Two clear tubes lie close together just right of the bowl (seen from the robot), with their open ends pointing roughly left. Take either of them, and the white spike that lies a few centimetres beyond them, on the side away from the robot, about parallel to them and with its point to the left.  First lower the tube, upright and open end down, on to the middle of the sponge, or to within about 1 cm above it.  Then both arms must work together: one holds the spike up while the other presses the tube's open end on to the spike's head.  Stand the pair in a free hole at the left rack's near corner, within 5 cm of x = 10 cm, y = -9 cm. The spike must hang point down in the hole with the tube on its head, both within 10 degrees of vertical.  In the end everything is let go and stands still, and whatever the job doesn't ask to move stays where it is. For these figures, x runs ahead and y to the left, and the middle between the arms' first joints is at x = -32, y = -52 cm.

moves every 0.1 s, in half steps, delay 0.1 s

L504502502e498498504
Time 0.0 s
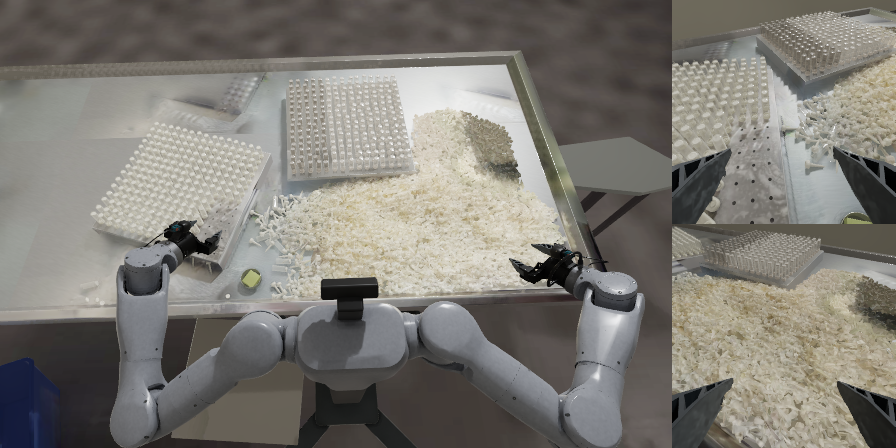C561 R628753362457556571586501551082e612709253 L406752383530556577592503462083e397730259

L513506507498506502500e491494513
L531510515493514505500e481486528
L544516522489518509500e472478542
L558522526487522511500e469470555
L566530526485528513500e466464565
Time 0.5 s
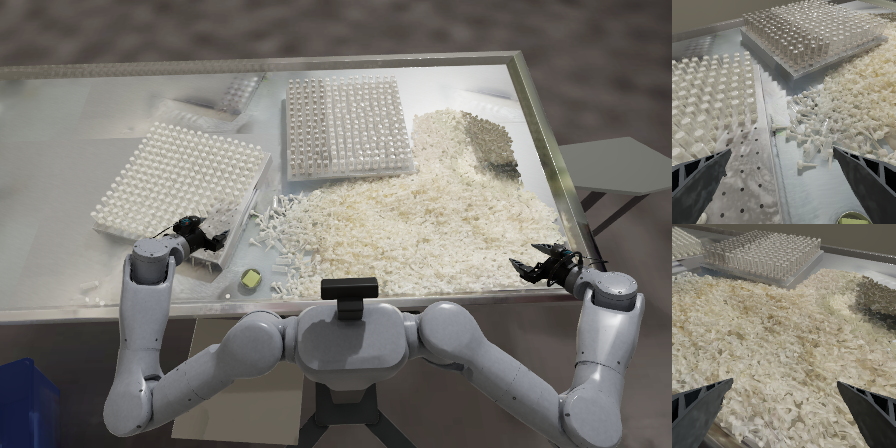C561 R628753362457556571586501551082e612709253 L413754386535562571588504453083e393726265

L572538523482532516500e466458579
L581544520480534520500e469454590
L585548514478536522500e477448600
L584552508478538524500e484446607
L578558501475538528500e495444612
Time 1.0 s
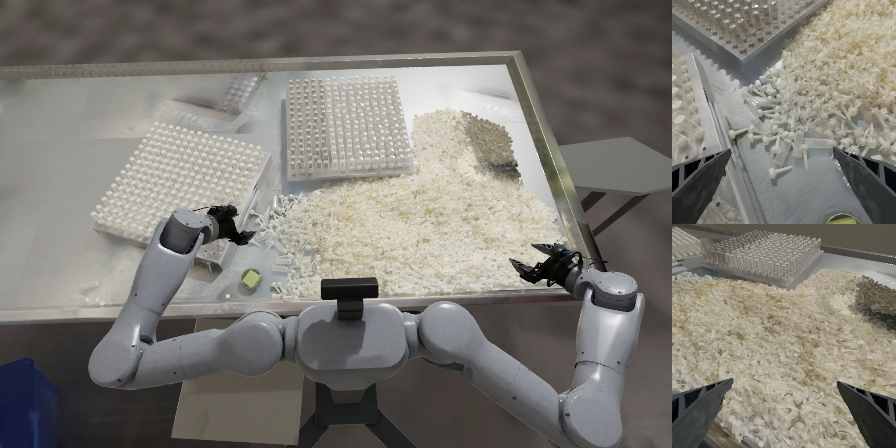C561 R628753362457556571586501551082e612709253 L432764391541578548570507429083e387715286

L575560495475538530500e505444617
L569560488477538532500e517442616
L554554485481536536500e530442611
L546552484483536535500e540446606
L538552481483534535500e549450601
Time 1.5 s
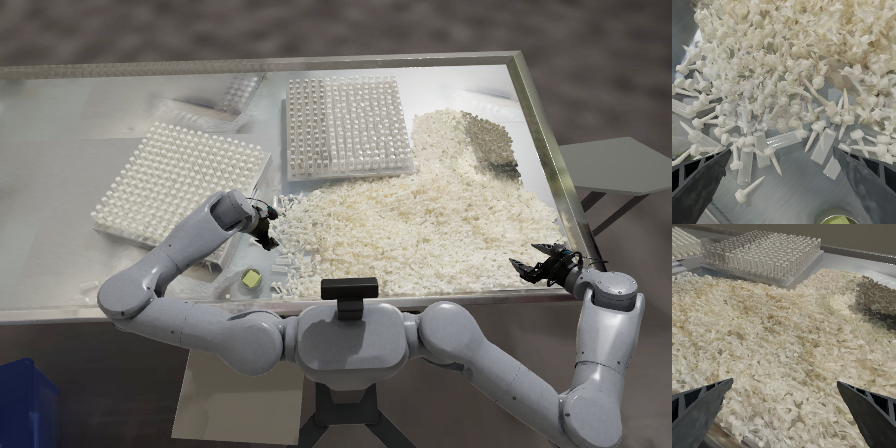C561 R628753362457556571586501551082e612709253 L448778389529594521544506410083e389702312

L528546483485532535500e555456596
L520542482487530535500e560462584
L512538483489528533500e561466574
L507530485489524529500e558472562
L503524490492520525500e554478549
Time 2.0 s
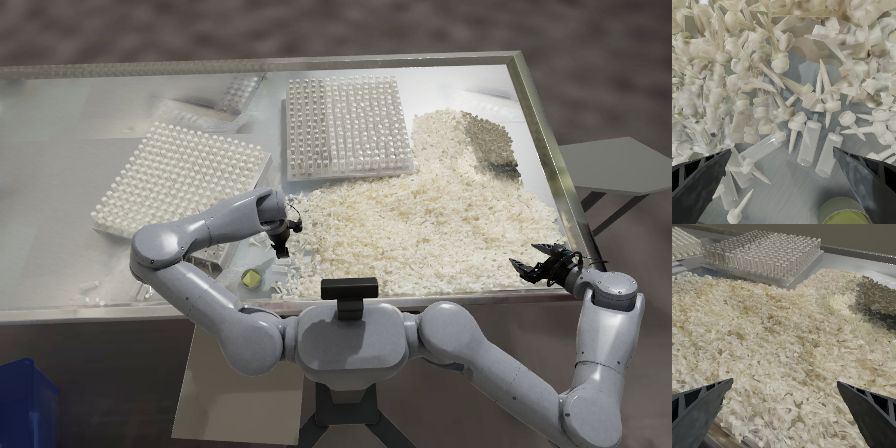C561 R628753362457556571586501551082e612709253 L455790384500600502514502401083e403691336

L503518494496516520500e545482538
L501512494497512514500e534488525
L498506496497506510500e519492514
Le509498507
hold
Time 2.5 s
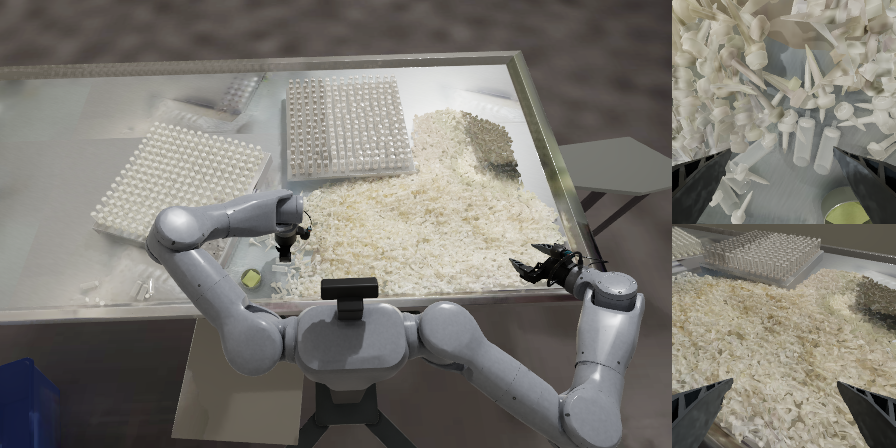C561 R628753362457556571586501551082e612709253 L455794383487599499503500400083e412688343

hold
hold
hold
L500504500500502500460
L500508500500504500460
L500510498500504500460
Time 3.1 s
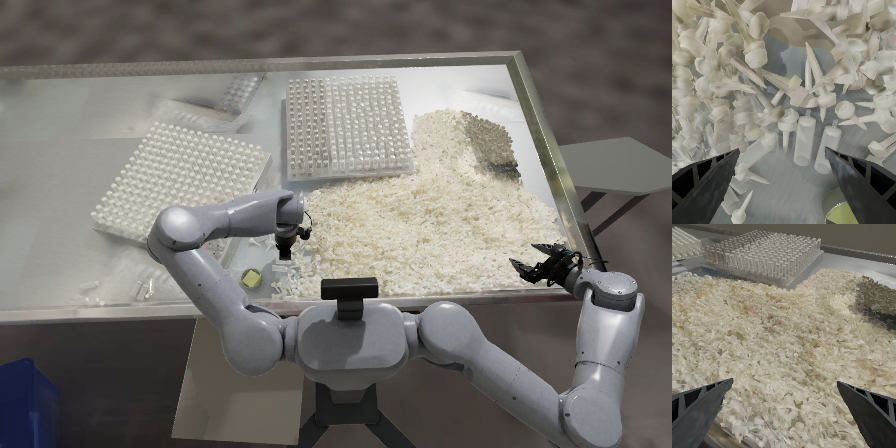C561 R628753362457556571586501551082e612709253 L455794383486599499502500400060e413688344

L498512498500502500463
L498512498500504498476e512486503
L498514496500504498491e516482505
L494508497
L498510496
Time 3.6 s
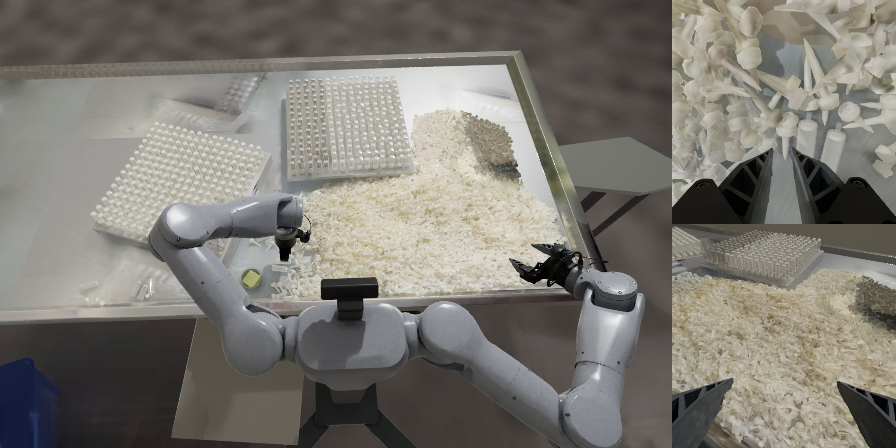C561 R628753362457556571586501551082e612709253 L454797382487599500500500400015e414687345

L500512498500504500500
L500514496
L498516498e513494507
L498520500e515494509
L494516501
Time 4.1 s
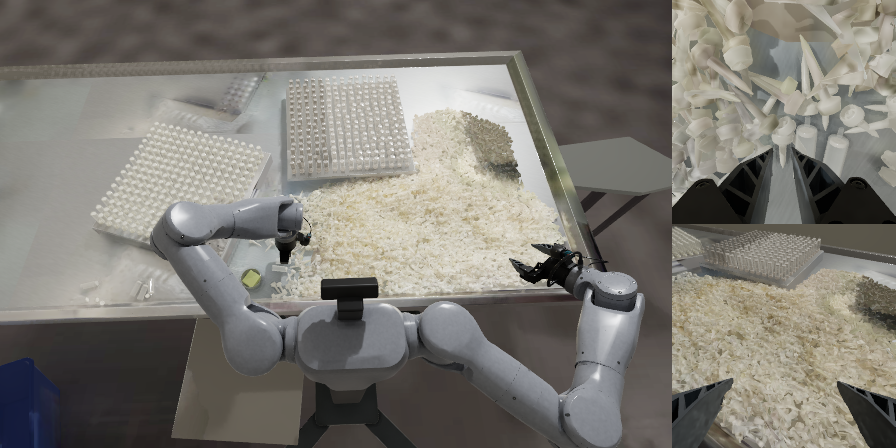C561 R628753362457556571586501551082e612709253 L454801382487599500498500400015e416687346

L496514500
L498514498
L500512498
L500506498500500500485e512494505
L500502500500500500485e512490503
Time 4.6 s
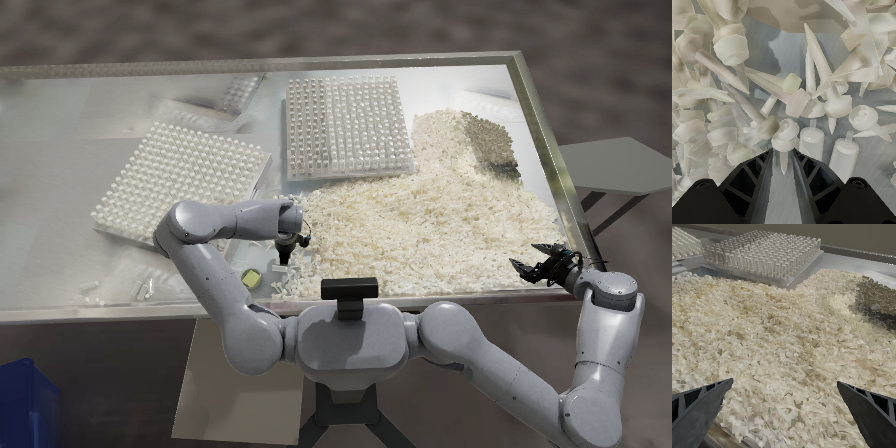C561 R628753362457556571586501551082e612709253 L454804382487599500498500400009e417688347

hold
hold
hold
L500492500
L500484500
L500478500
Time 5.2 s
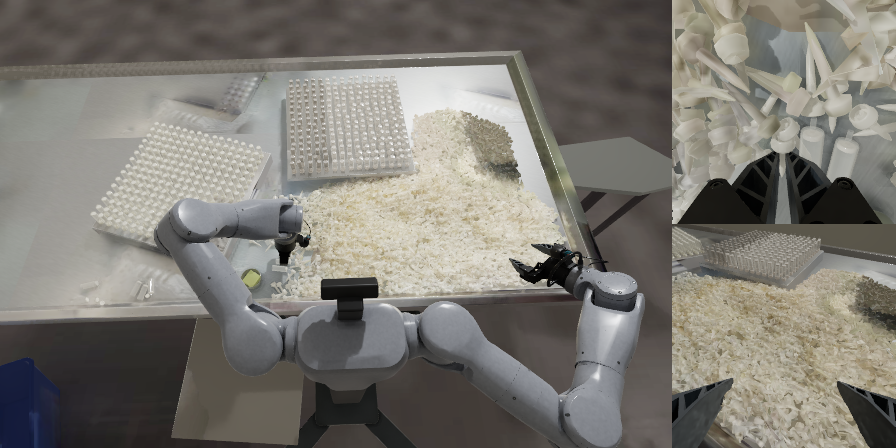C561 R628753362457556571586501551082e612709253 L453804382486599500498500400004e418686347

L498476500
L496476502503496494496
L492476501507494493496
L486480503509490491496e475480468
L486482503509488489496e473484465
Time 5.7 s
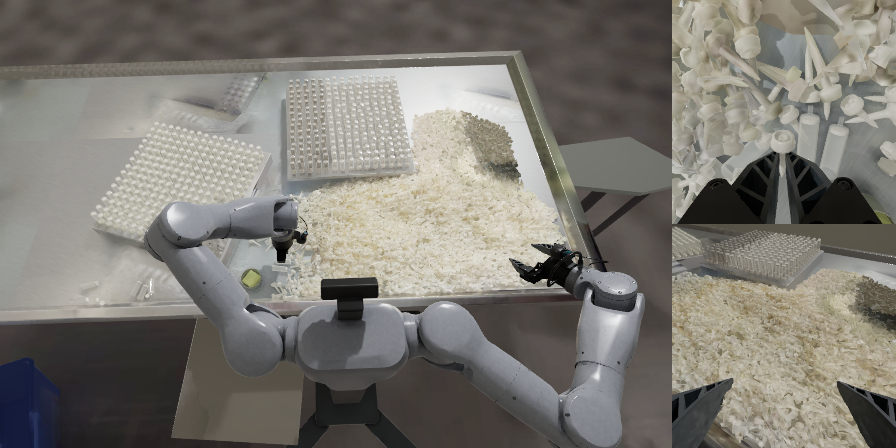C561 R628753362457556571586501551082e612709253 L452798382490599503501503400004e414683342

L482482504509486487496
L482484502509486485496
L482486502509486485496
L482486504509486485496
L482486504511486487496
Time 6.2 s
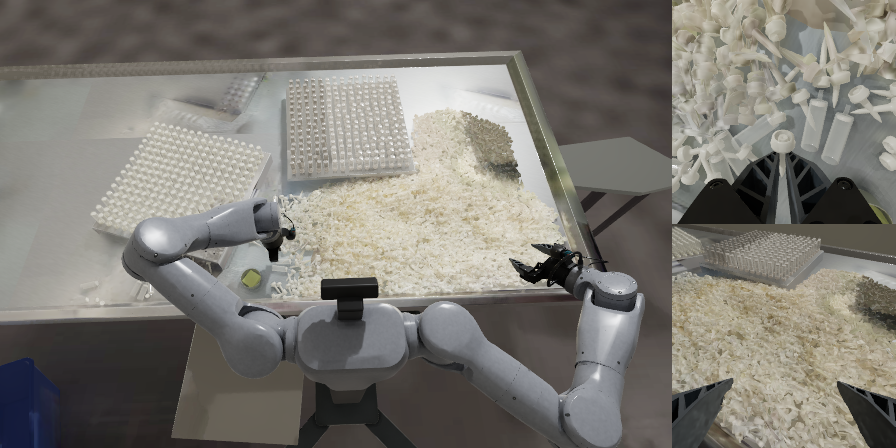C561 R628753362457556571586501551082e612709253 L448794384501599511514510401004e405683332

L482484504511486487496
L484484502509486485496
L484484504511486485496
L484486504511486485496e471516447
L484486504511488485496e473520447
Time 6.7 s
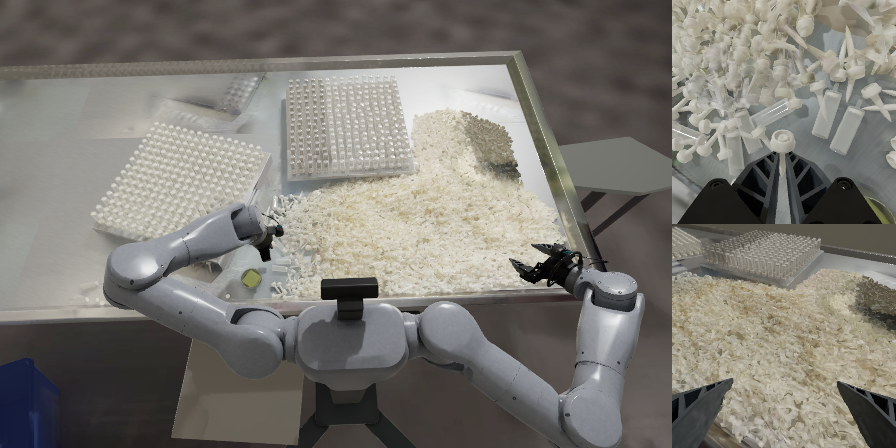C561 R628753362457556571586501551082e612709253 L443790385511597521527517405004e395687319

L482484504511486487496
L484484504511486485496
L484484504511486485496
L485484505509486485496
L485484505509486485496
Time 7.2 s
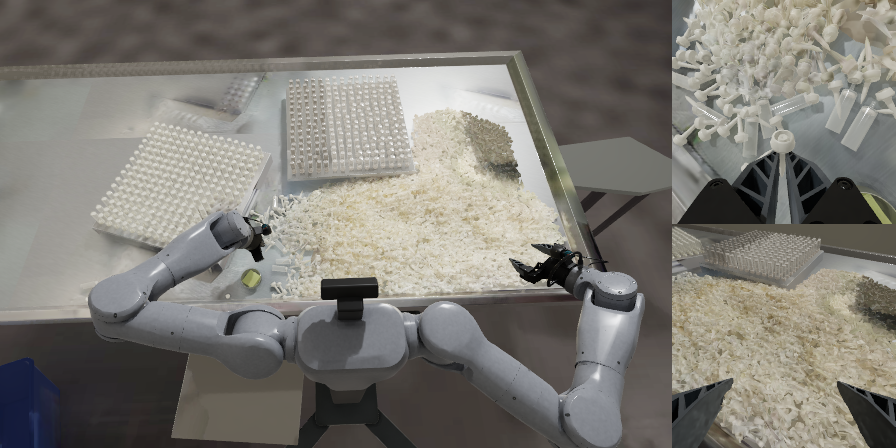C561 R628753362457556571586501551082e612709253 L438786386519593532541522411004e389695305

L485484507511486485496
L489482507512486483496
L495478512514488483496e508436483
L476486504506494499496
L492496499
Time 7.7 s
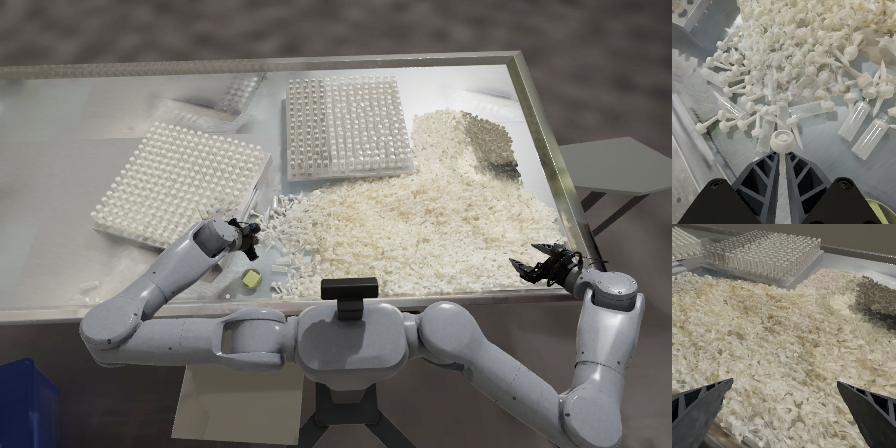C561 R628753362457556571586501551082e612709253 L434783387526587542553524419004e387699295

hold
hold
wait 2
R498500504e502500502
R490502517500498500500e509500511
R479506536500494502500e518502524
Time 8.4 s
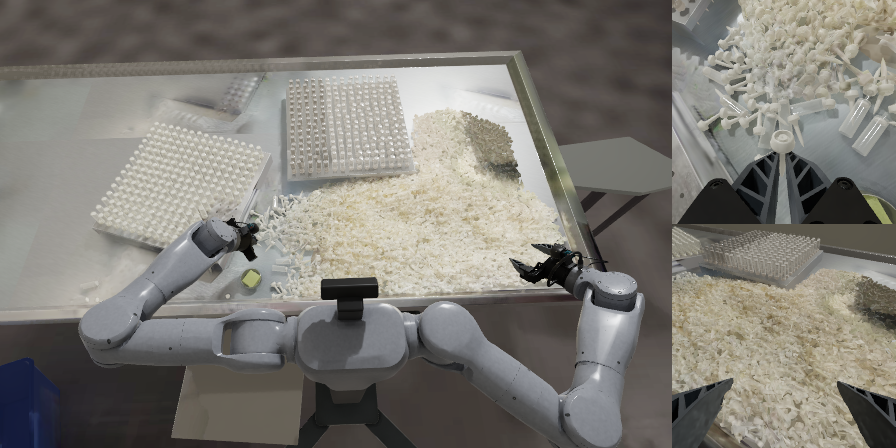C561 R628753363458556571586501550082e613709254 L434783387526587542553524419004e387698294

R465510553500490504500e526502539
R453514568498490504500e531504551
R440516579498488502500e534504563
R421518589498482504500e537506576
R405522595496480504500e538506590
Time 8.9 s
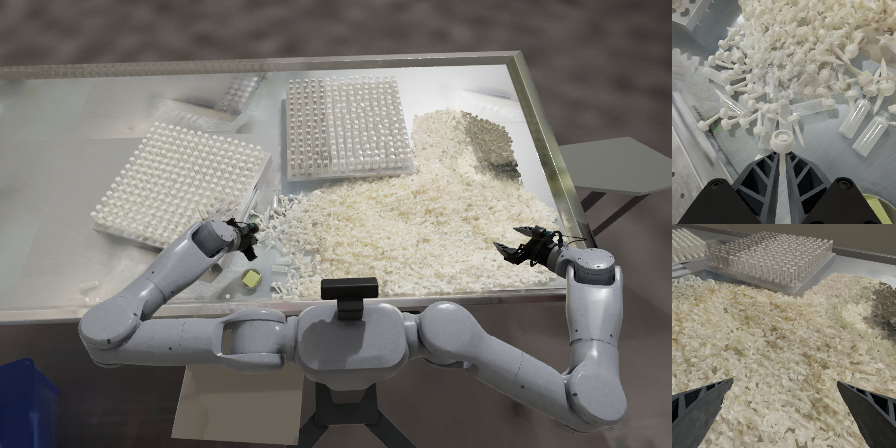C561 R620756377453556568583503555082e618709263 L434783387526587542553524419004e387698294

R390526600496480504500e533506602
R372528598494478503500e528508611
R355534591492476501500e519508620
R341534586494474499500e510508628
R326538572492472497500e498508632
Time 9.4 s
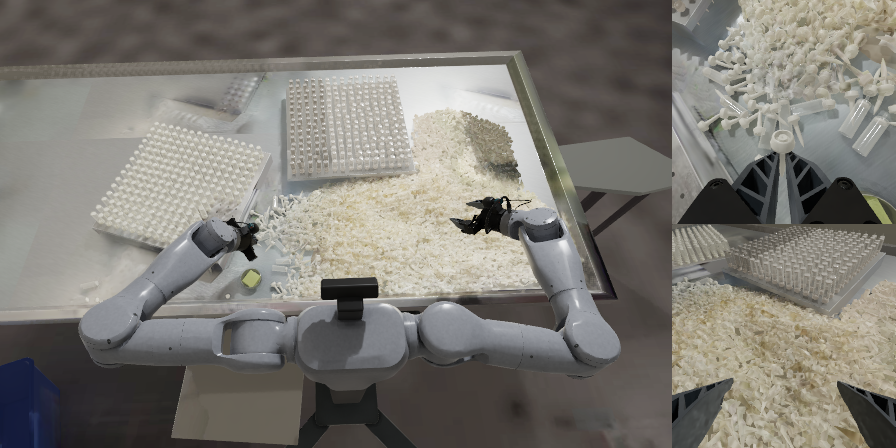C561 R588763403440558555572508569082e625711292 L434783387527587542553524419004e387698294

R314540557490472497500e485510637
R303540542492470495500e471508638
R299540525493468493500e457508637
R294538507493468491500e445508631
R298542487493470489500e432508624
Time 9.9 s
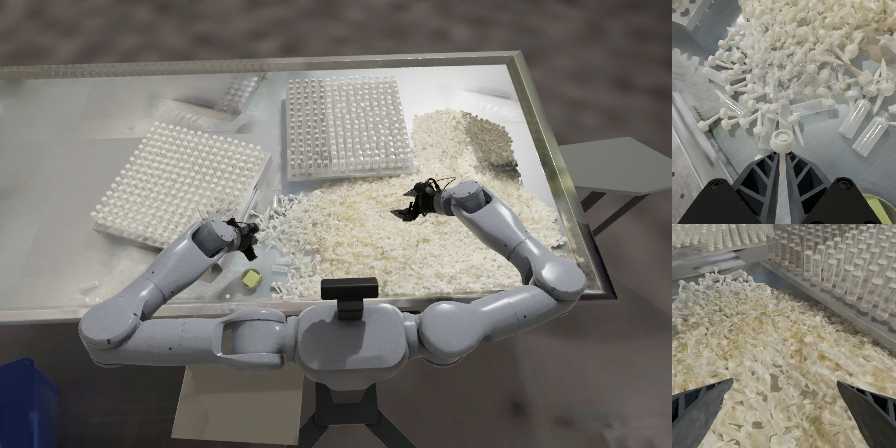C561 R547773415433564538557510582082e621713321 L434783387527587542553524419004e387698294

R302544467495468489500e423506615
R310542450497468490500e414506604
R321538439497470488500e407506594
R334536428499470486500e404504581
R347532419501470486500e403504569
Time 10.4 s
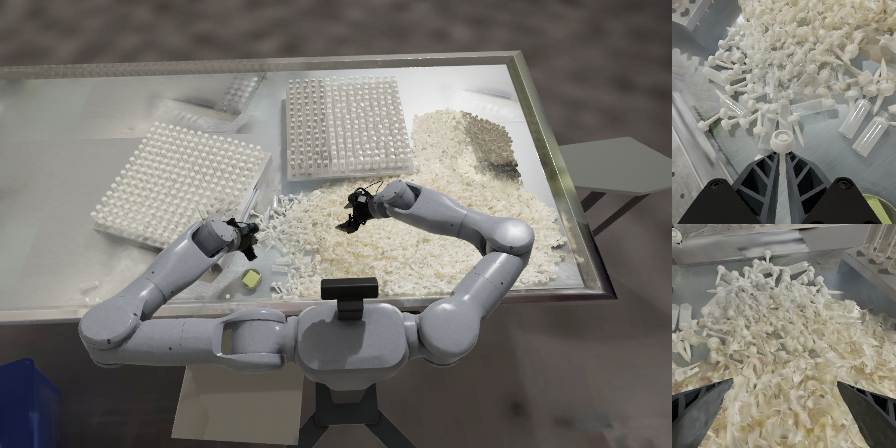C561 R501783408433572520537509593082e602715349 L434783387527587542553524419004e387698294

R365530415501472486500e404504557
R381526415503474488500e409502546
R399526418503476490500e416502536
R417522424503478490500e425502527
R432518433505482492500e434500520
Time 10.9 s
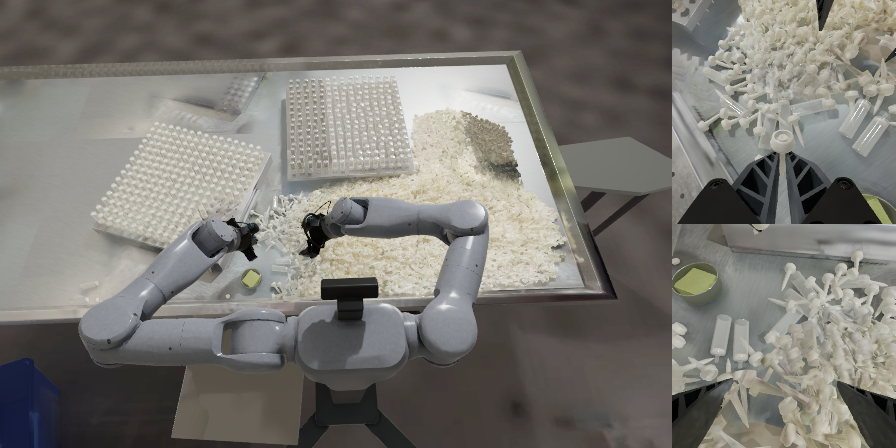C561 R467791387440580506514503599082e578716363 L434783387527587542553524419004e387698294

R447514445503486494500e447500513
R464510458502488496500e461500508
R478504476502494498500e478500504
R493502491e490500501
R498502496
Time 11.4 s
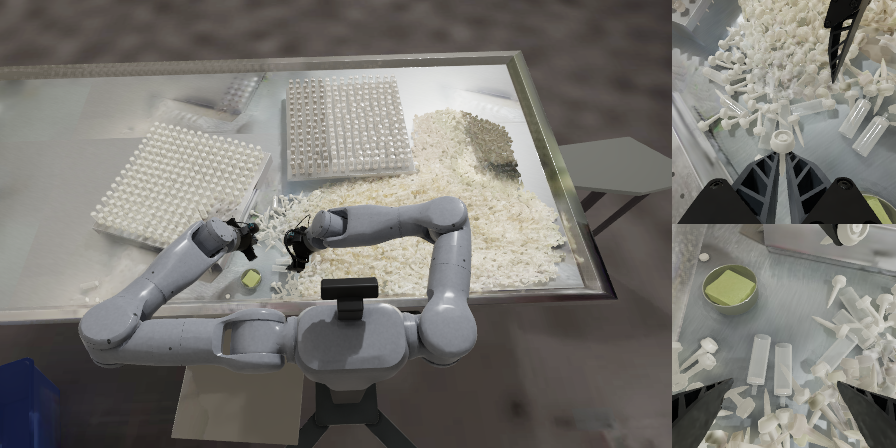C561 R457794377442582503505500600082e568716366 L434783387527587542553524419004e387698294

hold
hold
hold
R496506500500500498460 L494500501504494496496
R492510499500500500460 L486500503507490493496
R488512501500500500460 L478504500507490493496
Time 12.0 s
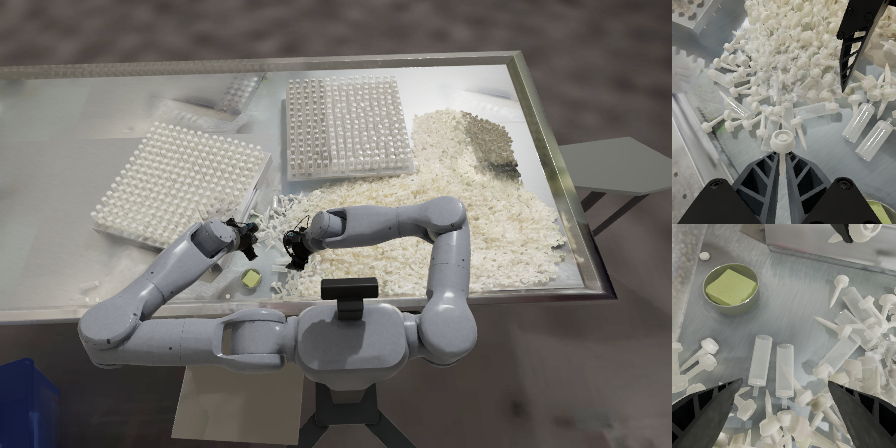C561 R457794377443582503505500600058e567716366 L434782388528585545556524421004e387696294

R490514501500498500477 L476502502507488491496
R490514501500498500490 L474502502507486489496
R492516501 L474502504507488491496
R494516499 L474504502507488491496
R496516500 L476502504507486489496
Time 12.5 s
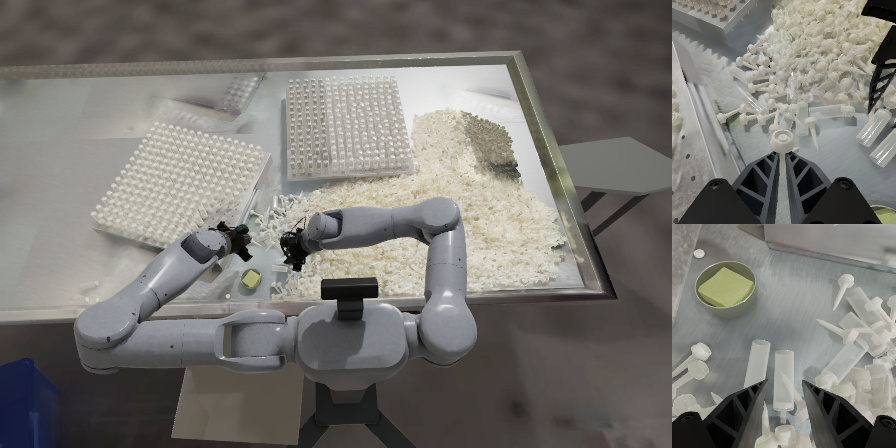C561 R454798377443582503504500600026e564718366 L429782389531578555566524428004e388691291

R498516500 L474504502505486490496
R500516500 L474502504507488491496
R500516500 L476502504507488489496
R500514500 L474504502507488489496
R500512498 L476502502507488491496
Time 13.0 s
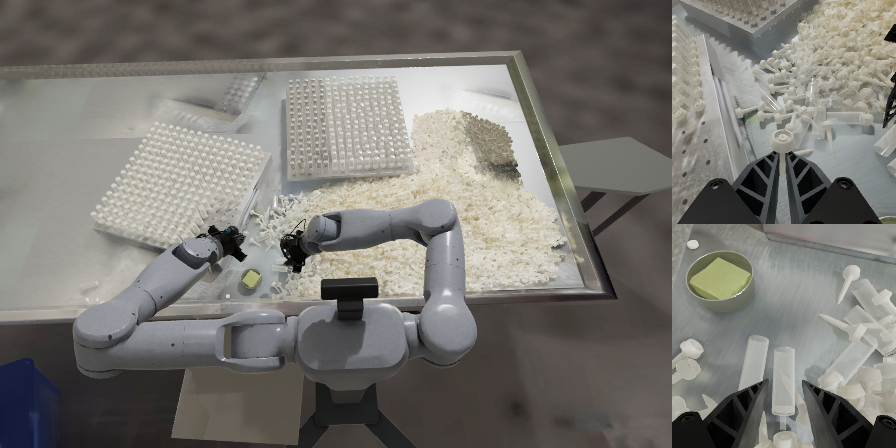C561 R454801377443582503504500600026e563719366 L424782391533570563575521438004e389689289

R500512500 L474502502507486491496
R500508500500500500474 L476502504507486489496
R500504500500500500474 L474504502507486489496
R500502500500500500483 L476502504507488489496
R500502500500500500484 L478504502507488489496
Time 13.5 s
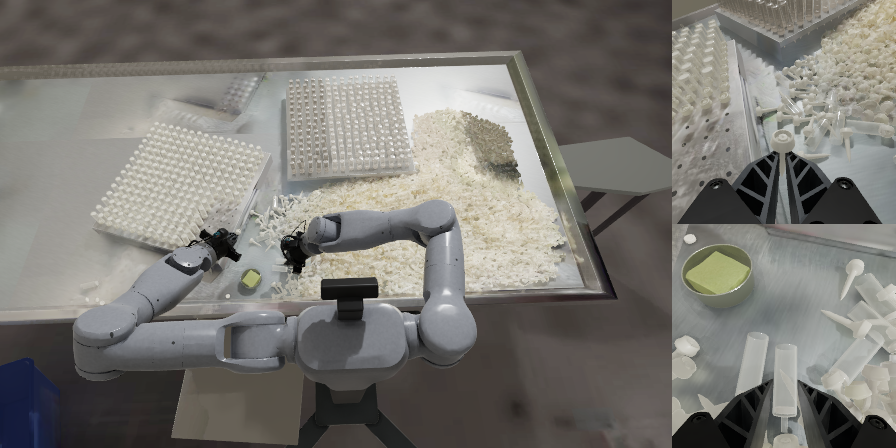C561 R454803377443582502504500600018e563720366 L418782392532561572584517448004e389689288

R500502500500500500484 L478504504507488489496
L478506502507488489496
R500494500 L478504504507486489496
R500486500 L480504502507486489496
R500486500 L488502501505494494496
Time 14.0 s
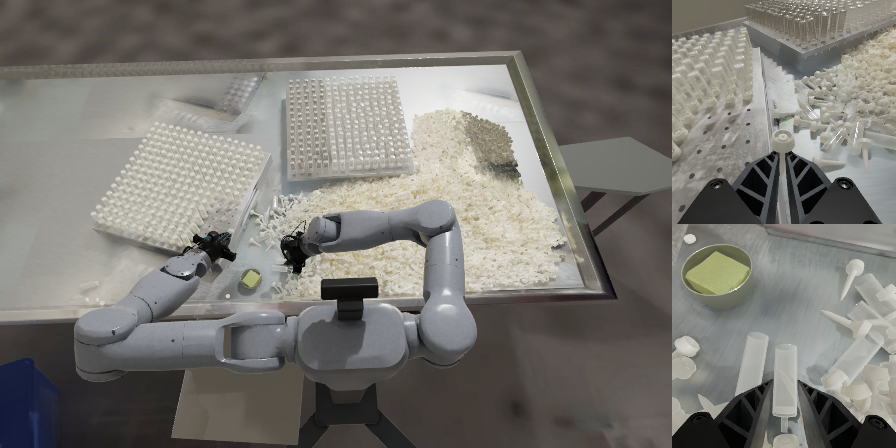C561 R454802377443582502504500600018e563720366 L413782394530552580590511459004e389691288

R500482502502498500490 L488504501503494494496
R500482500504498498490 L486502503505492492496
R498480502504498498490 L486504501503492492496
R496482500506494499490 L486504501503492494496
R496482498508490499490 L488502503505492494496
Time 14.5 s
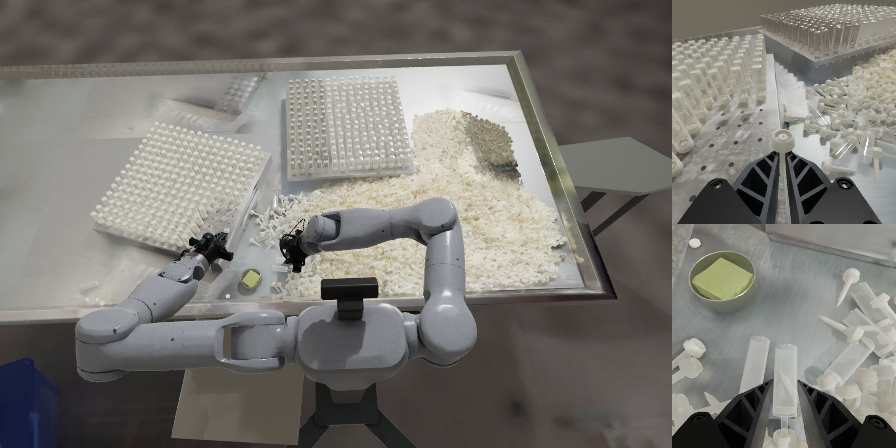C561 R454800377444583503503498600018e563718366 L410782394528547584593508464004e388693288

R496486496508490497490 L488502501505494494496
R496488498508492497490 L488502501503494494496
R496490498506494499490 L492504499500496496496
R498492498506494499490 L494502499502496496496
R498490498506492497490 L492502501503494494496
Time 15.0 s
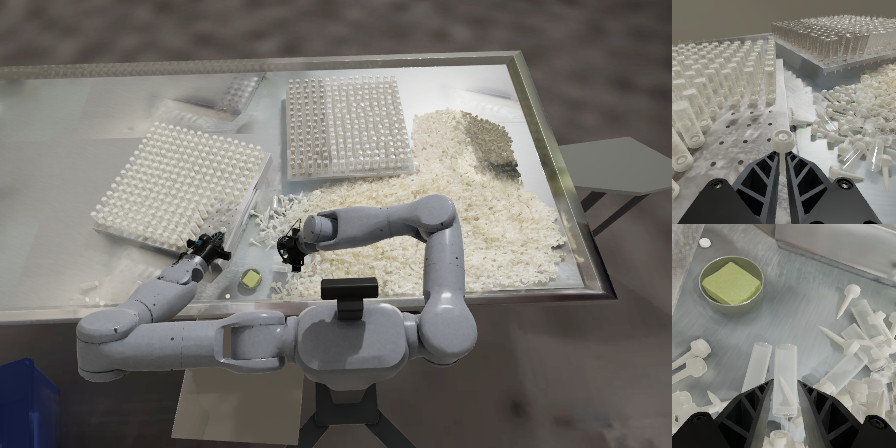C561 R453797377445583505496491599018e561715367 L408782395526542587595504469004e388694289

R496488496508490497490 L490504501503494494496
R496488498510490497490 L490502501503494494496
R498490496508492497490 L492502499502496496496
R496490498508492497490 L492502501502496496496
R496490498508490497490 L490504501503494494496
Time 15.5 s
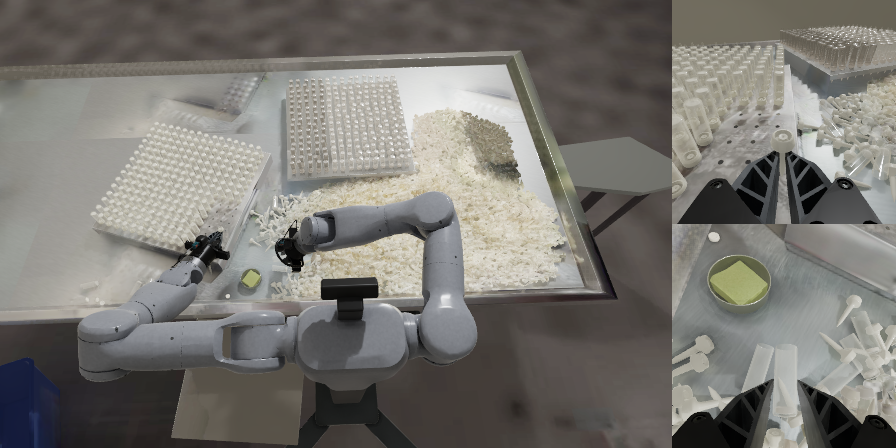C561 R453795376447584507488484598018e560711367 L405782396524539589596501473004e387695289

R496488496508490497490 L490502501503494494496
R496488498508490497490 L490502499502494496496
R498492498506494499490 L494502499
R500496500 L498504500
hold
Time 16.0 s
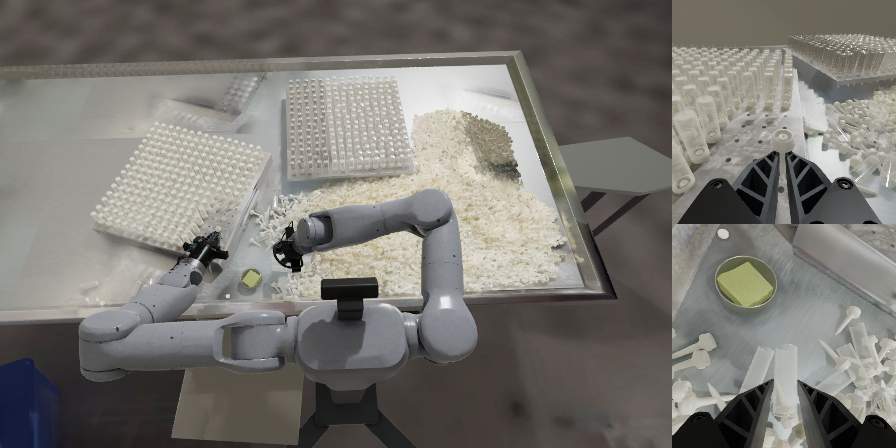C561 R452793376448585509481479596018e557708367 L404782396522536591597499477004e387697289

hold
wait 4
R494498497508490497490
R491496493519480494490
R485494489523476492490
R485496487523474490490
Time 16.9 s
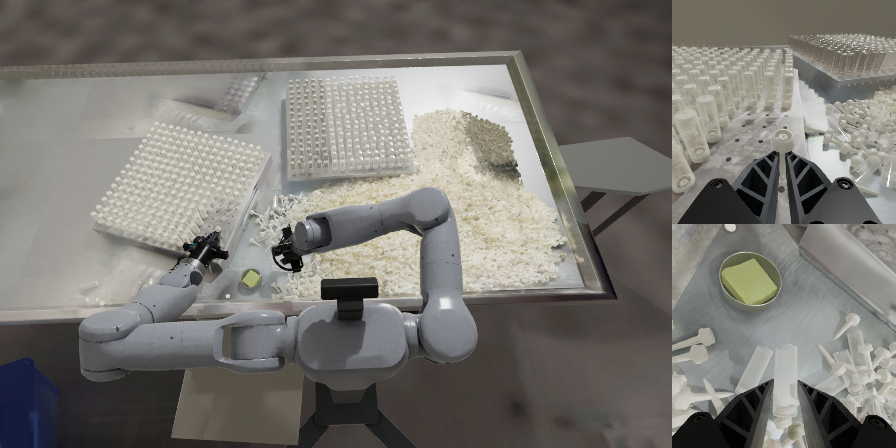C561 R451792376450585512472470591018e555705367 L404782396522536591597499477004e387697289

R485496489525474490490
R485496489525474490490
R485496487523474490490
R485496489525474490490
R485496489525474490490
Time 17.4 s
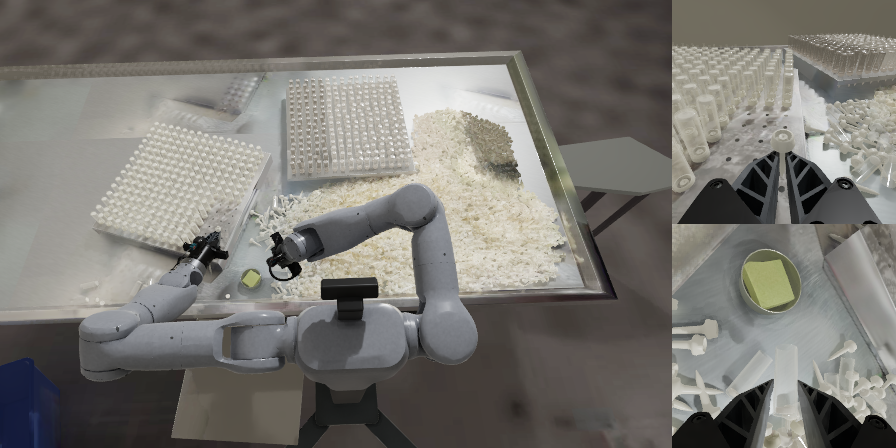C561 R448791374453586521450455574018e546698365 L404782396522536591597499477004e387697289

R485496487525474490490
R485496487525474490490
R487496487525472488490
R487496489525472488490
R485496491525474490490
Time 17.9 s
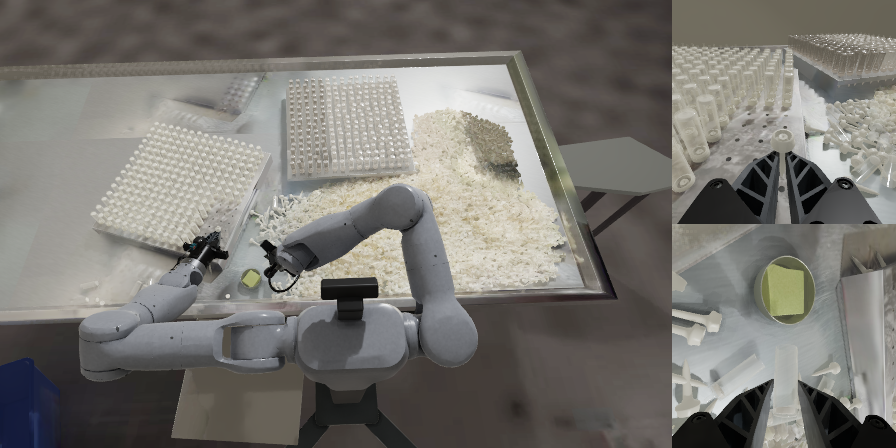C561 R444790372454584530431446548018e537690361 L404782396522536591597499477004e387697289

R487498489525476490490
R487498487525474490490
R487498489525474490490e473492485
R487498491525474490490e477496488
R485498487523476490490
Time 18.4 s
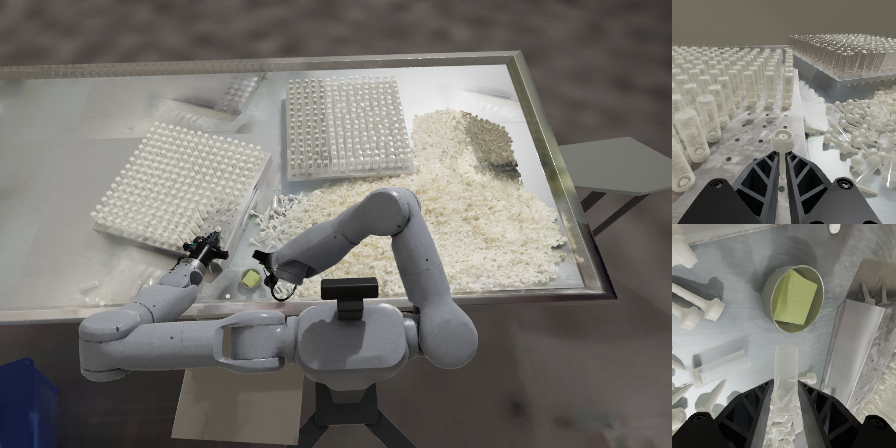C561 R441788371453580538419444517018e529685357 L404782396522536591597499477004e387697289

R487500487523476490490
R487500489525474490490
R487500489525474490490e477498488
R487500489525474490490e481504492
R487502487521476490490
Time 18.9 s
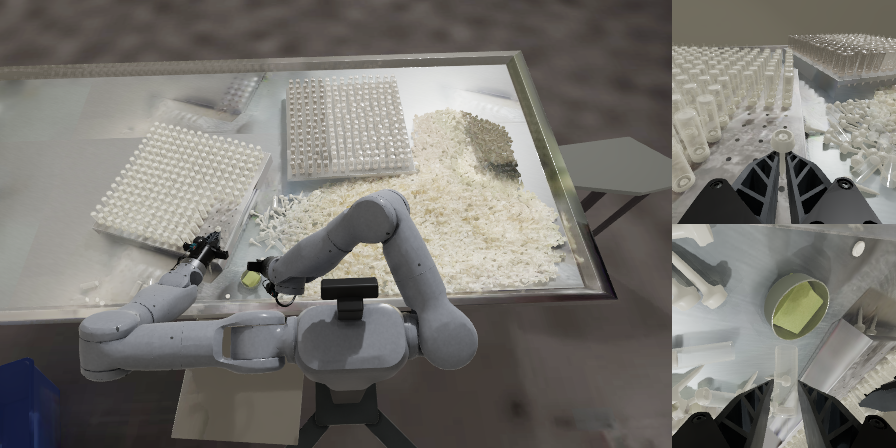C561 R437787369450574545414451485018e522683352 L404782396522536591597499477004e387697289

R487502487523476490490
R487500491527474490490
R487502489527474488490e483506490
R489502489525476490490e490514499
R491504487510488497490
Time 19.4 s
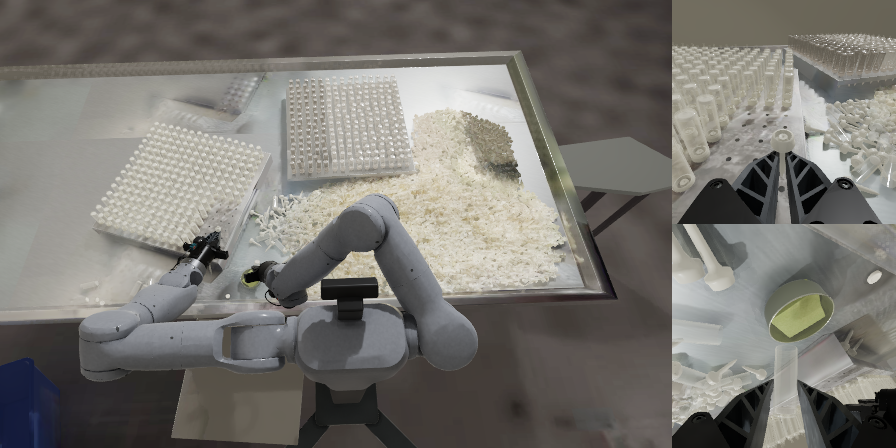C561 R434787367445567549418466455018e516682348 L404782396522536591597499477004e387697289

R495506491511488495490
R493504493515484493490e499516508
R493506491513486493490
R493504491513486495490
R491502493515484493490
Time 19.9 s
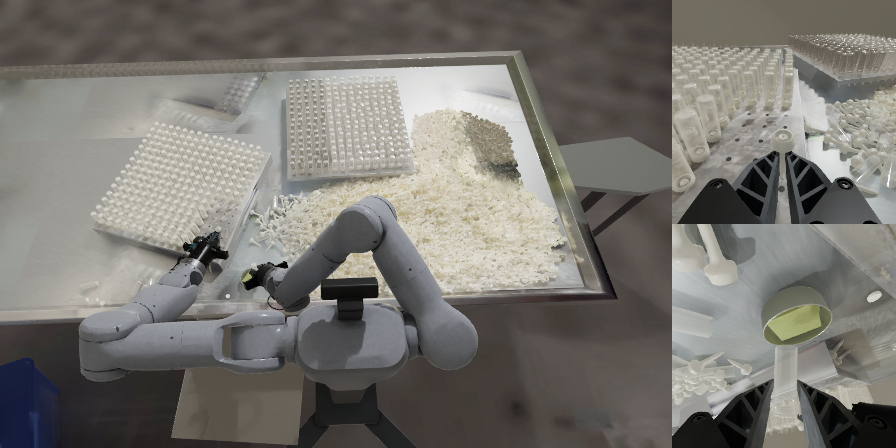C561 R432787366442564550422475442018e515684349 L404782396522536591597499477004e387697289

R495506491513486493490e503522512
R495504493508492497490e507522515
R495504493508492497490
R491502493513486495490
R490504495515484493490e501516506
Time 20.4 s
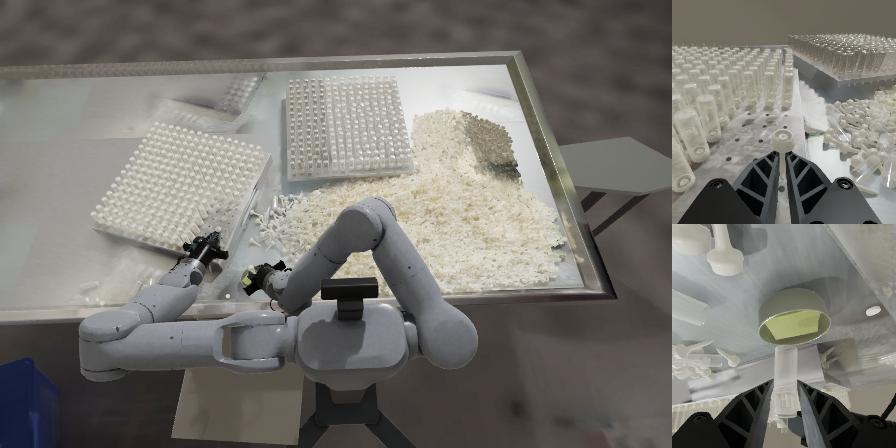C561 R430787364438561550430487429018e516688351 L404782396522536591597499477004e387697289

R494504497508492497490e509522515
R496504498508492499490
R492502495512488497490
R493504493515486493490
R494502495506492497490e503512506
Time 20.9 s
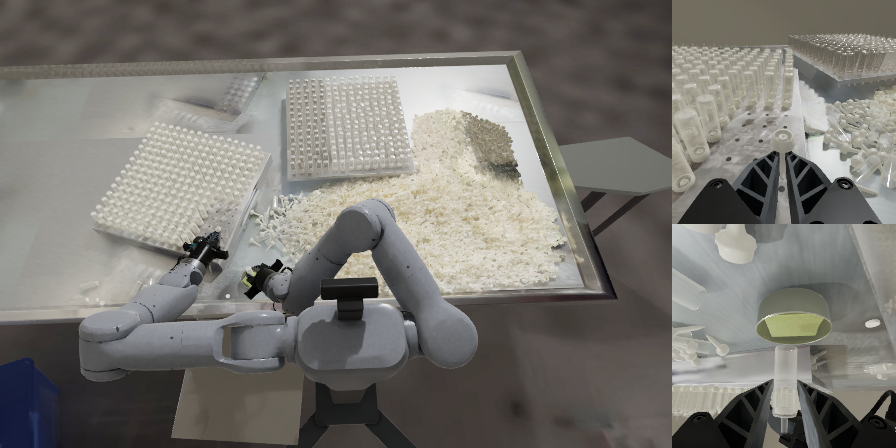C561 R428788364435557550438497422018e515690351 L404782396522536591597499477004e387697289

hold
hold
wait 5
R500504498
R500510496
R501514494e509530515
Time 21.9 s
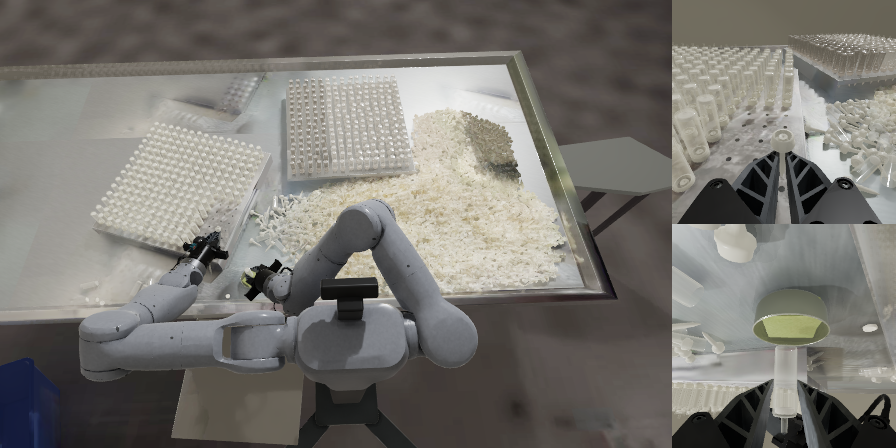C561 R428788363434557549441500420018e516692352 L404782396522536591597498477004e387697289

R501514494e514538521
R503516494
R501514494
R502508498e509522509
R500504498e509518509
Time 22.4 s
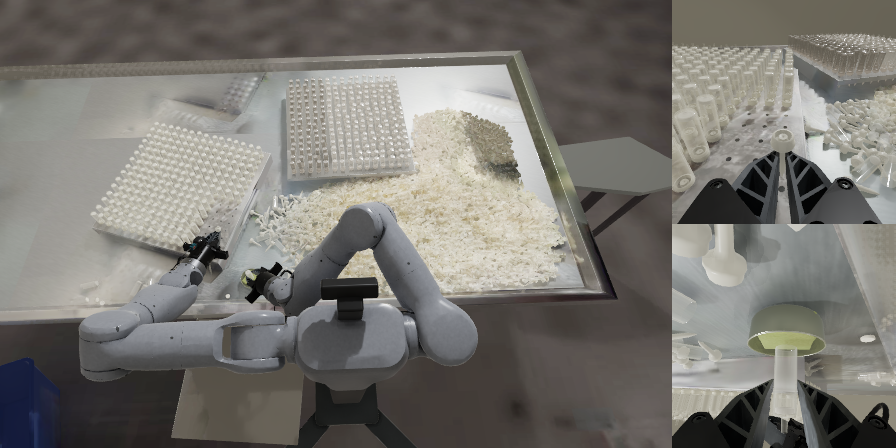C561 R428791362434557549441501419018e517698355 L404782396522536591597498477004e387697289

hold
hold
R500492500
R502482500
R507480507502498500490e530510519
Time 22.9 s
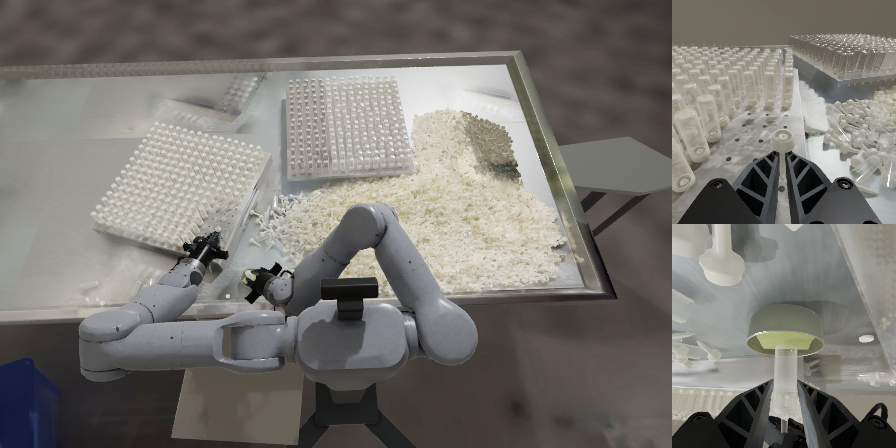C561 R428790362434557549441500419018e519699356 L404782396522536591597498477004e387697289

R511484513e542516524
R518492518498498504490
R517494516500496504490
R520496520502496502490
R516494520502496504490e539510518
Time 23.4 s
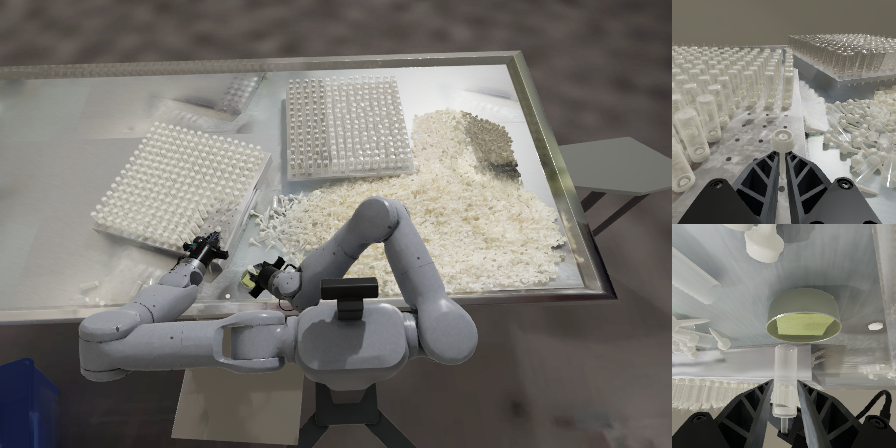C561 R430787365432555548443500418018e526700360 L404782396522536591597498477004e387697289

R513496515e535518515
R513500509498498502490
R509494507
R513494511502498500490
R513490513502496502490e527500509
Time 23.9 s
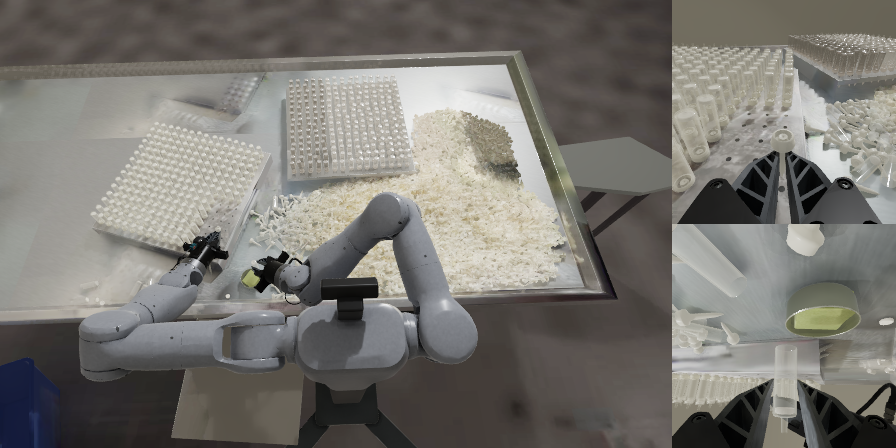C561 R433785368429553546446500416018e533701363 L404782396522536591597498477004e387697289

R515486513e533500509
R516484518500498502490
R511482513502496502490
R513482513502496502490
R513482511502496502490
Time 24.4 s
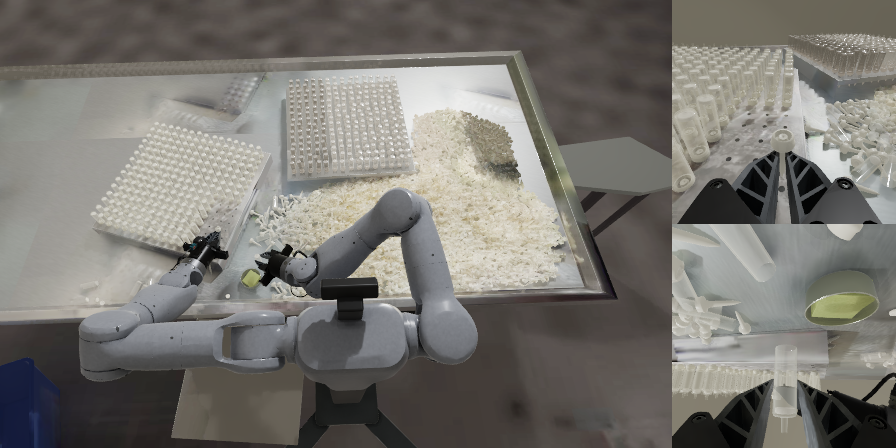C561 R435782372426551544448500414018e539700364 L404782396522536591597498477004e387697289

R509490509
R504498502
hold
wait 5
R489498505502498502490e496502500
R464490521504494504490e488504499
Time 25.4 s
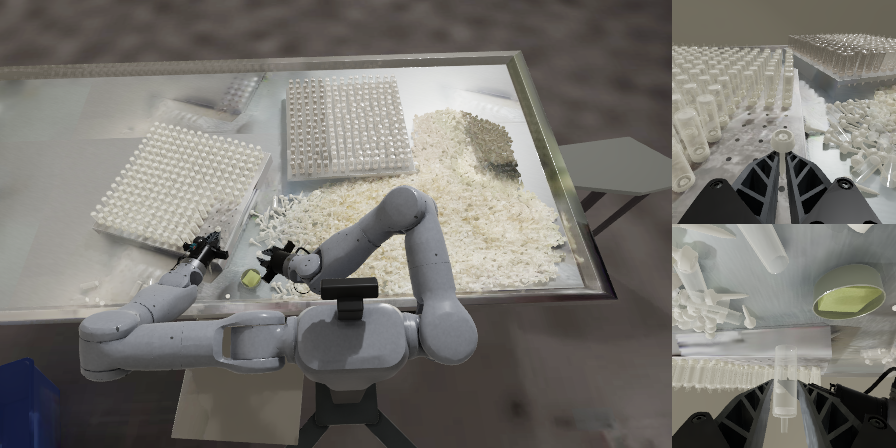C561 R437779373425550543450500413018e541698365 L404782396522536591597498477004e387697289

R436478542503490506490e478508496
R414464556505488509490e470510495
R406456563507488511490e463512492
R408452560505488511490e461514492
R421452553503490510490e465514491
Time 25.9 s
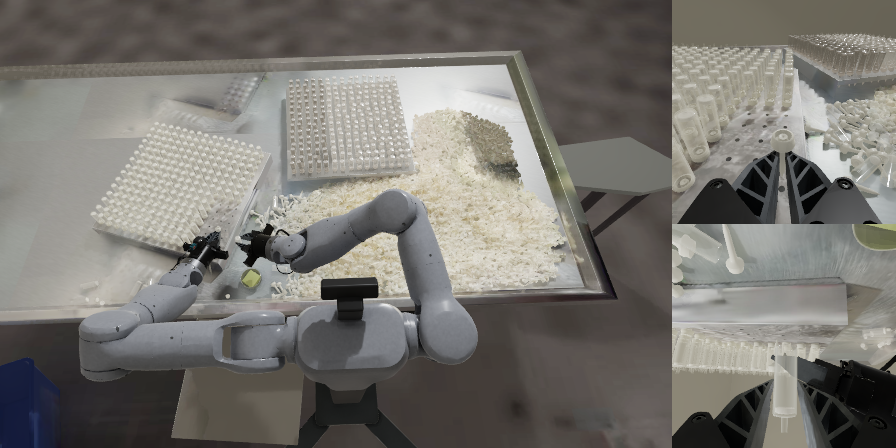C561 R418772385417543536460501408017e536700363 L404782396522536591597498477004e387697289

R440458543503494508490e472510493
R465474527502496504490e482508494
R485488511e492504497
R496496504
hold
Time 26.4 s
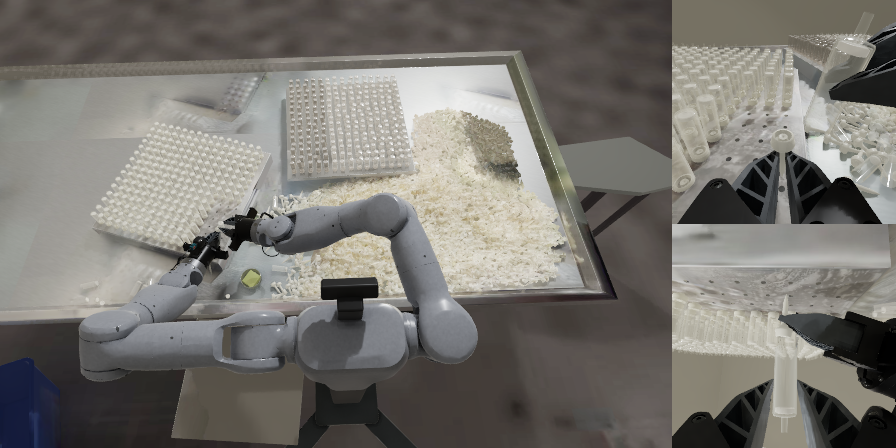C561 R408765392414539533465501406017e531702362 L404782396522536591597498477004e387697289

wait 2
R494502503
R489506507
R487510507498500502490
R489510507
R493510507e502526502
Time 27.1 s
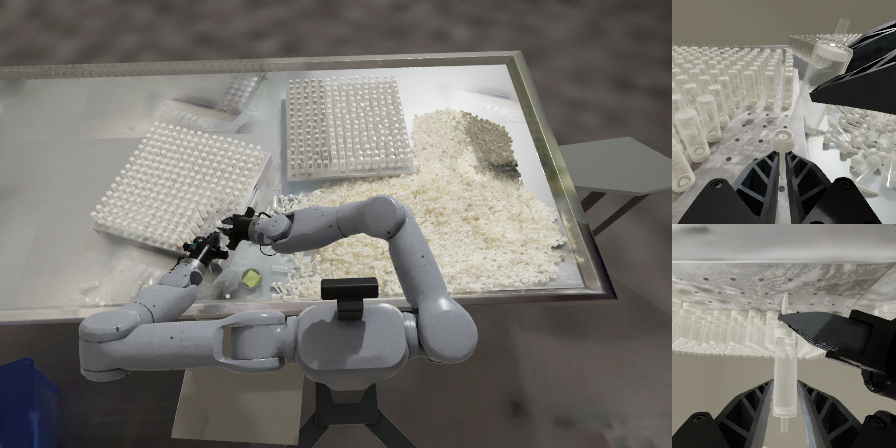C561 R406766393413538532465500406017e529704362 L404782396522536591597498477004e387697289

R493508505e504528504
R493506507
R495506510498502502490
R496506504
R498506500
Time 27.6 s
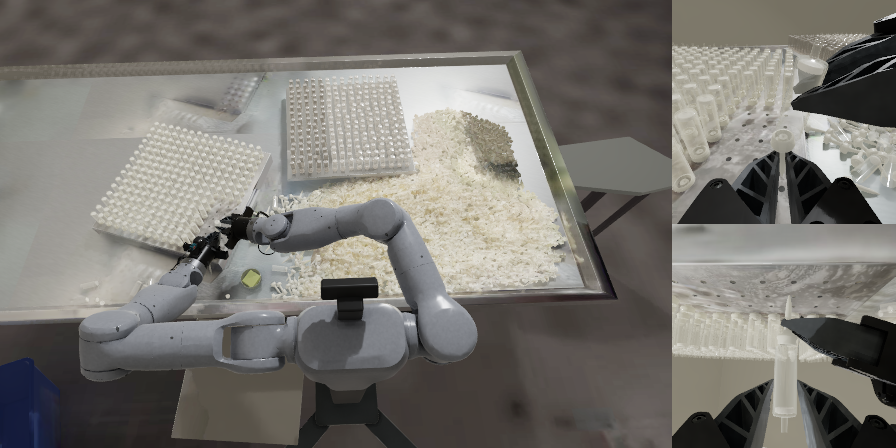C561 R404768394413539532465500406017e529708362 L404782396522536591597498477004e387697289

R498506500
R500506502e506520503
R498506502e508522503
R498504504
R498504502
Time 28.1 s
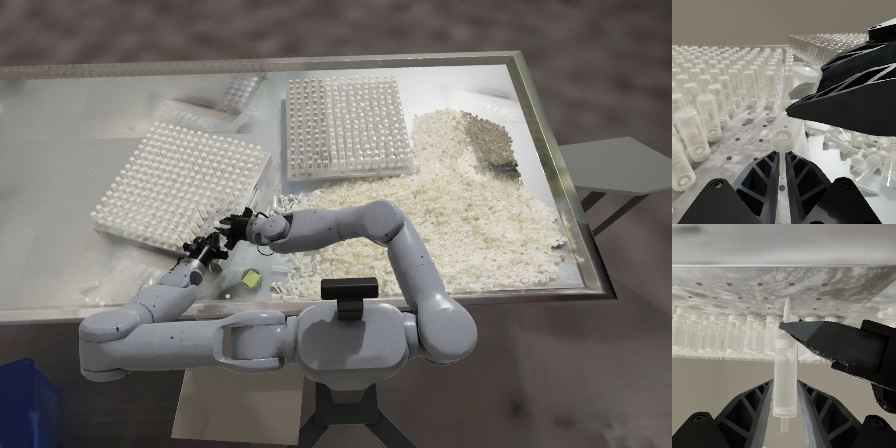C561 R404769394413538532465499406017e529711362 L403783396522536591597498477004e387697289

R498502502
R496502502498500496490
R496502502497500494490
R494498503495500489490e494504497
R494500503494500483490e490502495
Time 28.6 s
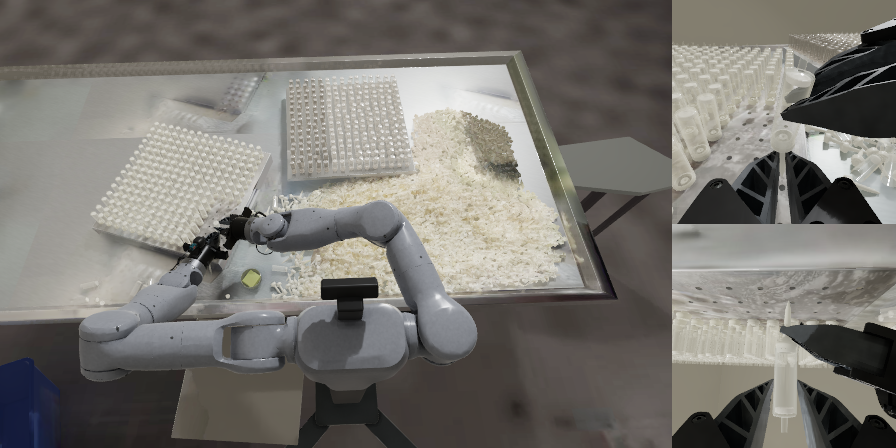C561 R403770395415543531465499406017e528711362 L403783396522536591597499477004e387697289

R494500503494500483490
R494500501494500483490
R496502502495500487490
R498502502497500492490
R498504500
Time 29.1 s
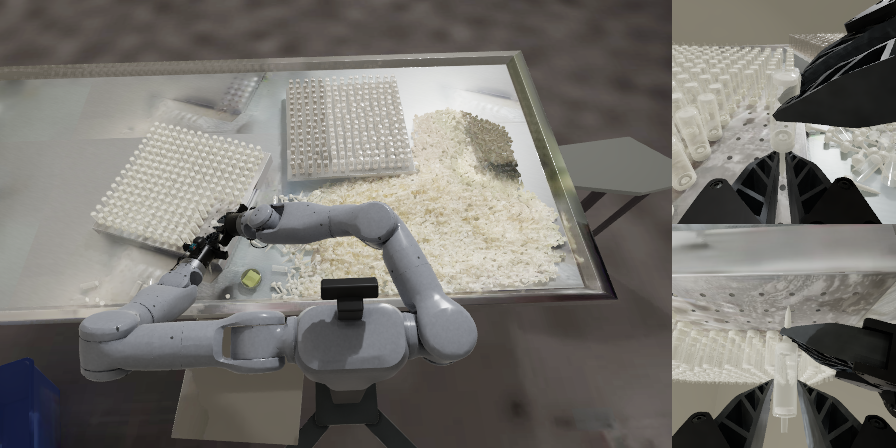C561 R402770395422555528465499406017e524710360 L403783396521536591597499478004e387697289

R500504500
R500504500e504516502
R500504500e504516502
R502504500
R502504500
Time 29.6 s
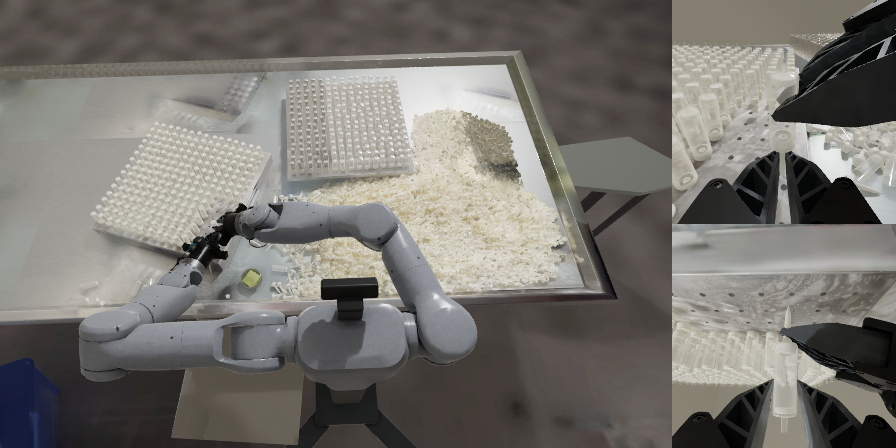C561 R401770395422556528465499406017e524711360 L403783396521536591597499478004e387697289

R502504500
R502504500
R502504500
R502504500
R502504500
R502504500
R502504500
R502504500
R502504500
R502504500 L500500500500502498509
R502504500
R502504500
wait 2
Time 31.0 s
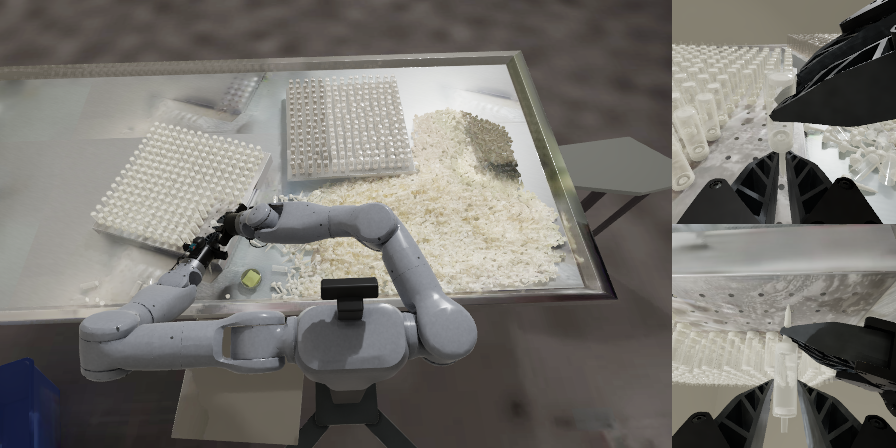C561 R402770395422556528465499406017e524712360 L404783396523536590597498476005e387697289

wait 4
R500506498 L496504498
R498508496 L498508498
R500512496 L498514496
R500516496 L498516496
R500516496 L498516496
R498514498 L496516498
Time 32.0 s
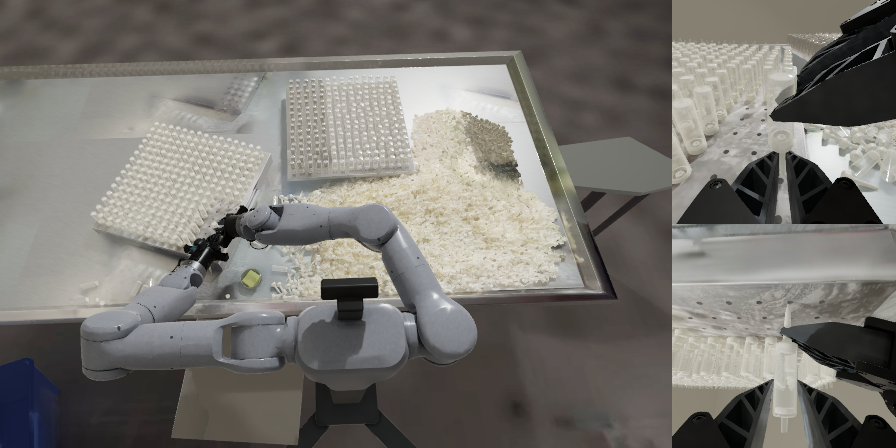C561 R402773395422556528465499406017e524713360 L404785395523536591597497477005e387699290

R498516498e500524498 L496514500
R500518498e502528500 L498514500
R500520498 L498512500
R500520500 L498510500
R500514500 L498506500
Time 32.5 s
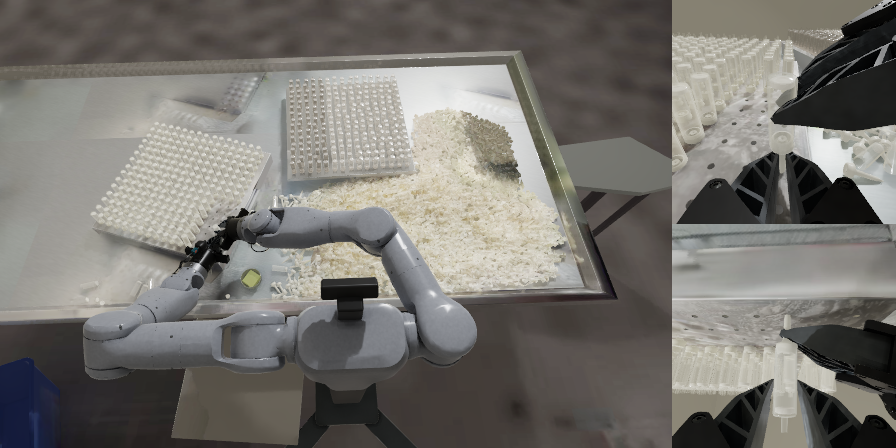C561 R402776395422556528465499406017e524717360 L403788395523536590597497477005e386701290

R502514500 L500504500
R502516500 L500504500
R502512500
R502510500e502518498
R502508500e504520498
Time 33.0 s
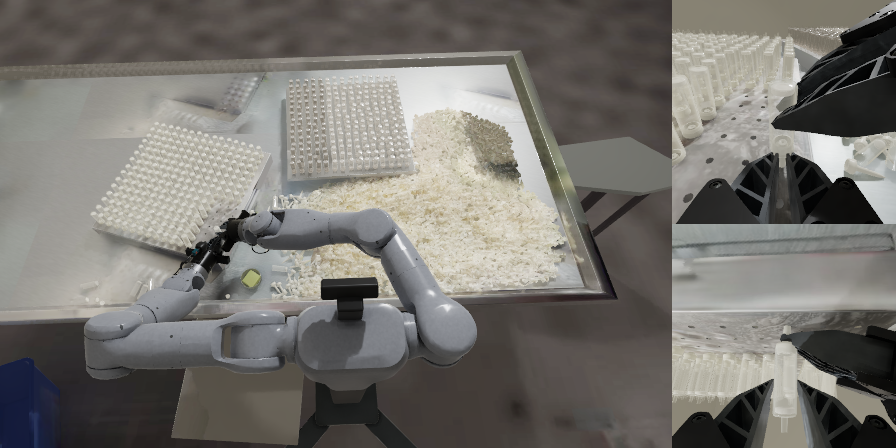C561 R402779394422556528465498406017e524718360 L403790395523536590597497477005e386702291

R502508500 L500498500502500502514
R502506500 L500498500502500502505
R500506500 L496500498
R500508500 L492500495
R500510500 L493500491
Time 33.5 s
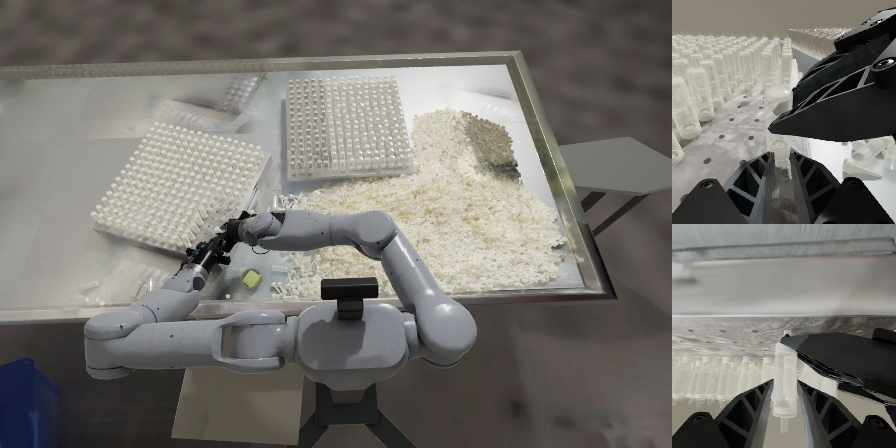C561 R402780395422556528465499406017e524721359 L404790394523536591597498476011e386702291

R502512500 L493500489
R502510500e502518498 L495500493
R502508500e502518498 L495498493
R502508500 L495496491
R502510500 L495496491
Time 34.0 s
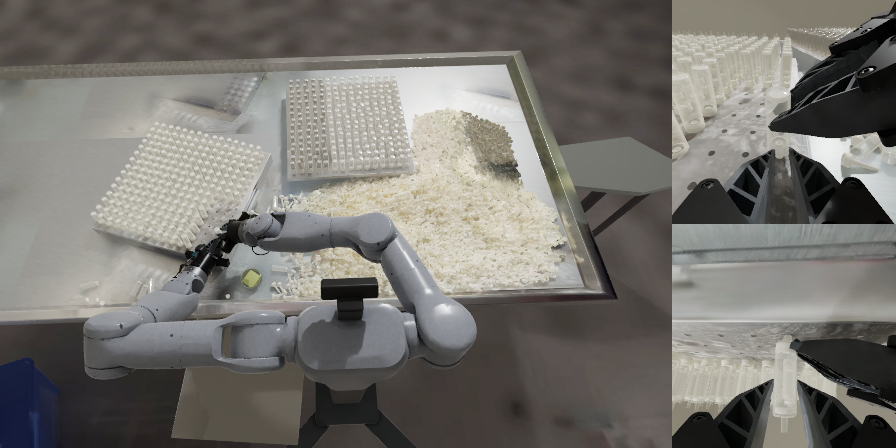C561 R401781394422556528465499406017e524723359 L403790393523536591597498476011e386701290

R502510500 L493496493
R502508500 L493494493
R502506500 L493496491
L493502487
L491504485
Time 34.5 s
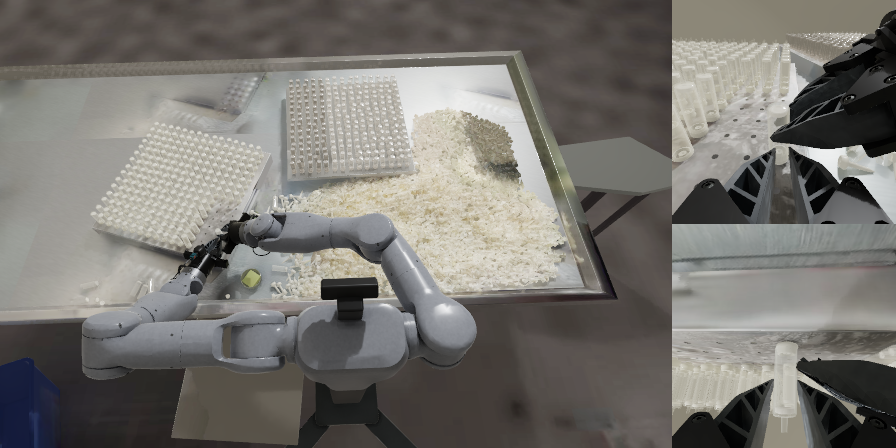C561 R402782394422556528465499406017e525724359 L403787391523534591597499476010e387699290

Re502514498 L489506485
Re502514498 L491508489
L493510493
L493510493
L491510493
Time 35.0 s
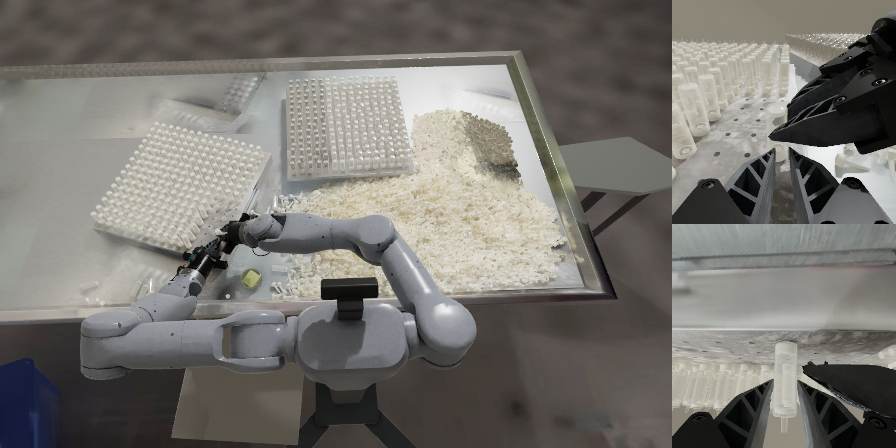C561 R401782394422556528465499406017e525726359 L403787390523534591597498476010e387697290

L491510493
L492510495
L490510495
L490510495
L492510495
L493510493
L493510493
L492510495
L492508495
R500500500500500498514 L491504491496498500514
R500500500500500498514 L491498489496498500514
R498498500502500500510 L489496487496496502508
R494490497 L491494487
R499486494 L489494487
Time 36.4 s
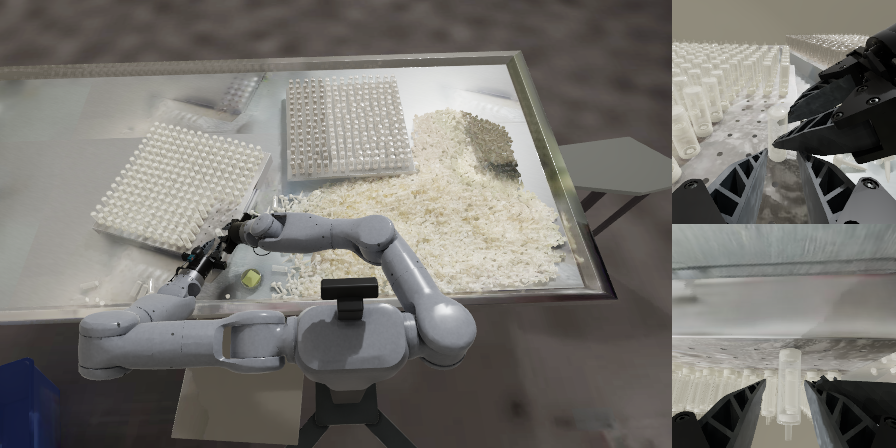C561 R402784395423558528465499406029e525726359 L403785389523534591597498476023e387695289

R503480492 L489494489
R505474494 L489494489
R505472494 L491494489
R505472494e517502508 L491494487
R505472494e518504506 L491494487
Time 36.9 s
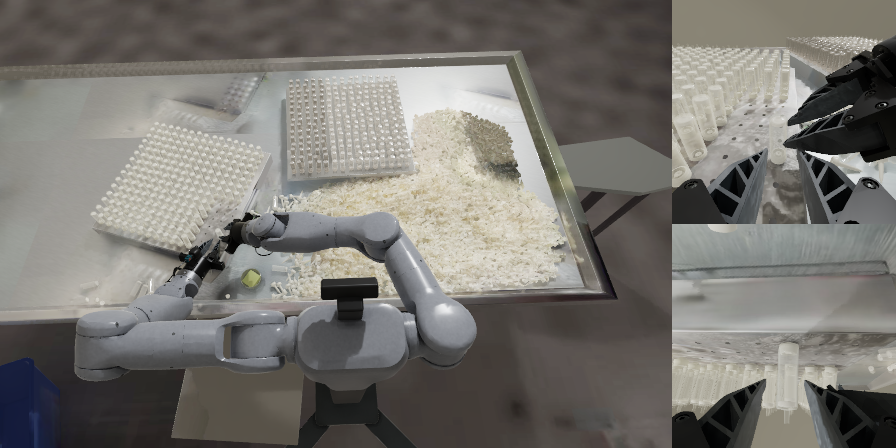C561 R405781394423558528465500406029e528725360 L402781387523534591597498476023e388691288

R503476494 L489500491
R501480494 L490504495
R501480494 L492506495
R500480496 L490506495
R498482496 L490508495
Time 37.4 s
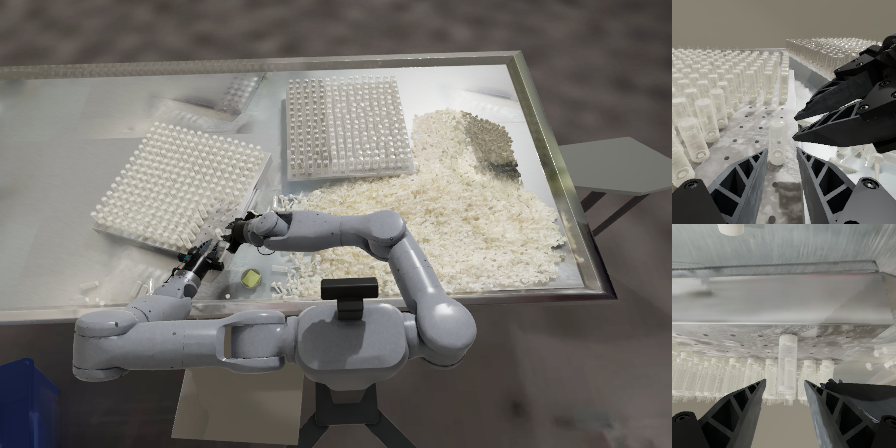C561 R407778393423558528465499406029e531725361 L402780386523534591597498476023e389690288

R498482496 L490508495
R498480496 L490508497
R498480496 L490508497
R498482496 L492508495
R494484495 L492508495
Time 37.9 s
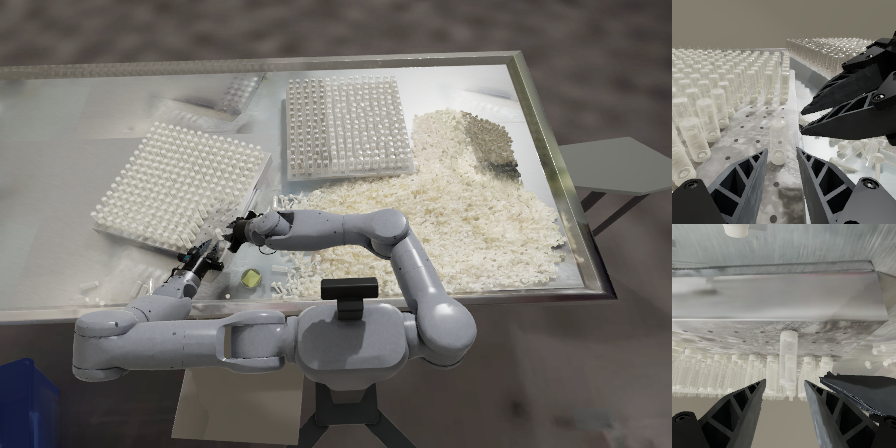C561 R408777393423558528465499406029e533725362 L402780386523534591597498476023e389690288

R494486497 L492508495
R492488497 L492508495
R492488497 L492508495
R494488497 L492508495
R494488497 L494506497
R492488497 L494504499
R492488497 L496502500
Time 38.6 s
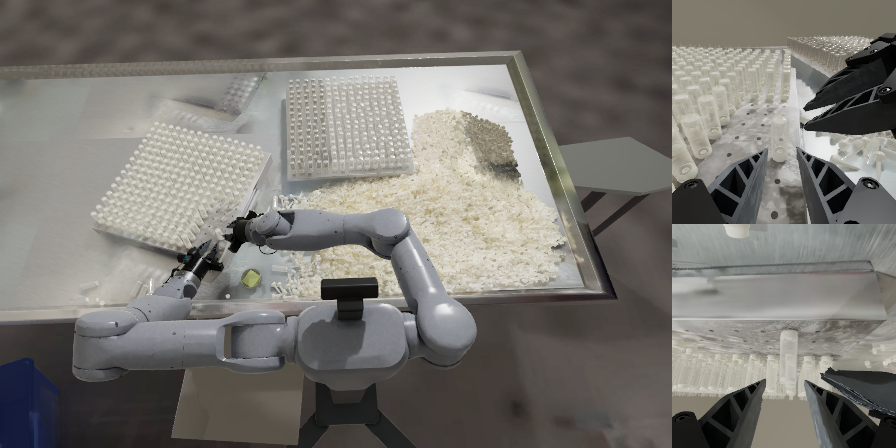C561 R408776393423558528465499406029e533724362 L402781386522535591597498477023e389690288

R492488497
R492488497
R492488497
R494490497
R496494498
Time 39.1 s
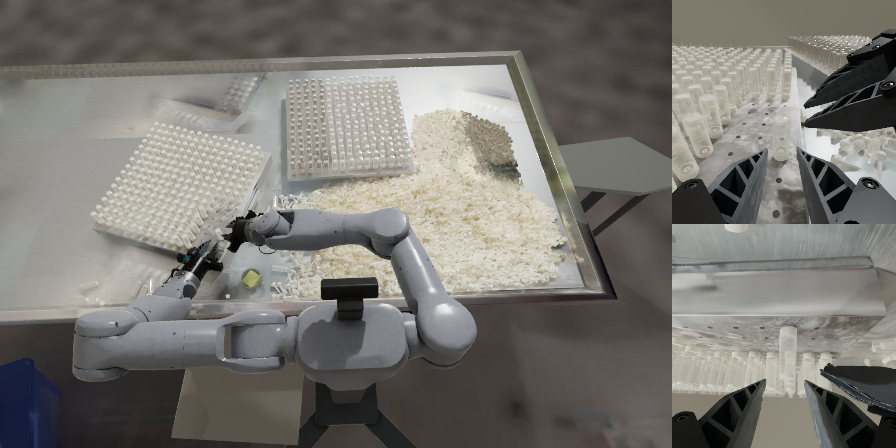C561 R408775393423557528465499406029e533724362 L401781386522535591597498477023e389690288

R498496498
R498496498
R498498498
R498498498
R498498498
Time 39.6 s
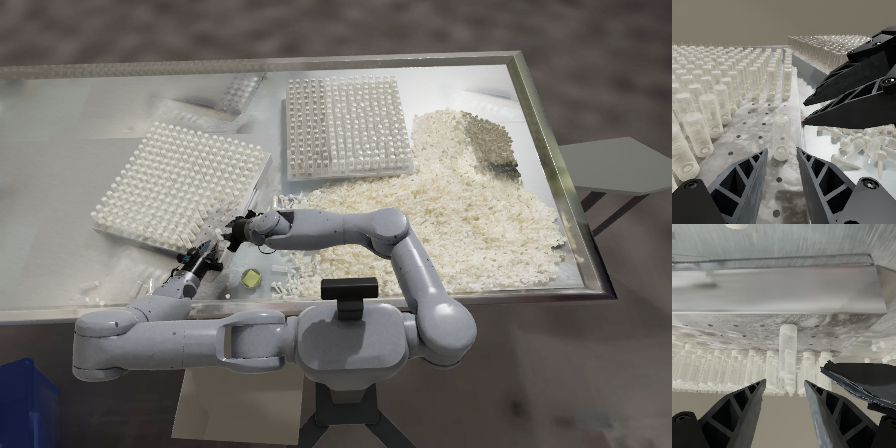C561 R408775393423557528465499406029e533724362 L401781386522536591597498477023e389690288

hold
R498498498
hold
hold
hold
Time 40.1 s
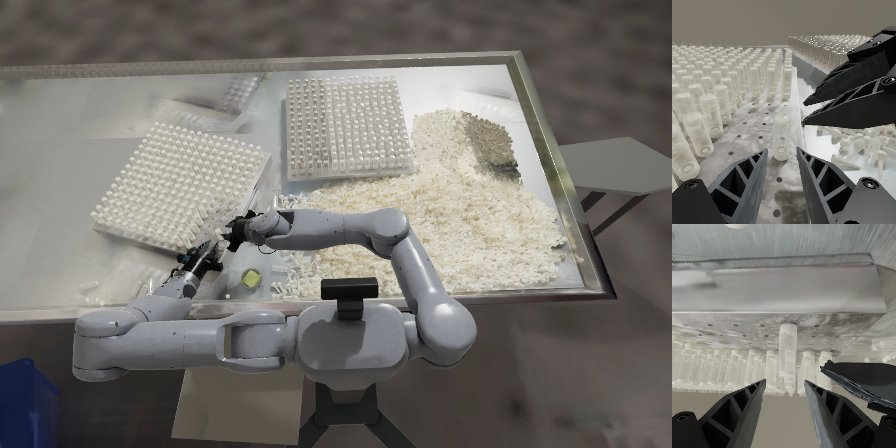C561 R408775393423557528465499406029e533724362 L401781386522536591597498477023e389690288

hold
hold
hold
hold
hold
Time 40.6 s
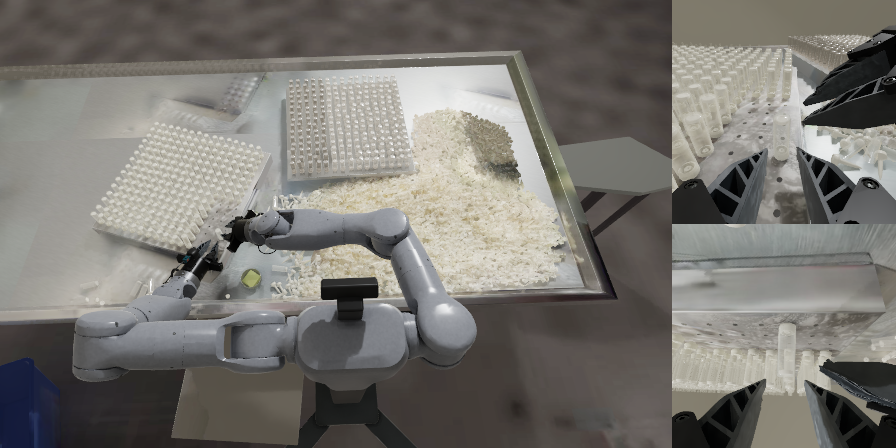C561 R408775392423557528465499406029e533724362 L401781386522536591597498477023e389690288

done
